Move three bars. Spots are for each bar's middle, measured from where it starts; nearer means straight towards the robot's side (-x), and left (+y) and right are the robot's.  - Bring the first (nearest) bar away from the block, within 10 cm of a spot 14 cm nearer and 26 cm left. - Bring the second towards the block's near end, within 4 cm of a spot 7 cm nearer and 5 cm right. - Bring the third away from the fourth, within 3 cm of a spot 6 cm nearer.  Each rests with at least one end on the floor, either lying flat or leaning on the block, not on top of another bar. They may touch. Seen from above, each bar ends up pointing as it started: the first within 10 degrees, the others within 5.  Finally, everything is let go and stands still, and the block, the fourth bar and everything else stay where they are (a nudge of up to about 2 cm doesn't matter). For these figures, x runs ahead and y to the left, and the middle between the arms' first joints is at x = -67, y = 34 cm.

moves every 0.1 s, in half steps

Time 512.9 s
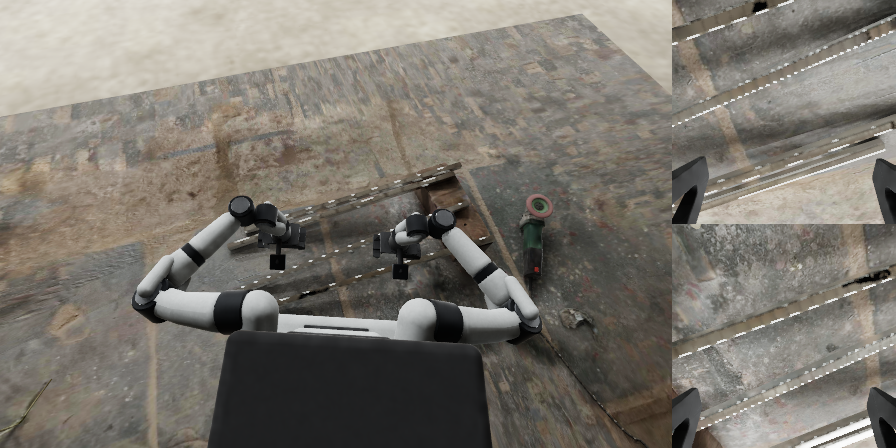C561 R545769368495600498400496505089e603711306 L463766377499600500400499503089e402708319

R498512502500510500463 L485516509502484500460
R497520508502522498463 L465534516504470500460
R492530505500526500477 L453546519502462500471
R492528505500524500500e500486498 L455548515502462500491e489484481
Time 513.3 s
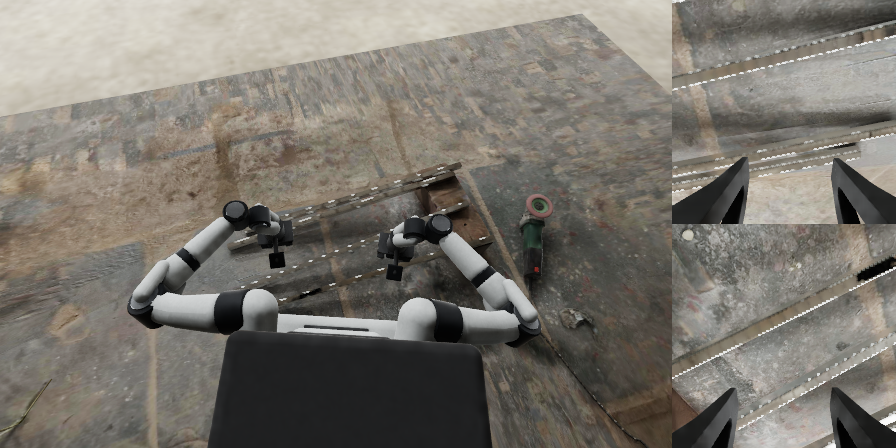C561 R544774369496600498402496519050e603713305 L457772381500600503402501482044e400708316

R494528506500524500500e500478500 L457542519504462500500e491482483
R497520512504524498500 L453540519504464500500
R501516522506528496500 L452538525504462500500
R495524510502526498500 L451544521502462500500
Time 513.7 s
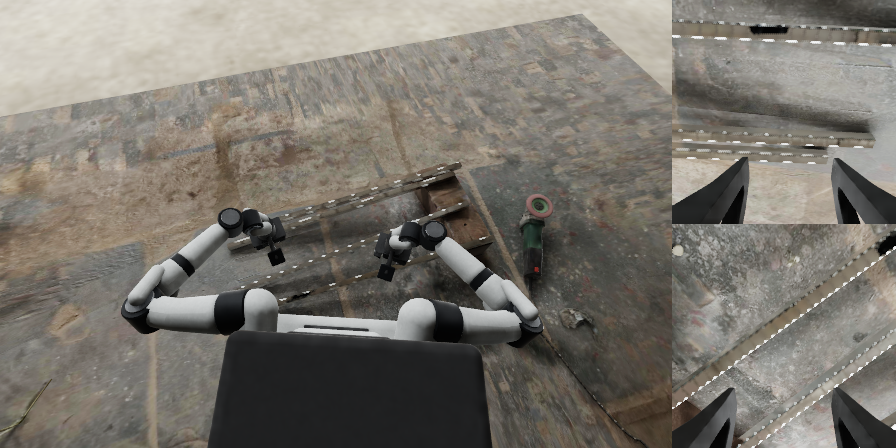C561 R544779371498600499407498537051e603712305 L449779386500600507410503457044e398707313

R488530503500524500500 L453548517502462500500
R488530503500524500500e496502502 L455544519504462500500
R486526507502524502500e494498506 L453542519504462500500
R491520515504524500500 L453544521504462500500
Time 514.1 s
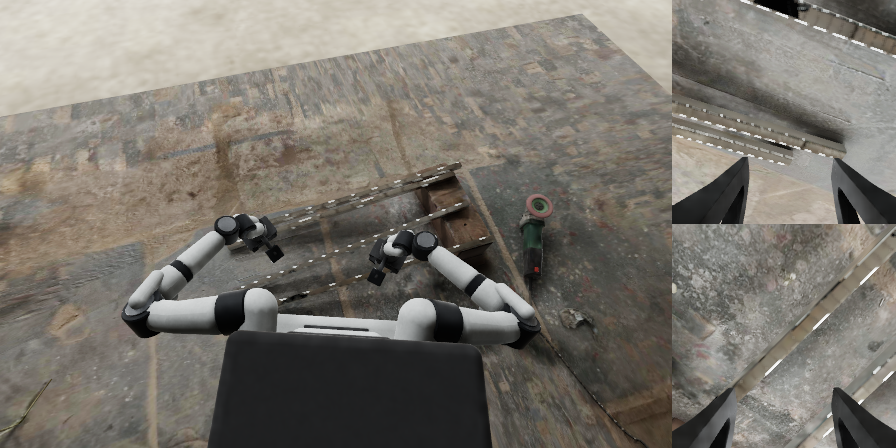C561 R541786368497600496413499550051e603713305 L442786389500600509423505436044e398709311

R495516522506526498500 L453544521504462502500
R489522513502524500500 L455542521504462500500
R488530503500524500500 L461542521504464498500
R488530505500524500500e492512506 L461542521504464498500
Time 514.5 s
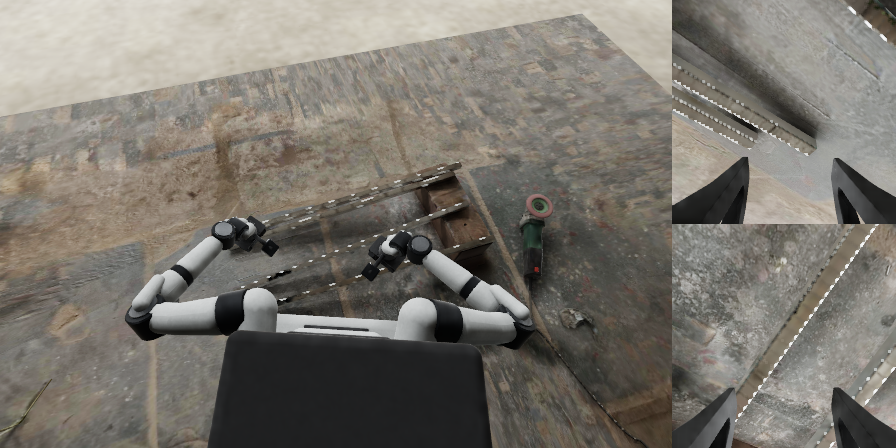C561 R541792371498600499426499567051e601717305 L431795394496599511446507416044e398714311

R490528507500524500500e491510509 L465544520504464498500
R489522513502524500500 L465542522504462498500
R495518522506526498500 L463542522504462498500
R491524513502524500500 L463542522504464498500
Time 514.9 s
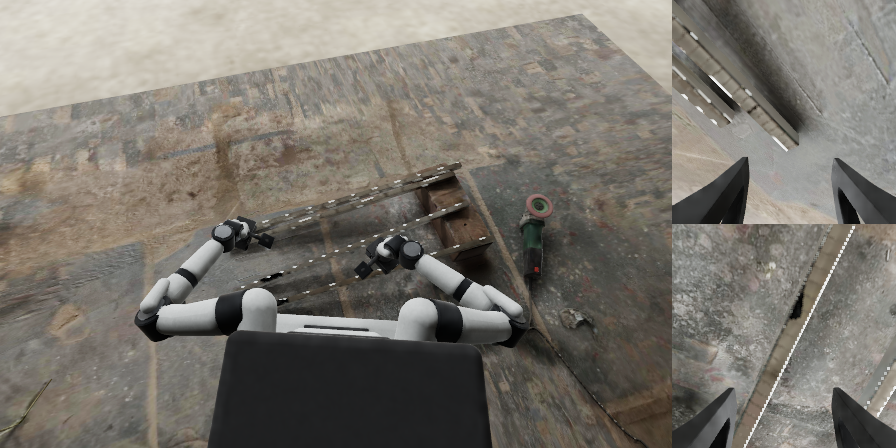C561 R539796373499600500438499579051e599721307 L423803398494599513471510405044e400721312

R488532503500524500500 L463544522504464498500
R490532505500526500500 L465544522506464498500
R488530507500526500500 L465544520506462498500
R491528509500524500500e485520511 L465544520504462498500
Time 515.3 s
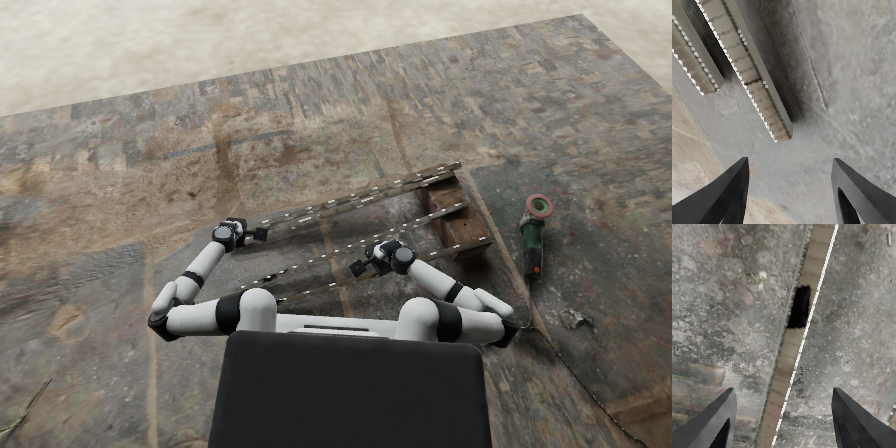C561 R538803373500600499453500588051e597726307 L415812403492599514499514401044e404729313

R488526505500522500500e485516511 L467540520504466498500
R493518508502520500500 L475532518504472498500
R493508514504516500500 L481526515504478500500
R495504512504508500500 L491516509502488500500
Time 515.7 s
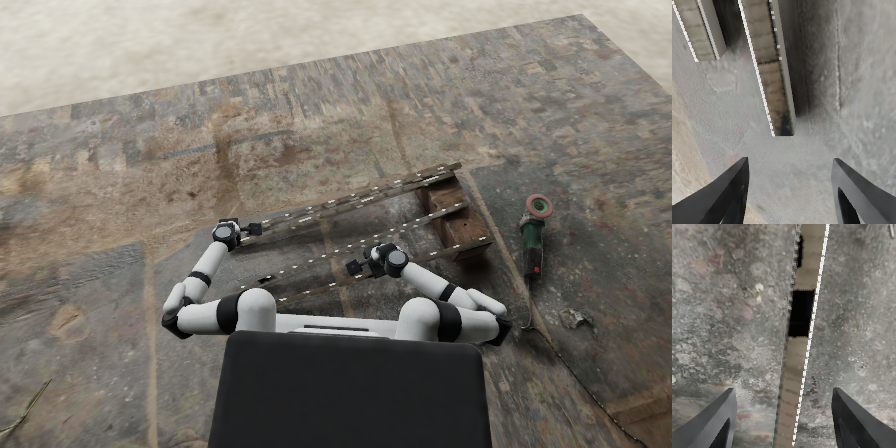C561 R537807374500600499464501593051e595729309 L410818405490599514517516403044e409735316

R497506508502508500500 L493512508502490500500
R497508510502510500500 L487512509502488500500
R497508508502508500500 L484514507502488500500
R494506506502506502500 L491510509502492500500
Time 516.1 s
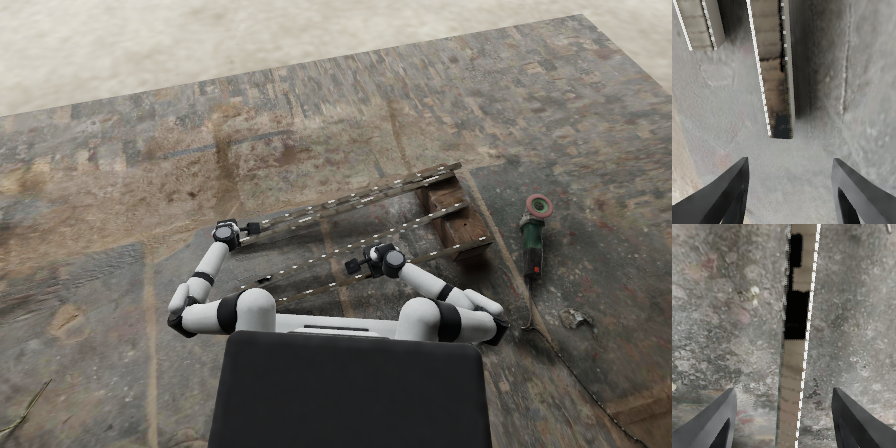C561 R536809374500600499468501595051e594731309 L408821406490599513525516404044e411738317

R496504506502506500500 L492508506502492500500
R498506506502508500500 L490508507502492500500
R496506506502508500500 L491506509502492502500
R496506504500506500500e495498508 L490508507502492502500
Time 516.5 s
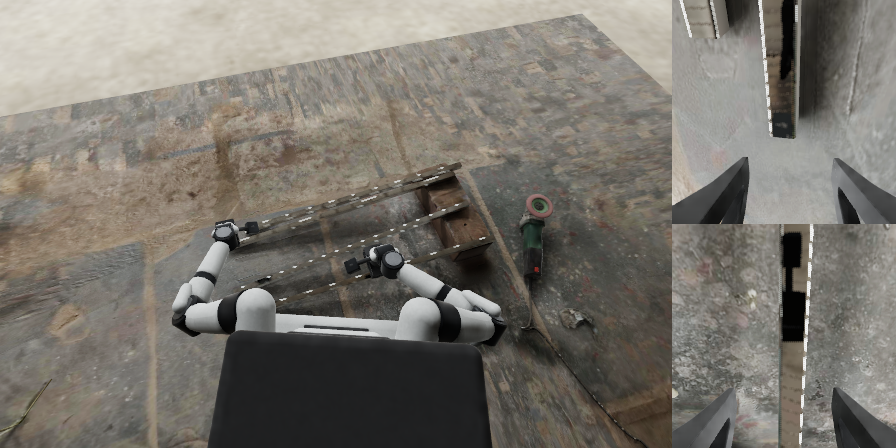C561 R536810374500600499473501596051e593732309 L406823407489598513530516406044e412739318

R496502506e497494508 L496504506
R499496508 L496500504
R499490516 L496498504
R499492514 L496498502
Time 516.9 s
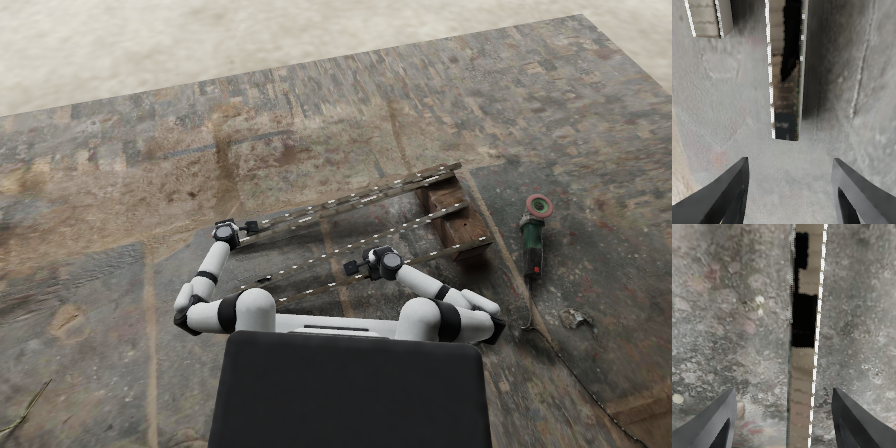C561 R536812373500600497472503596051e593732310 L406823407489598514531516406044e413739318

R499492512
R501492512
R501492512
R501492512
R499492512
R499492512
R499494510
R499494510
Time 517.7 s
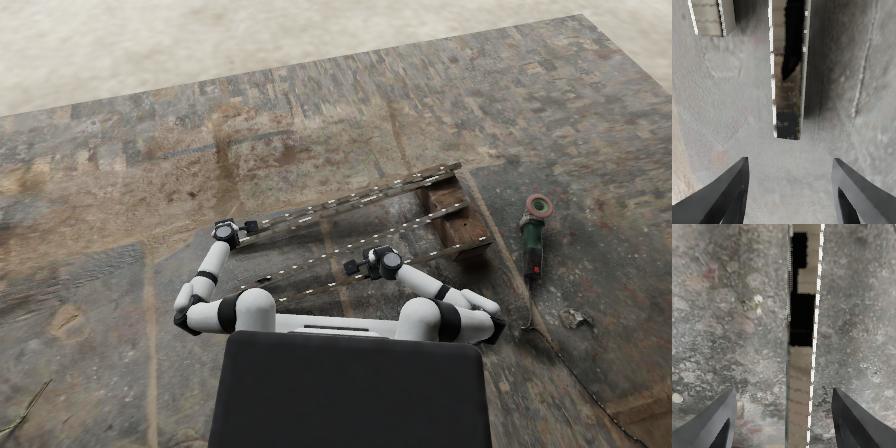C561 R536811373500600498473502596051e593732310 L406823407489598514531517407044e413739318

R499494510
R501496508
R502498504
hold
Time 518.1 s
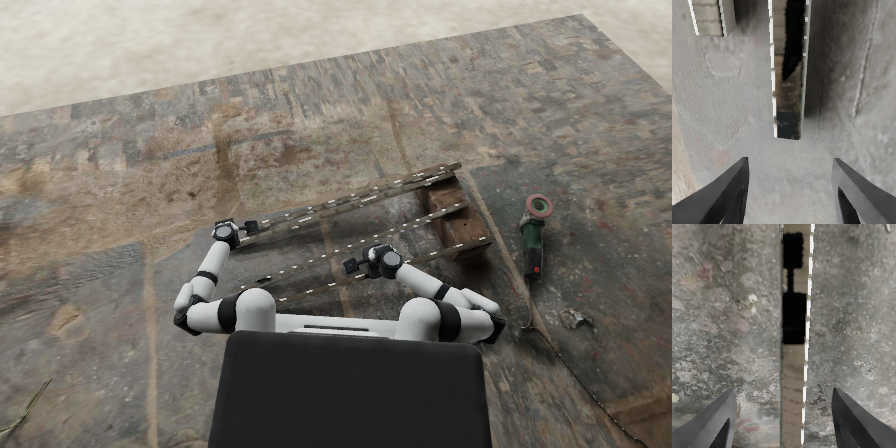C561 R536811374500600499473501596051e592732310 L406823407489598514531517407044e413739318

hold
R500528504
R501548508
R496554504
R492546499
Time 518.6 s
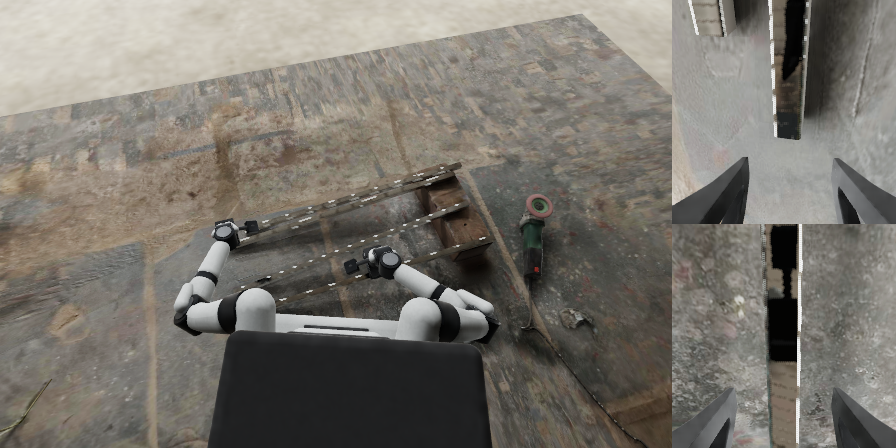C561 R536818376501600499474501597051e590735311 L406823407489598514531517407044e413739318

R494526498
R496520498
R496524498
R498526494
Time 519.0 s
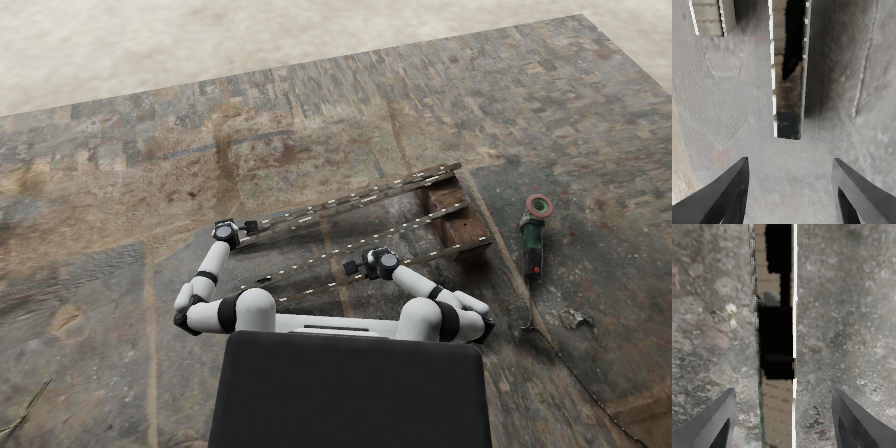C561 R536822377501600499474501597051e588738311 L406823407489598514531517407044e413739318

R498522494
R496518496
R496518496
R498518494
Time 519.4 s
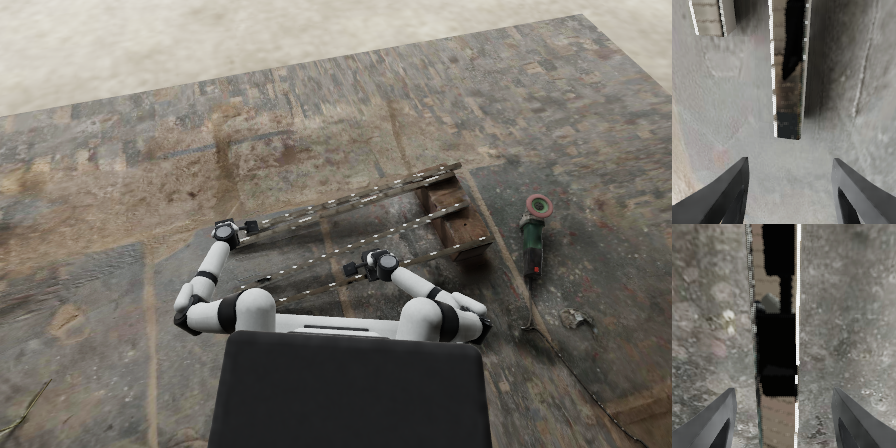C561 R536825377500600499474501597051e587739311 L406823407489598514531517407044e413739318

R498518496
R498514496
R496508496
R498504496
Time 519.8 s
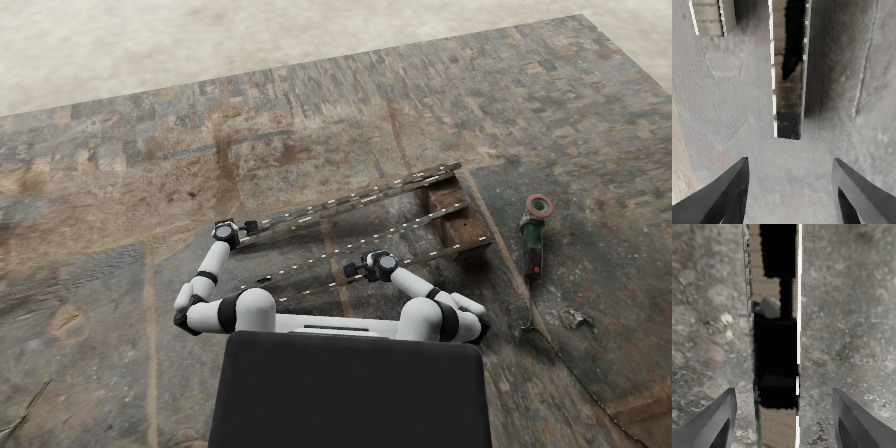C561 R536827377500600499474501597051e587740311 L406823407489598514531517407044e413739318

R498504496
R498504496
R498504496
R498504496
R498504496
R500504496
R500504496
hold
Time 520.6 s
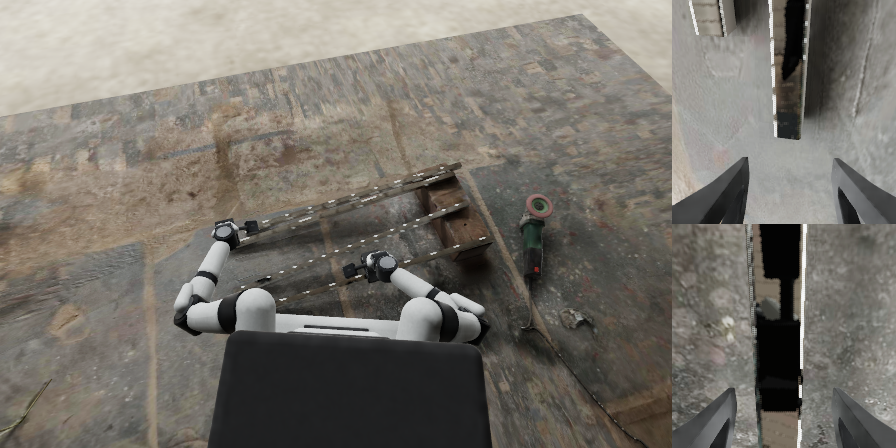C561 R536827376500600499474501597051e586740311 L406823407489598514531517407044e413739318

hold
hold
R500500498500502500460
R502500498500502500460
R500500500500500500464
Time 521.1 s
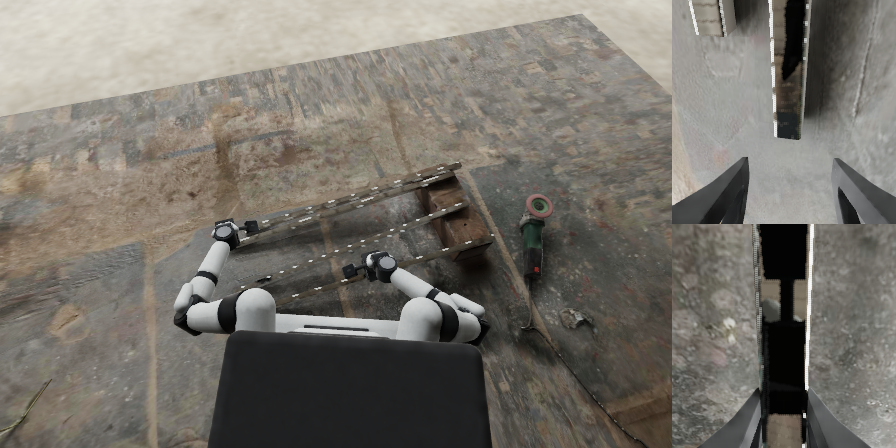C561 R536828376500600499474501597022e586741310 L406823407489598514531517407044e413739318

R500500500500500500479
R500498500502500500479
R500498502502500500479
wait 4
R500478500
R500456500
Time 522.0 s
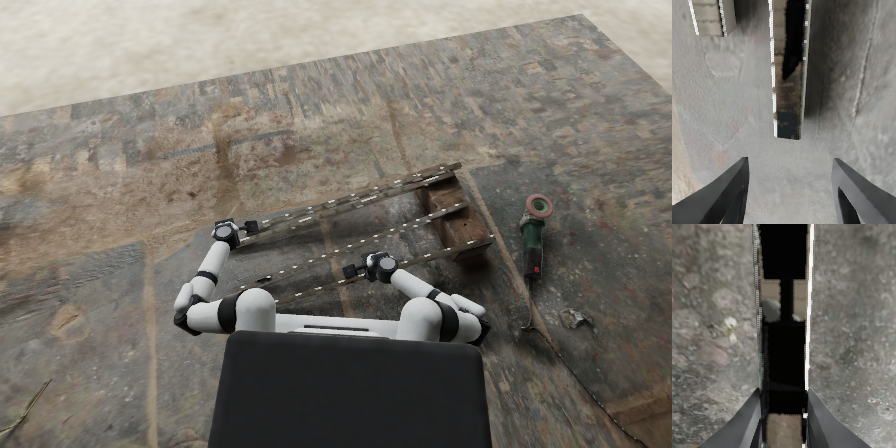C561 R536827375500600499474501597022e587740310 L406823407489598514531517407044e413739318

R502462502
R503476510
R501486508
R498488506
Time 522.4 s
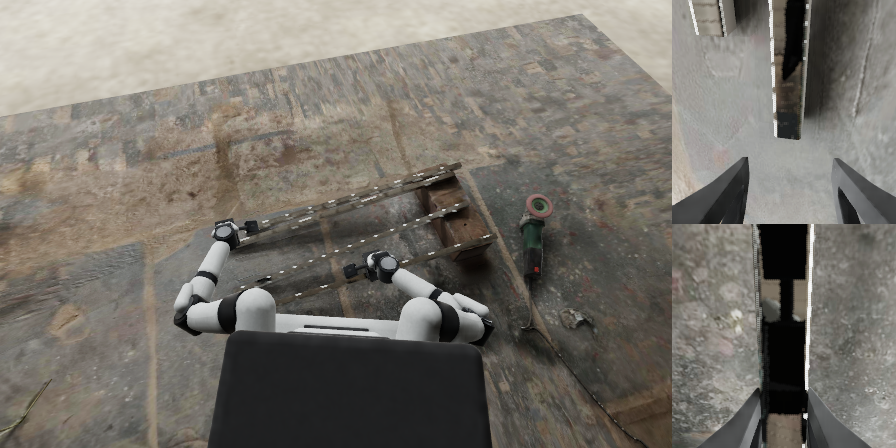C561 R536824375500600500474500597022e588739310 L406823407489598514531517407044e413739318

R498488506
R498488506
R496488506
R498490506
R500494504
R500496504
R500496504
R502496504
R502496504
R502496504
R500496504
R500496504
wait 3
R473498492
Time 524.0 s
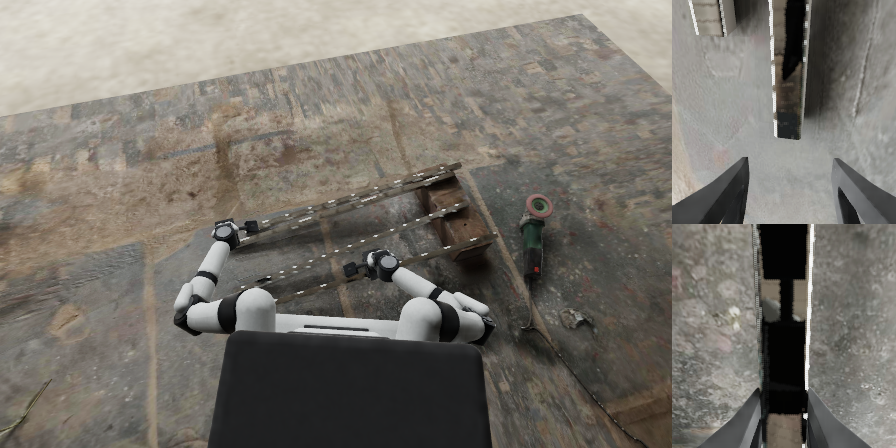C561 R536823376501600500474500597022e588738310 L406823407489598514531517407044e413739318

R445498482
R420498475
R414500469
R420498475
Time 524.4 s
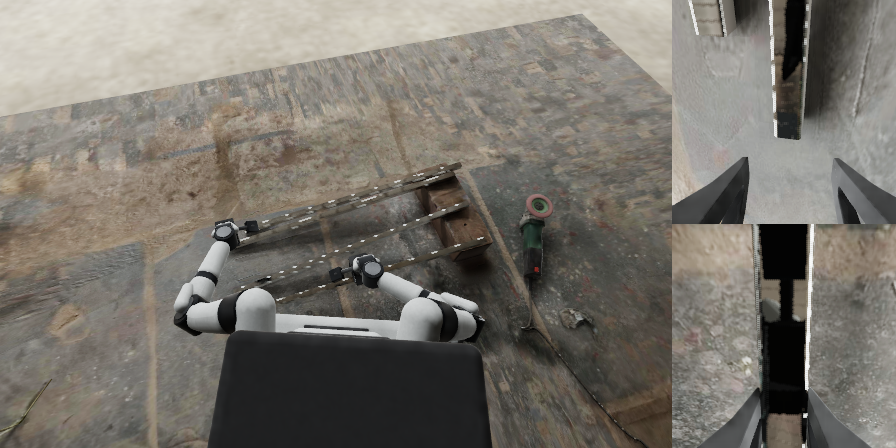C561 R524823372501600499474501597022e584741312 L406823407489598514531517407044e413739318

R426498479
R424498477
R424500475
R426500475
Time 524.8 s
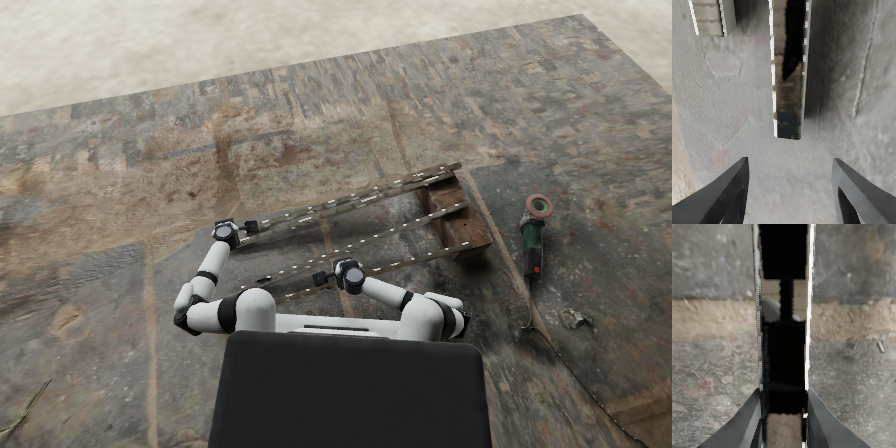C561 R509822367501600500475500597022e575746315 L406823407489598514531517407044e413739318

R424500475
R424502475
R426504477
R426514475498498506490
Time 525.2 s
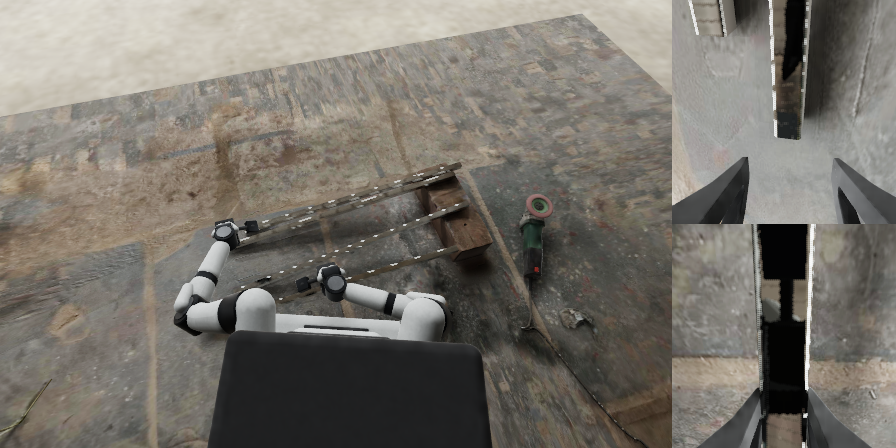C561 R496823363501600500474500597022e567749318 L406823407489598514531517407044e413739318

R426524473497496508490e452518507
R436528472498496506490e456516505
R438532474499496508490
R434538478499496510490
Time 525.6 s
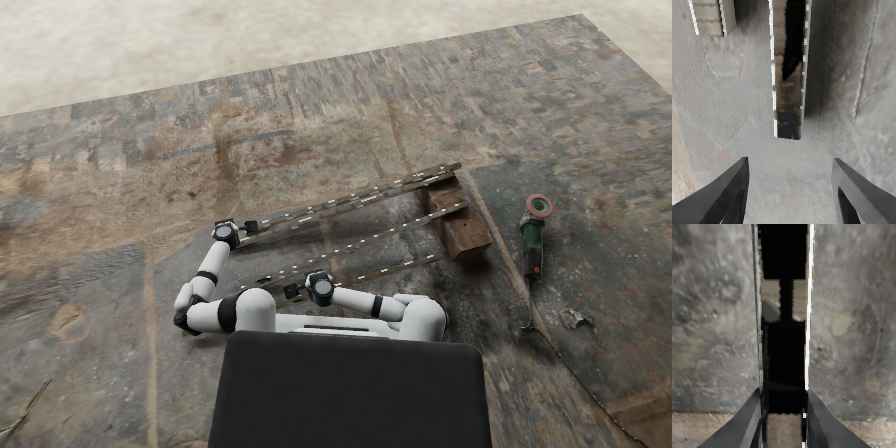C561 R485828359497600498473502596022e559753318 L406823407489598514531517407044e413739318

R445534482499498508490
R448530477499496508490
R453528483501496508490
R459526487501498508490
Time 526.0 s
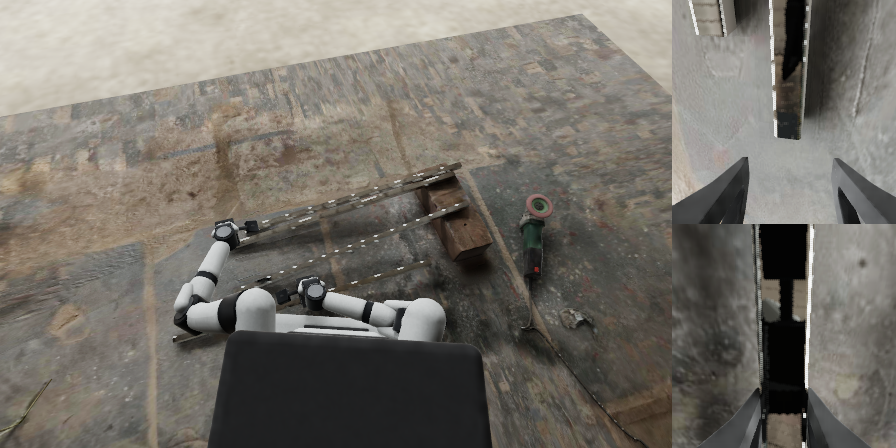C561 R478835355493600496472502596022e553757316 L406823407489598514531517407044e413739318

R465520486501498508490
R469516488498496506490
R475510490
R482508495
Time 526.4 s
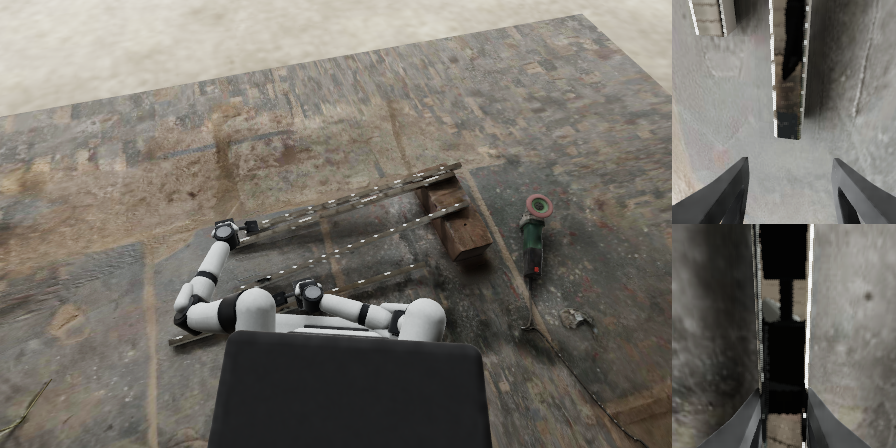C561 R475838354492600495471502596022e550759315 L406823407489598514531517407044e413739318

R484510495
R486514495
R485516491
R487516491
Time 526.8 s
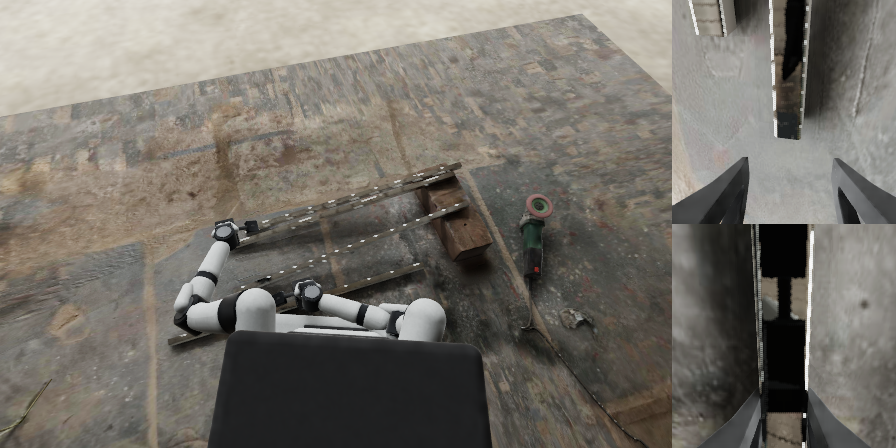C561 R474840355491600496471502596022e549759314 L406823407489598514531517407044e413739318

R489516491
R490510493
R492506493
R492504493
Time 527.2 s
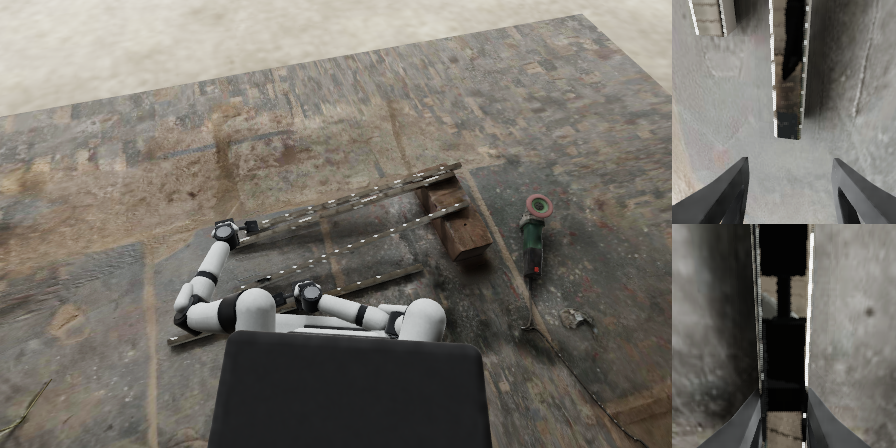C561 R473841355491599495471502596022e548760314 L406823407489598514531517407044e413739318

R492504495
R492504495
R492504493
R494504492
R494504494
R494504492
R494504492
R492504493
R494504492
R494504492
R494504492502500502531
R494504494502500502531
R494504492500498502527
R495508490500498502507
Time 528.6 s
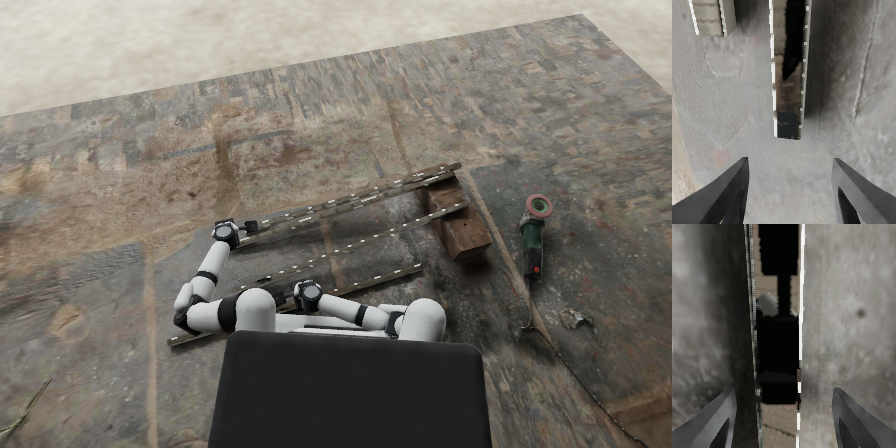C561 R473840355490599496471501596051e548760314 L406823407489598514531517407044e413739318

R497508490
R495506488
R495508488
R506464496
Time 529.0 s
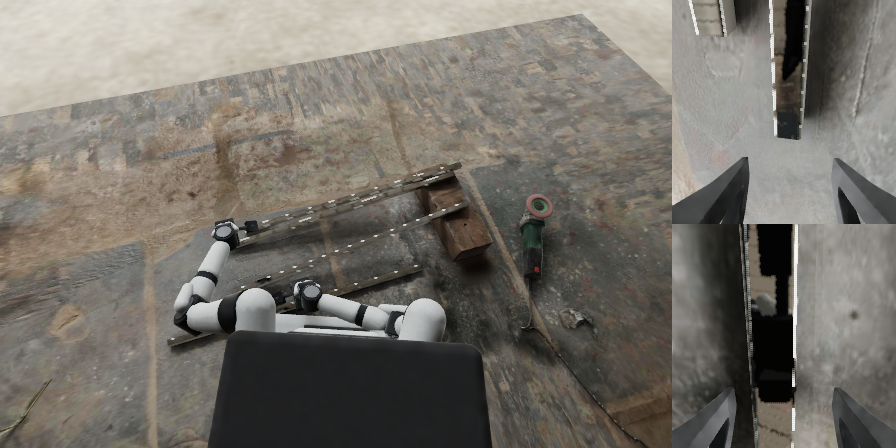C561 R472839356489599497471500596052e549759315 L406823407489598514531517407044e413739318

R514418503
R532404526
R547418539500498496500
R559456538497498492500
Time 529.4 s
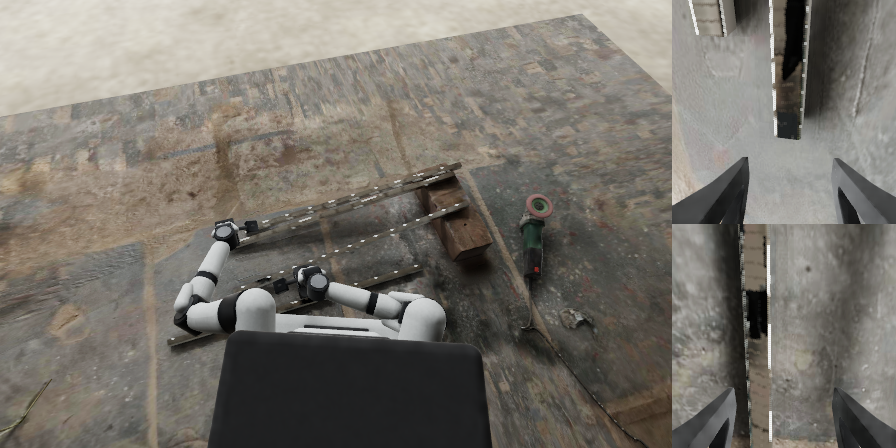C561 R477819362488599498470498595052e557752320 L406823407489598514531517407044e413739318

R559482544499500492500
R557494540500498494500
R535502516
R535502522498498496500
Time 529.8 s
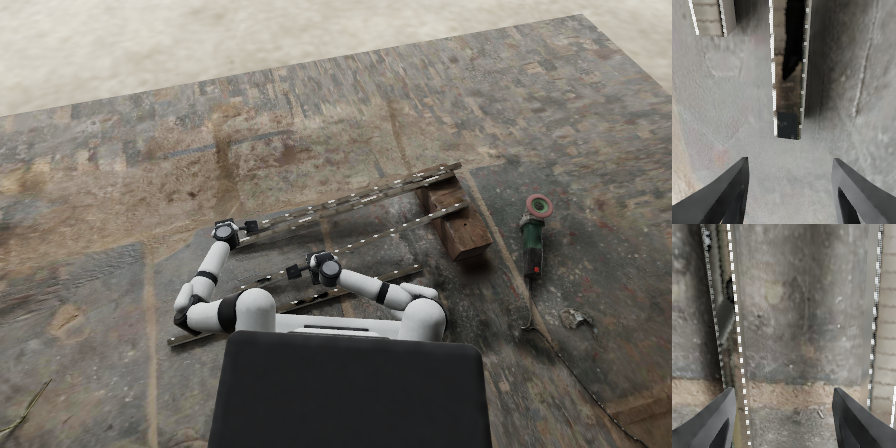C561 R487817372492600499470499596052e563748323 L406823407489598514531517407044e413739318

R542500529498496496500e519476515
R555498545e523470517
R542502533
R540506530500500494500
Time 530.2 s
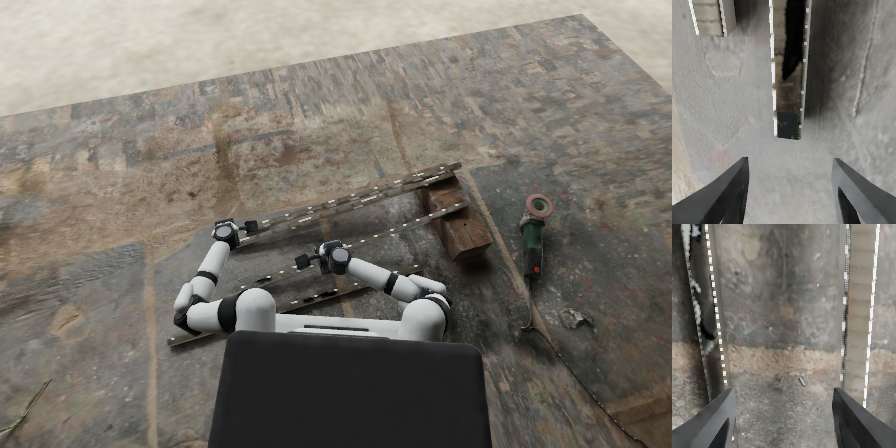C561 R495814380493600499469499595052e566743326 L406823407489598514531517407044e413739318

R542506531500496494500
R553502545
R542504531
R539508522498500494500
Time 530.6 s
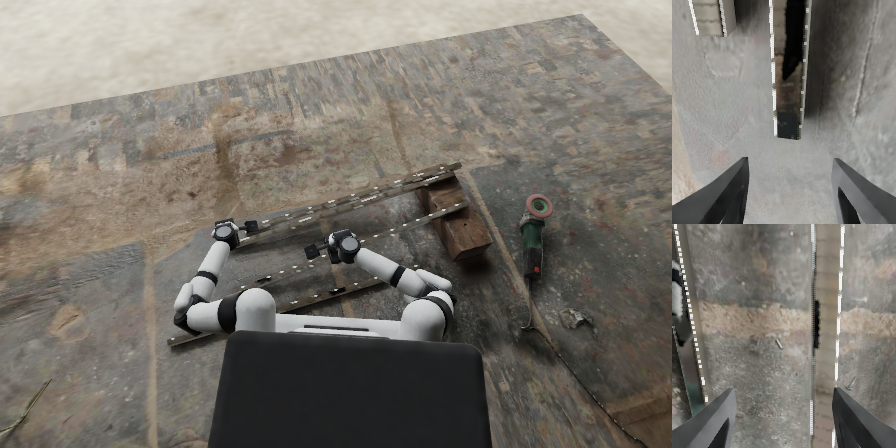C561 R503812388495600500469498595052e569740327 L406823407489598514531517407044e413739318

R542508527498496494500e507478512
R551502539
R540498533
R532506524500500496500
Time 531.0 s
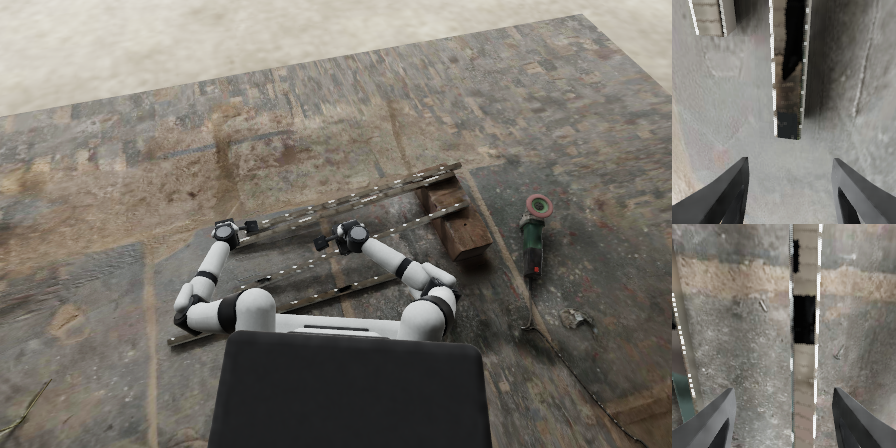C561 R510810396497600500468499595052e570736329 L406823407489598514531517407044e413739318

R525512514
R525512512
R519504515500498498500
R517506509
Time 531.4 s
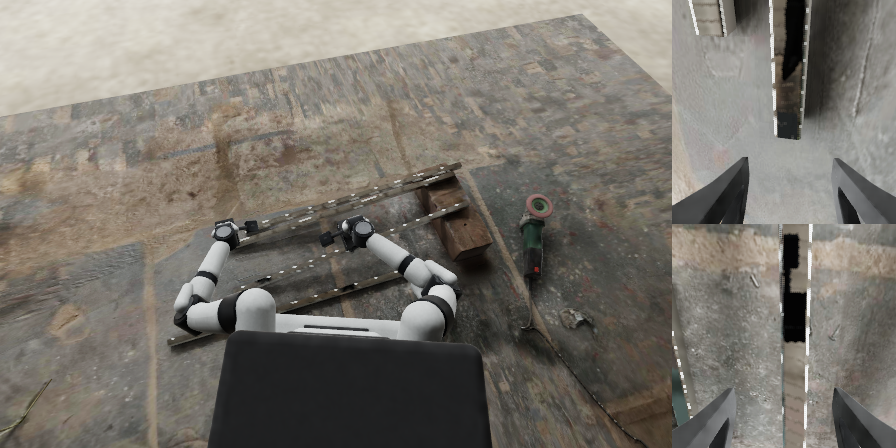C561 R515811400499600500467500594052e570734330 L406823407489598514531517407044e413739318

R512510505
R512510505
R510510503e498488506
R508510501e498488506
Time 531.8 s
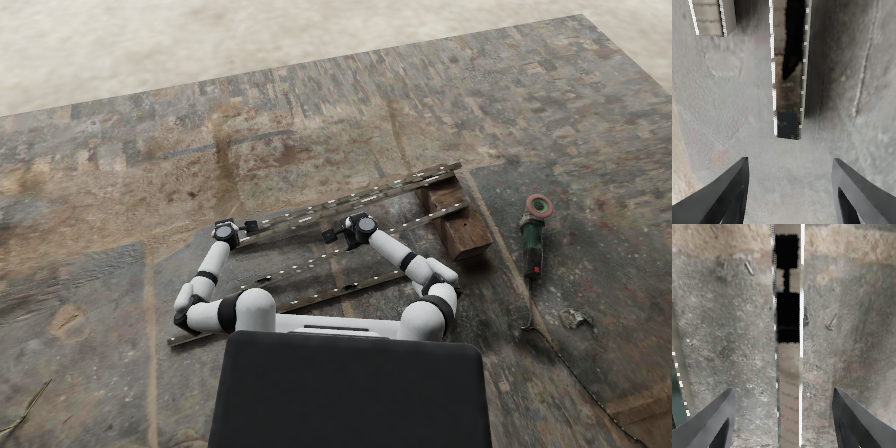C561 R518810402499600500468500595052e570733331 L406823407489598514531517407044e413739318

R508506505
R504512500
R502514496
R500512494
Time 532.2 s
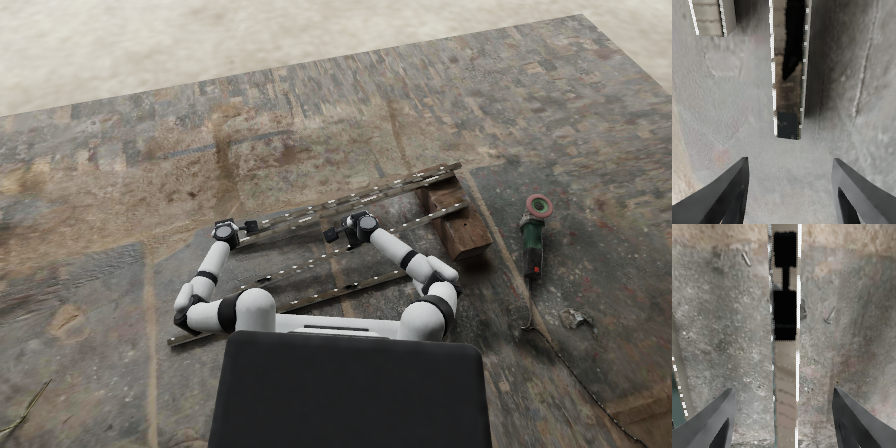C561 R519810403500600500467501594052e570732332 L406823407489598514531517407044e413739318

R498510494
R500510494
R500510494
R500512494
R500512494
R500512494
R500510494
R500510494
R500510494
R500510494
R500510494
R500538496
R498560498
R498564494
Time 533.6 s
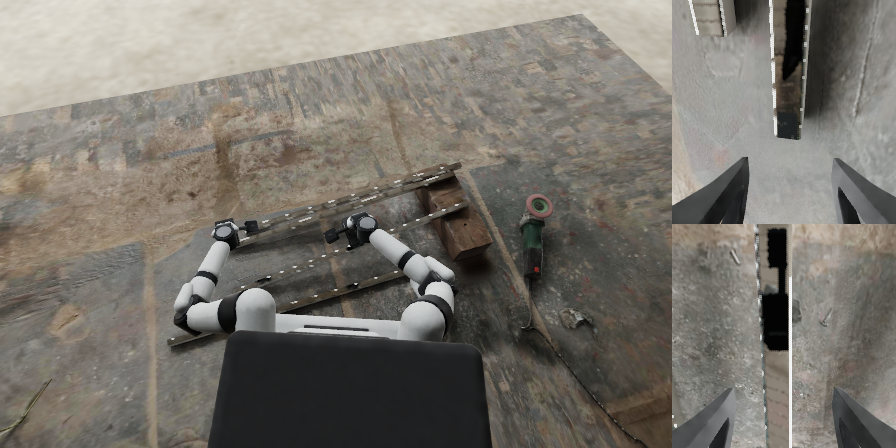C561 R519814405500600501467500594052e568733332 L406823407489598514531517407044e413739318

R493556488498498500500
R494534492
R496528494
R498530496
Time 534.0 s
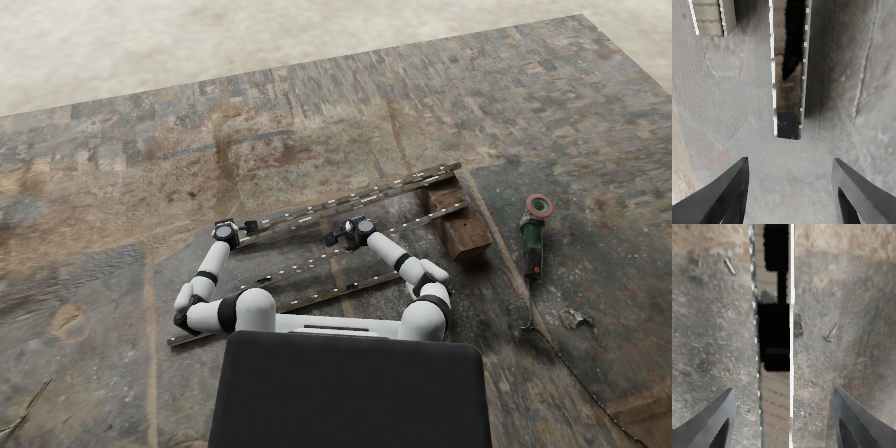C561 R519821405500600500467500594052e565736332 L406823407489598514531517407044e413739318

R499534492
R499530490
R497526492
R499526492
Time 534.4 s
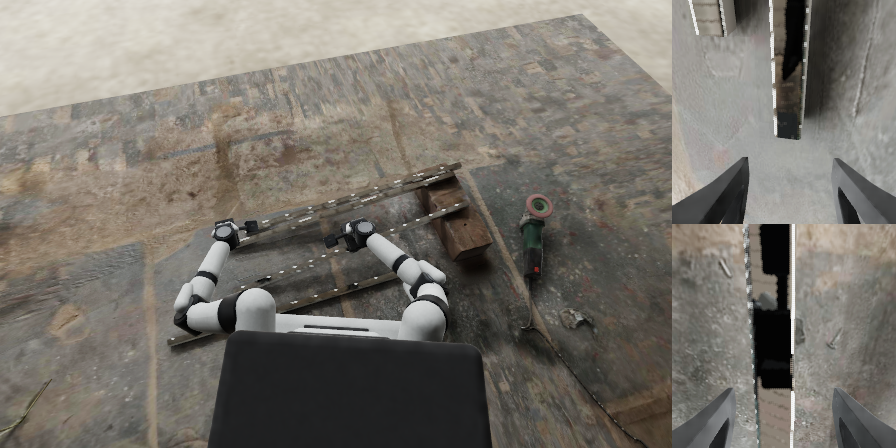C561 R519824405500600500467500594052e563737332 L406823407489598514531517407044e413739318

R497526490
R499526490
R497520492
R497514492
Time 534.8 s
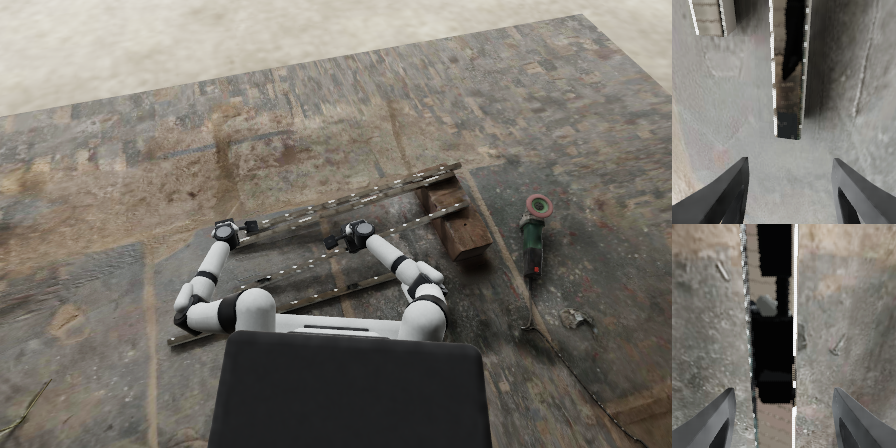C561 R519827404500600500467500594052e562738332 L406823407489598514531517407044e413739318

R497512492
R499512492
R499512492
R499514492
R499512492
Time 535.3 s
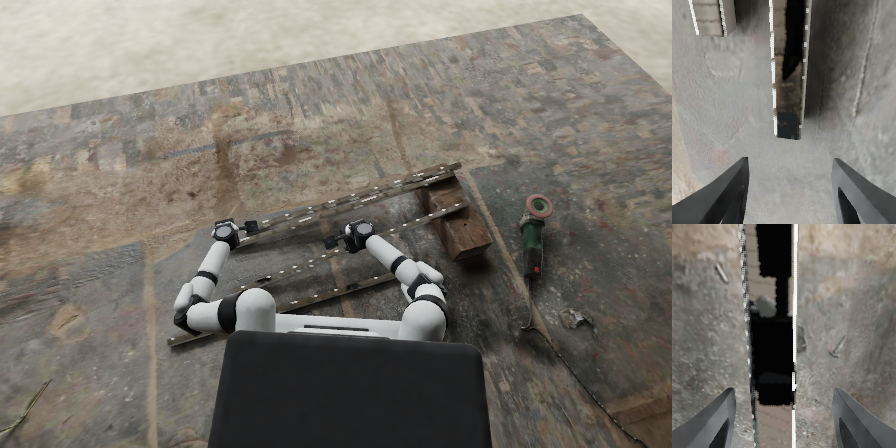C561 R519827404500600500466500594052e562738332 L406823407489598514531517407044e413739318

R499510492
R500506496
R500506496
R500506494
R500508494
R502508496
R500506496
R500506494
R500506494
R502508494
R502508494498500498460
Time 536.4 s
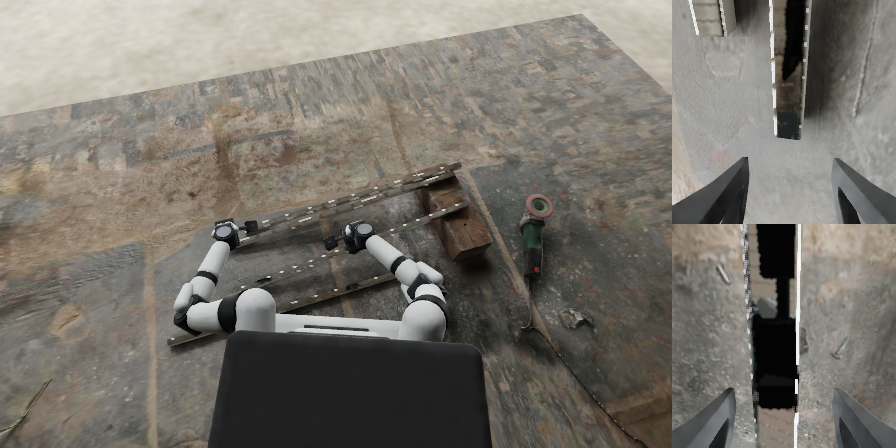C561 R519827404500600500466500594044e562738332 L406823407489598514531517407044e413739318

R502508494500500498460
R500506494500500500463
R500506494498498500479
R500508494498500500479
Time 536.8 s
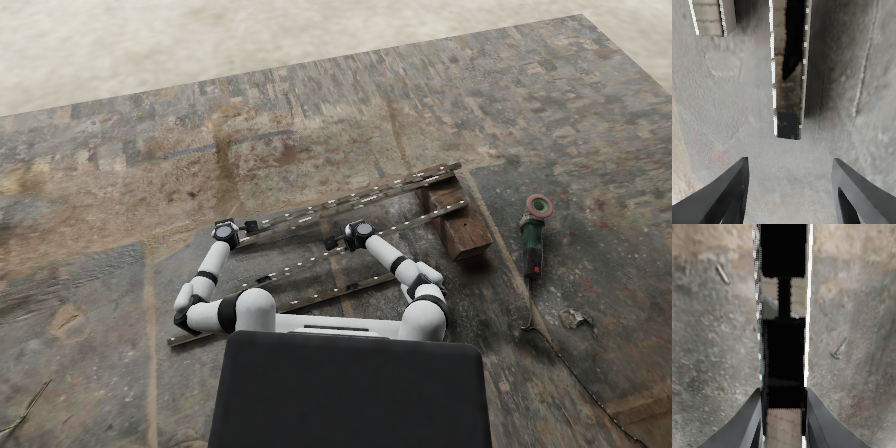C561 R519827404500600500466500594022e562738332 L406823407489598514531517407044e413739318

R500506494500500500479
R500506494
R502508494
R502508494
R502508494
R501484492
R503462490
R518464471
R535474458
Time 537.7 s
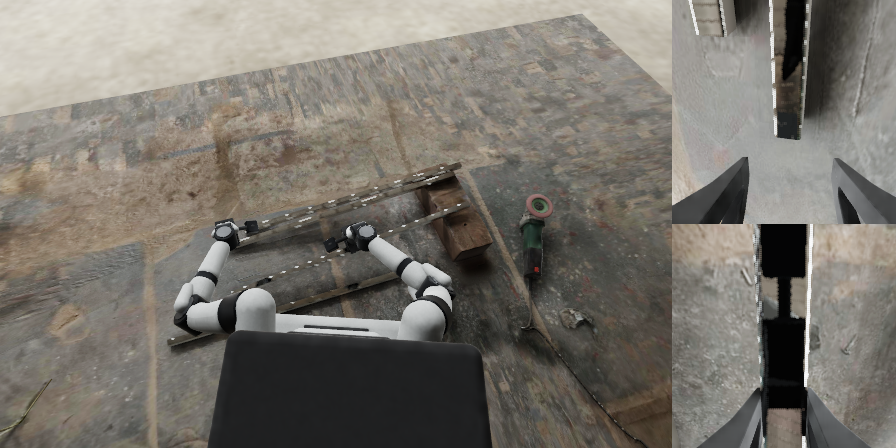C561 R519823399499600501466499594022e568737329 L406823407489598514531517407044e413739318

R539490459
R544502461500504496490
R532502462
R518500465
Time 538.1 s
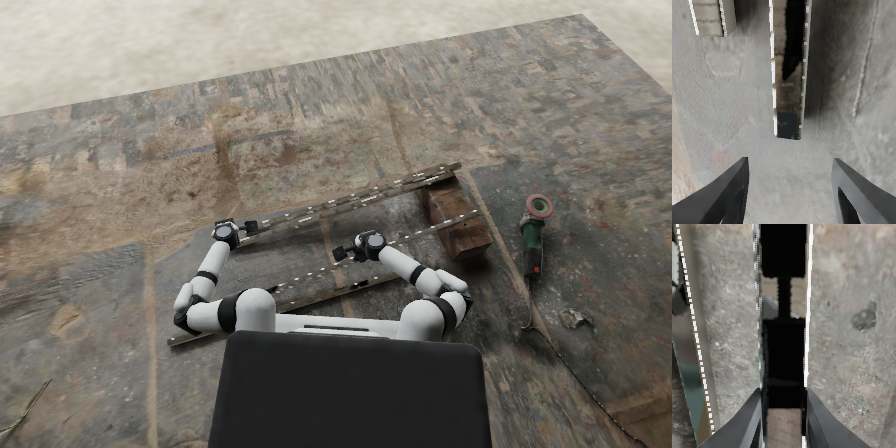C561 R527823391501600499467501594022e577735324 L406823407489598514531517407044e413739318

R516500473
R515500479
R509500487
R504506494500502502490
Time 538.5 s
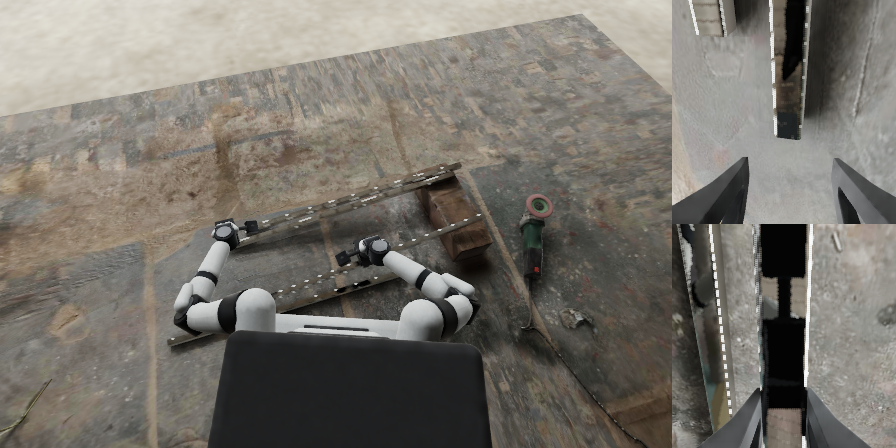C561 R530823387501600499467501594022e580735322 L406823407489598514531517407044e413739318

R502510496
R500512496
R504512500
R502512500
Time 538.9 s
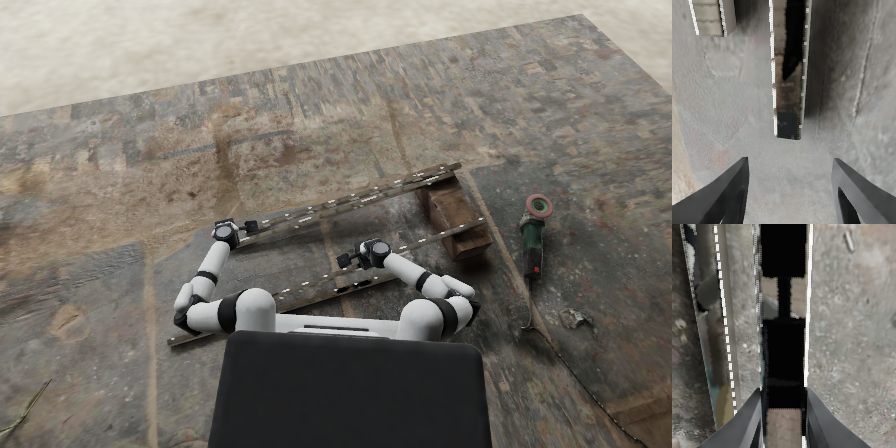C561 R531826386500600498468502595022e581735321 L406823407489598514531517407044e413739318

R500510500
R498504502
R496498504
R494498504
R496498504
R496498504
R496498504
R496498504
R496498504
R496498502
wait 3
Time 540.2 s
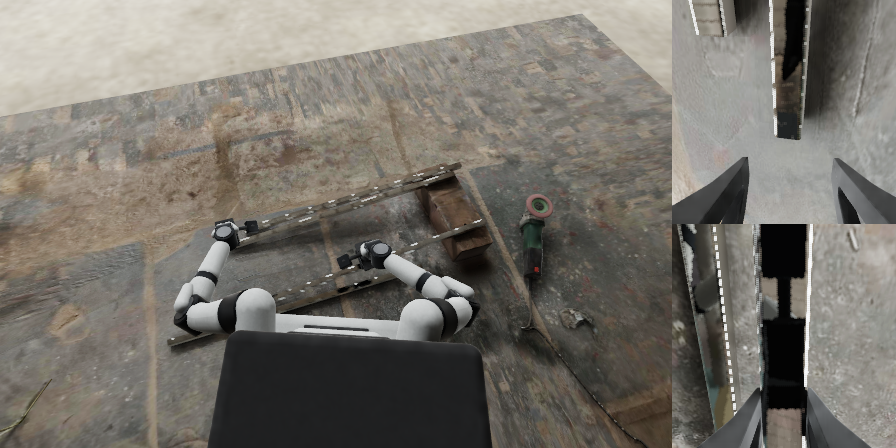C561 R531827386500600499468501595022e580736321 L406823407489598514531517407044e413739318

R498500502502500500531 L496530504
R498500502502500500531 L493560508
R498500500500500500527 L497564510
R502474494498500498507 L509552511
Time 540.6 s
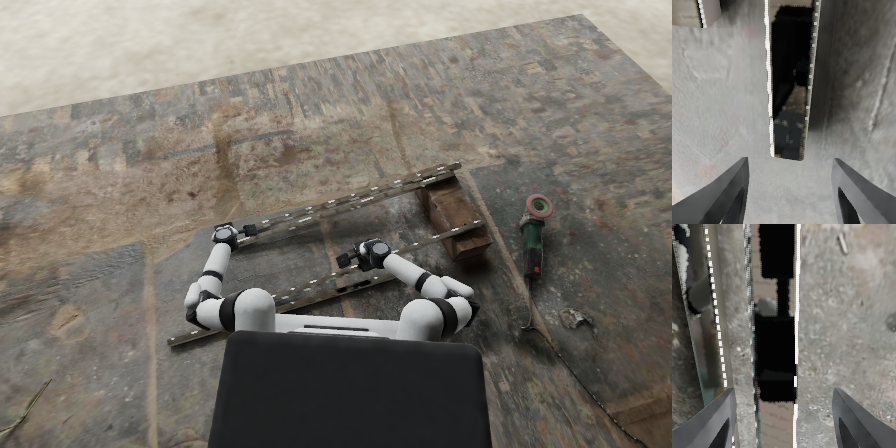C561 R529825387499600501468499595051e581735321 L403834407488598513532516407044e420743323

R504444494 L509542513
R508426495 L503532520
R518458493 L505518518
R517466477496502496500 L511506509
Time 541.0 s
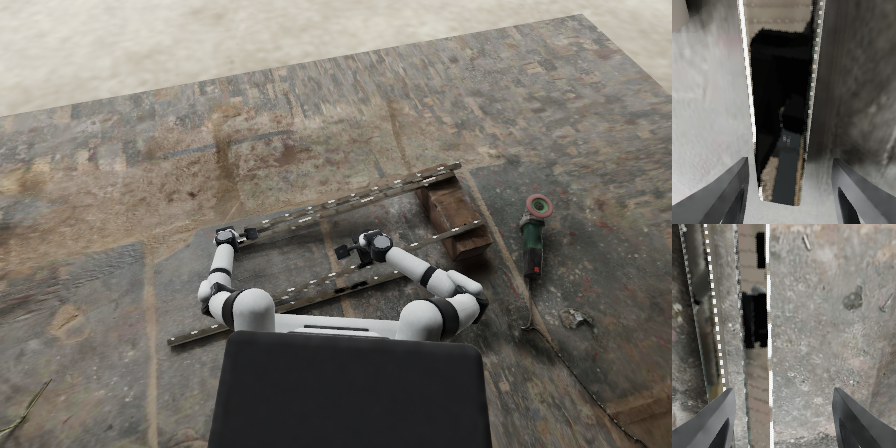C561 R528812389498600504467496594052e584729321 L402840408488598513533516407044e426744328

R510454463494502498500 L508500507
R510446463494500498500 L505498508
R513460479 L505498508
R514474475496502496500 L502498506
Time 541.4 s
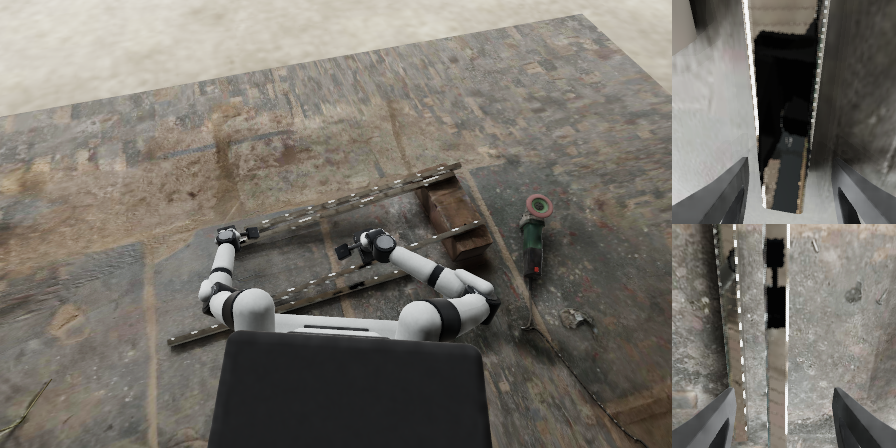C561 R528801385498600504467496594052e589724320 L403840409488598513532516407044e427744328

R510480465494502496500 L500498504
R508480465494500496500
R510482475496502496500
R513490477494502496500
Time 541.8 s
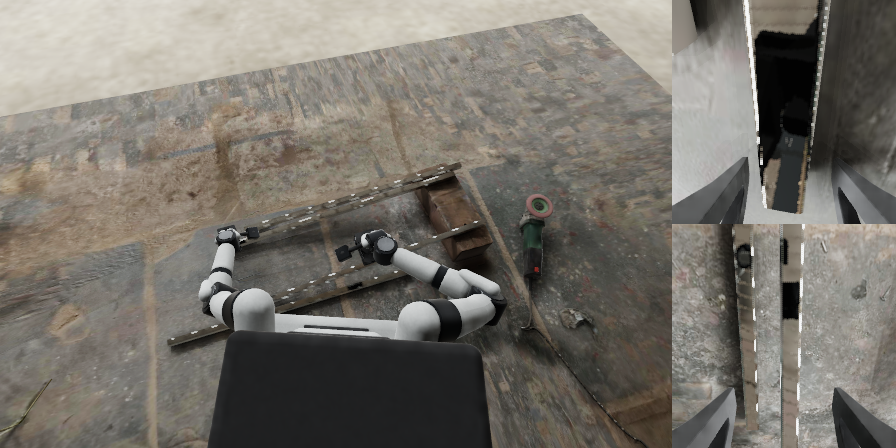C561 R528796381498600504467496594052e591721319 L403840409488598513532516407044e427744328

R508496475494502498500
R509496477494502498500
R509498479494502496500
R509498481494502496500
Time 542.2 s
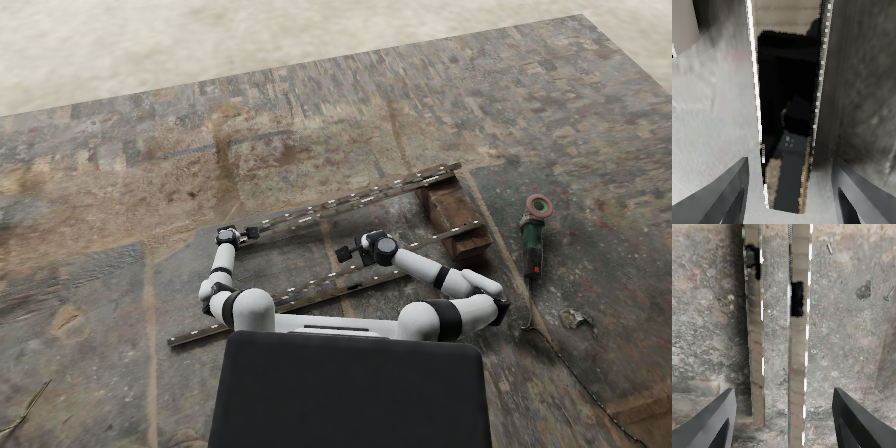C561 R528794380498600503468497595052e592719318 L403840409488598514532517407044e427744328

R509496481
R509498481
R509502483
R509506483
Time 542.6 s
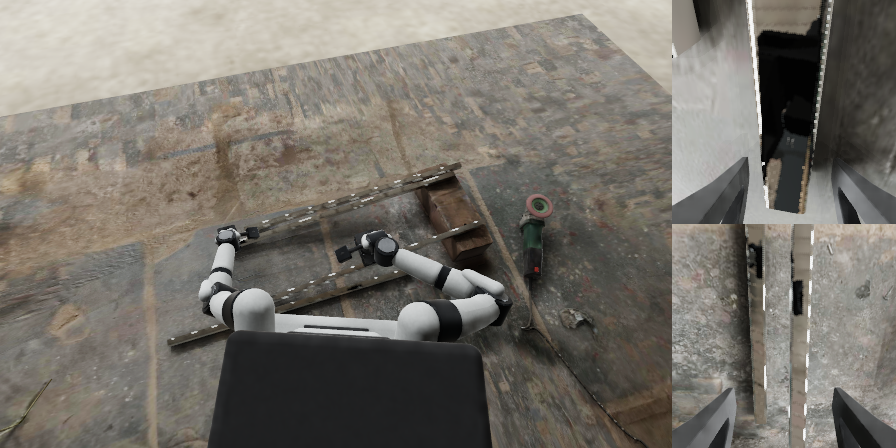C561 R528792379498600503468497595052e592718318 L403840409488598514532517407044e427744328

R509508485
R509510485
R509508485
R509508485
R509508487
R507508488
R507508488
R509508487
R509508487
R507508488
R507508488
R507508488 L500500500500498500460
R509508487 L500500500500498500460
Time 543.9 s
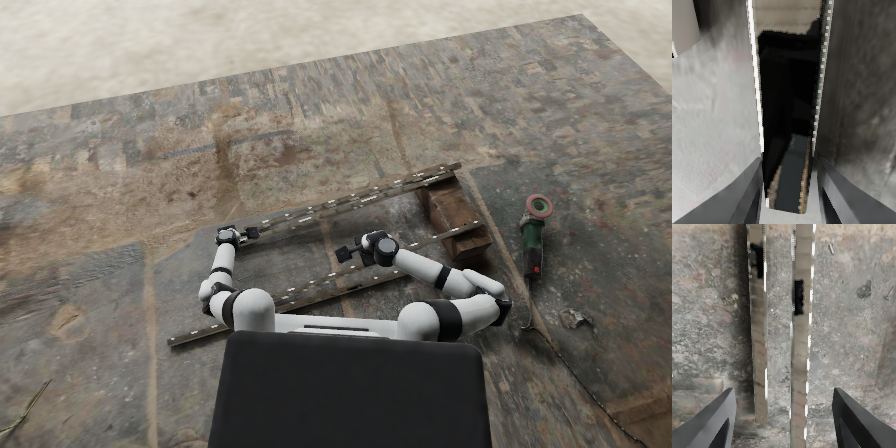C561 R528792379499600503468497595052e592718318 L403840409488598514532517407029e427744328

R509508487 L500500500500498500472
R505506490 L502500500500500500477
R507506492 L500500500500500500477
R507506492 L500500500500500500477
R507506492
R505506492
R505506492
R505506492
R507506492 L499492482
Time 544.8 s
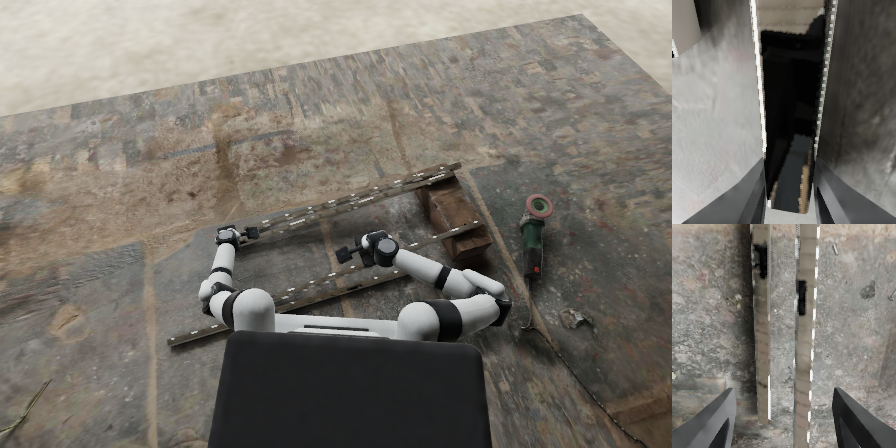C561 R528793378499600502468498595052e592718318 L404839410488598515531518407023e426744327

R507506492 L500484464
R506504494 L493488452498502498479
R504504496 L480500445494502500479
R504504496 L487504453496500500479
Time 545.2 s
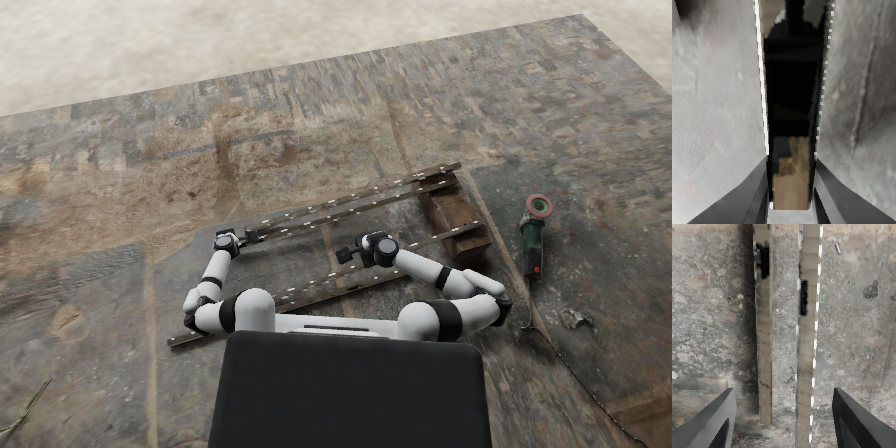C561 R529793378499600502468498595052e592718318 L404837404489598517530519406022e417744318

R504504494 L496504462
R504504494 L496504476
R504504496 L497504482
R504504496 L497500488
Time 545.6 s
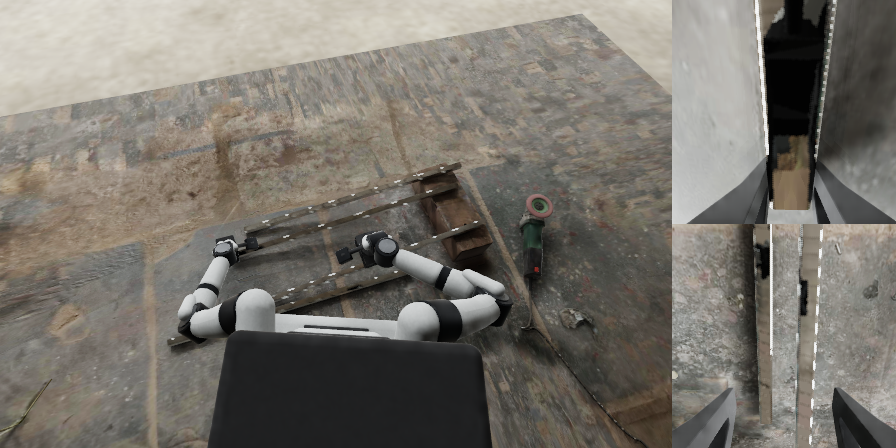C561 R529793378499600502468498595052e592718318 L404838398490598515530517406022e414745314

R502504496 L495502486500502502490
R502502494 L497504484
R502502494 L497504486
R504504496 L499506484
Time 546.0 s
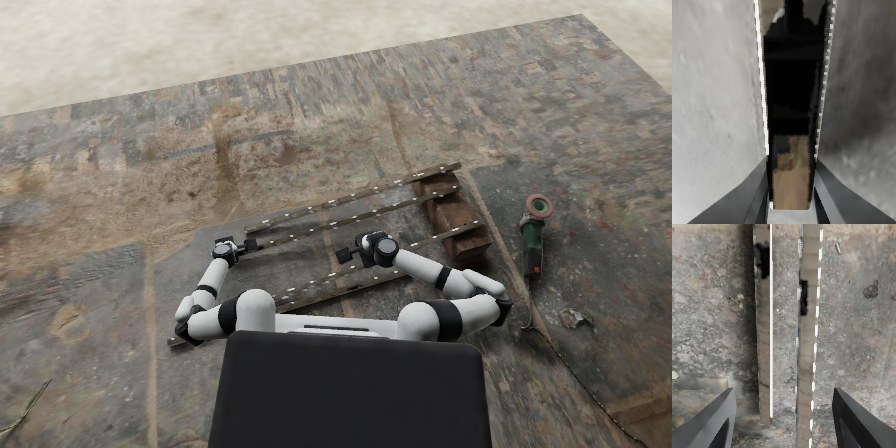C561 R529793378499600502468498595052e592718318 L403838397489598516529518406022e413744313

R504504496 L497504486
R502504494 L497502492
R502504494 L498500496
R504504496
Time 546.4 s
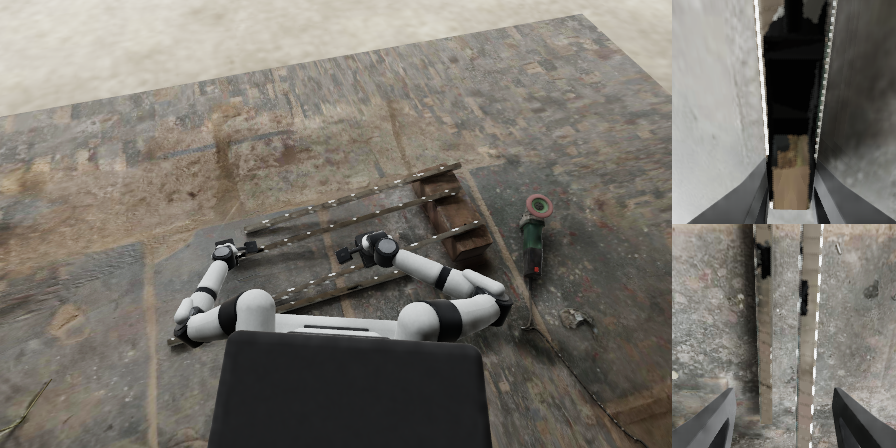C561 R529793378499600501468498595052e592718318 L403839395489598515529518406022e413744312

R504502496 L498500496
R502502496
R502502496
R504504496
R502502496
R502502496
R502502496
R502502496
R504504496
R502502496
hold
R502502498
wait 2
L500500500500500500532
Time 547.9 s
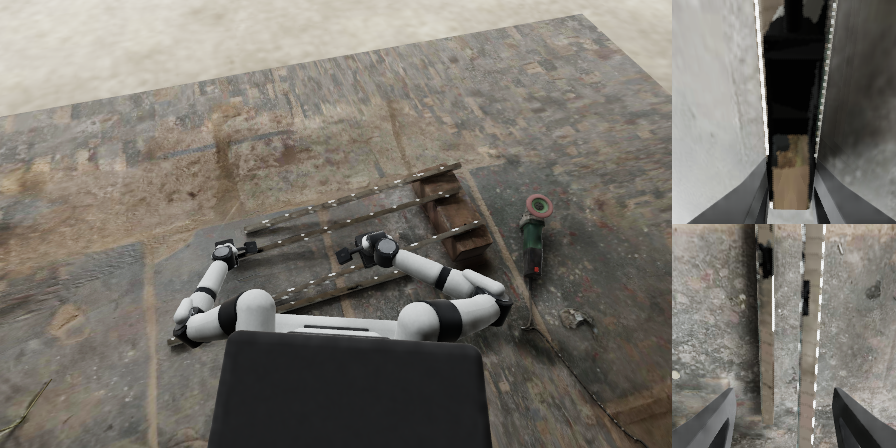C561 R529793377499600501468499595052e592718317 L403839395489598515529518406024e412744312

L500500500500500500532
L502500500500500500527
L502500502500500500507
hold
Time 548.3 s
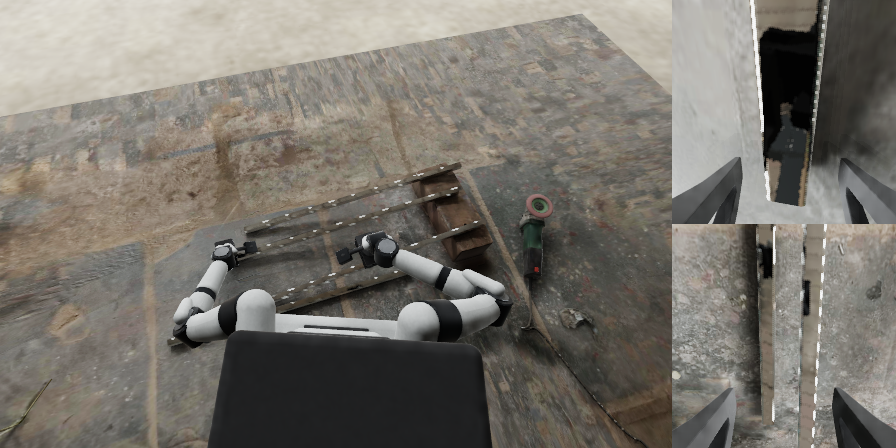C561 R529793377499600501468499595052e592718317 L403839395489598515529518406052e411743311

hold
L504502498
L507464492
L511424487
L502408474
L490410465
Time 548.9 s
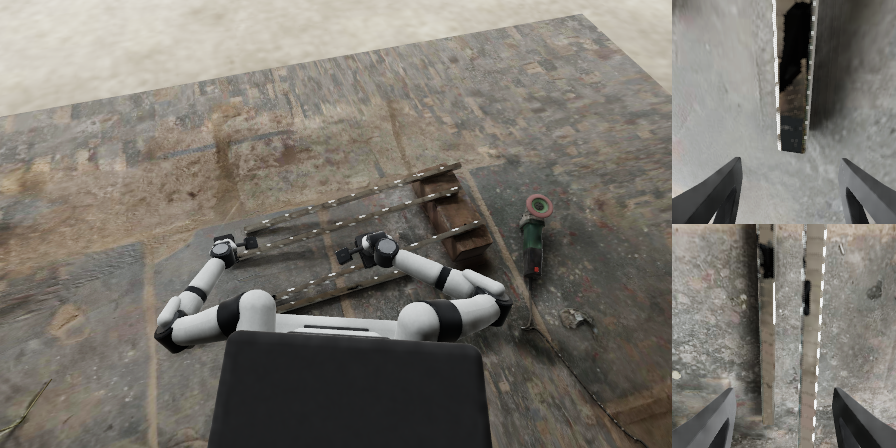C561 R529793377499600501468499595052e592718317 L405823394489598518529520406052e404735307

L479416453
L480428437494500500500
L481460459
L487488485
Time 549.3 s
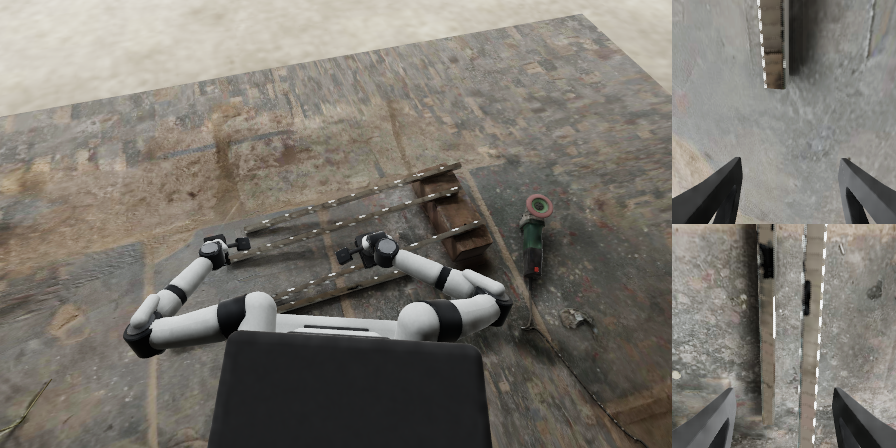C561 R529793377499600501468499595052e592718317 L402810386488598516528519406052e396720302

L500504494
L502504496
hold
hold
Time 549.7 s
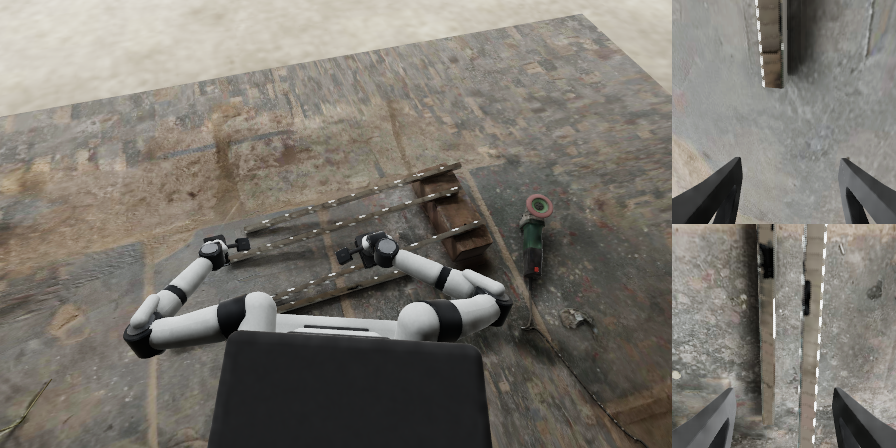C561 R529793377499600501468499595052e592718317 L402811386488598516528519406052e396720302

hold
hold
hold
hold
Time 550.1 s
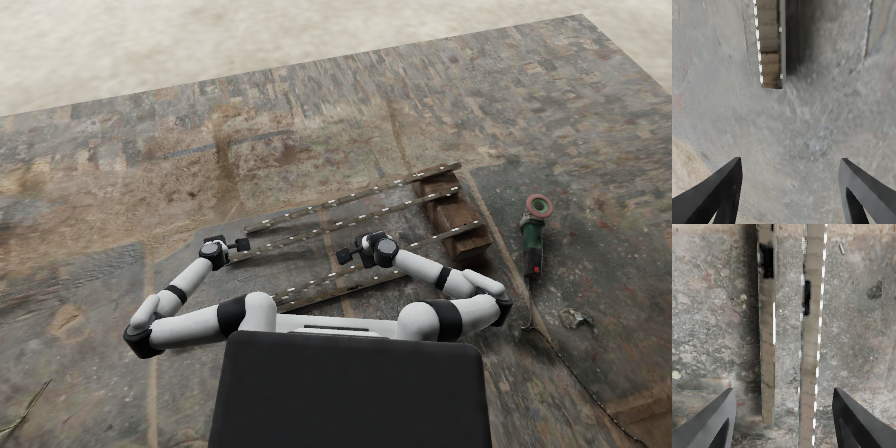C561 R529793377499600501468499595052e592718317 L402811385488598516529518406052e396720302

hold
hold
hold
hold
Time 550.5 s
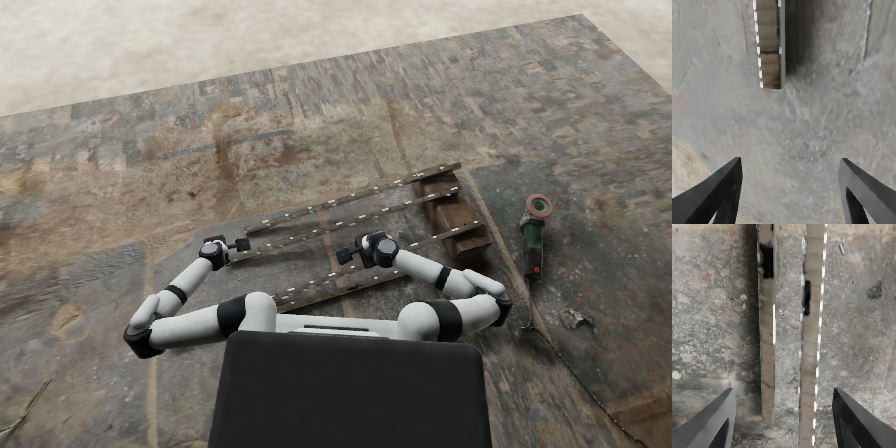C561 R529793377499600501468499595052e592718317 L403811385489598515529518406052e396720302

hold
hold
hold
hold
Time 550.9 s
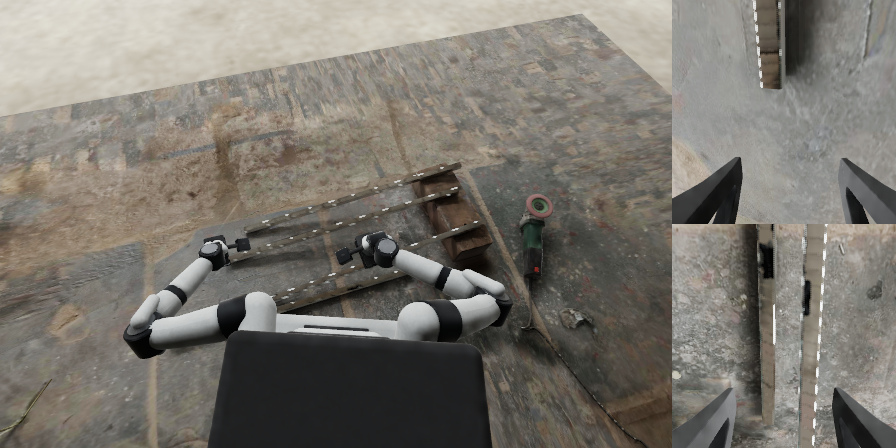C561 R529793377499600501468499595052e592718317 L403811385489598515529518406052e396720302

done
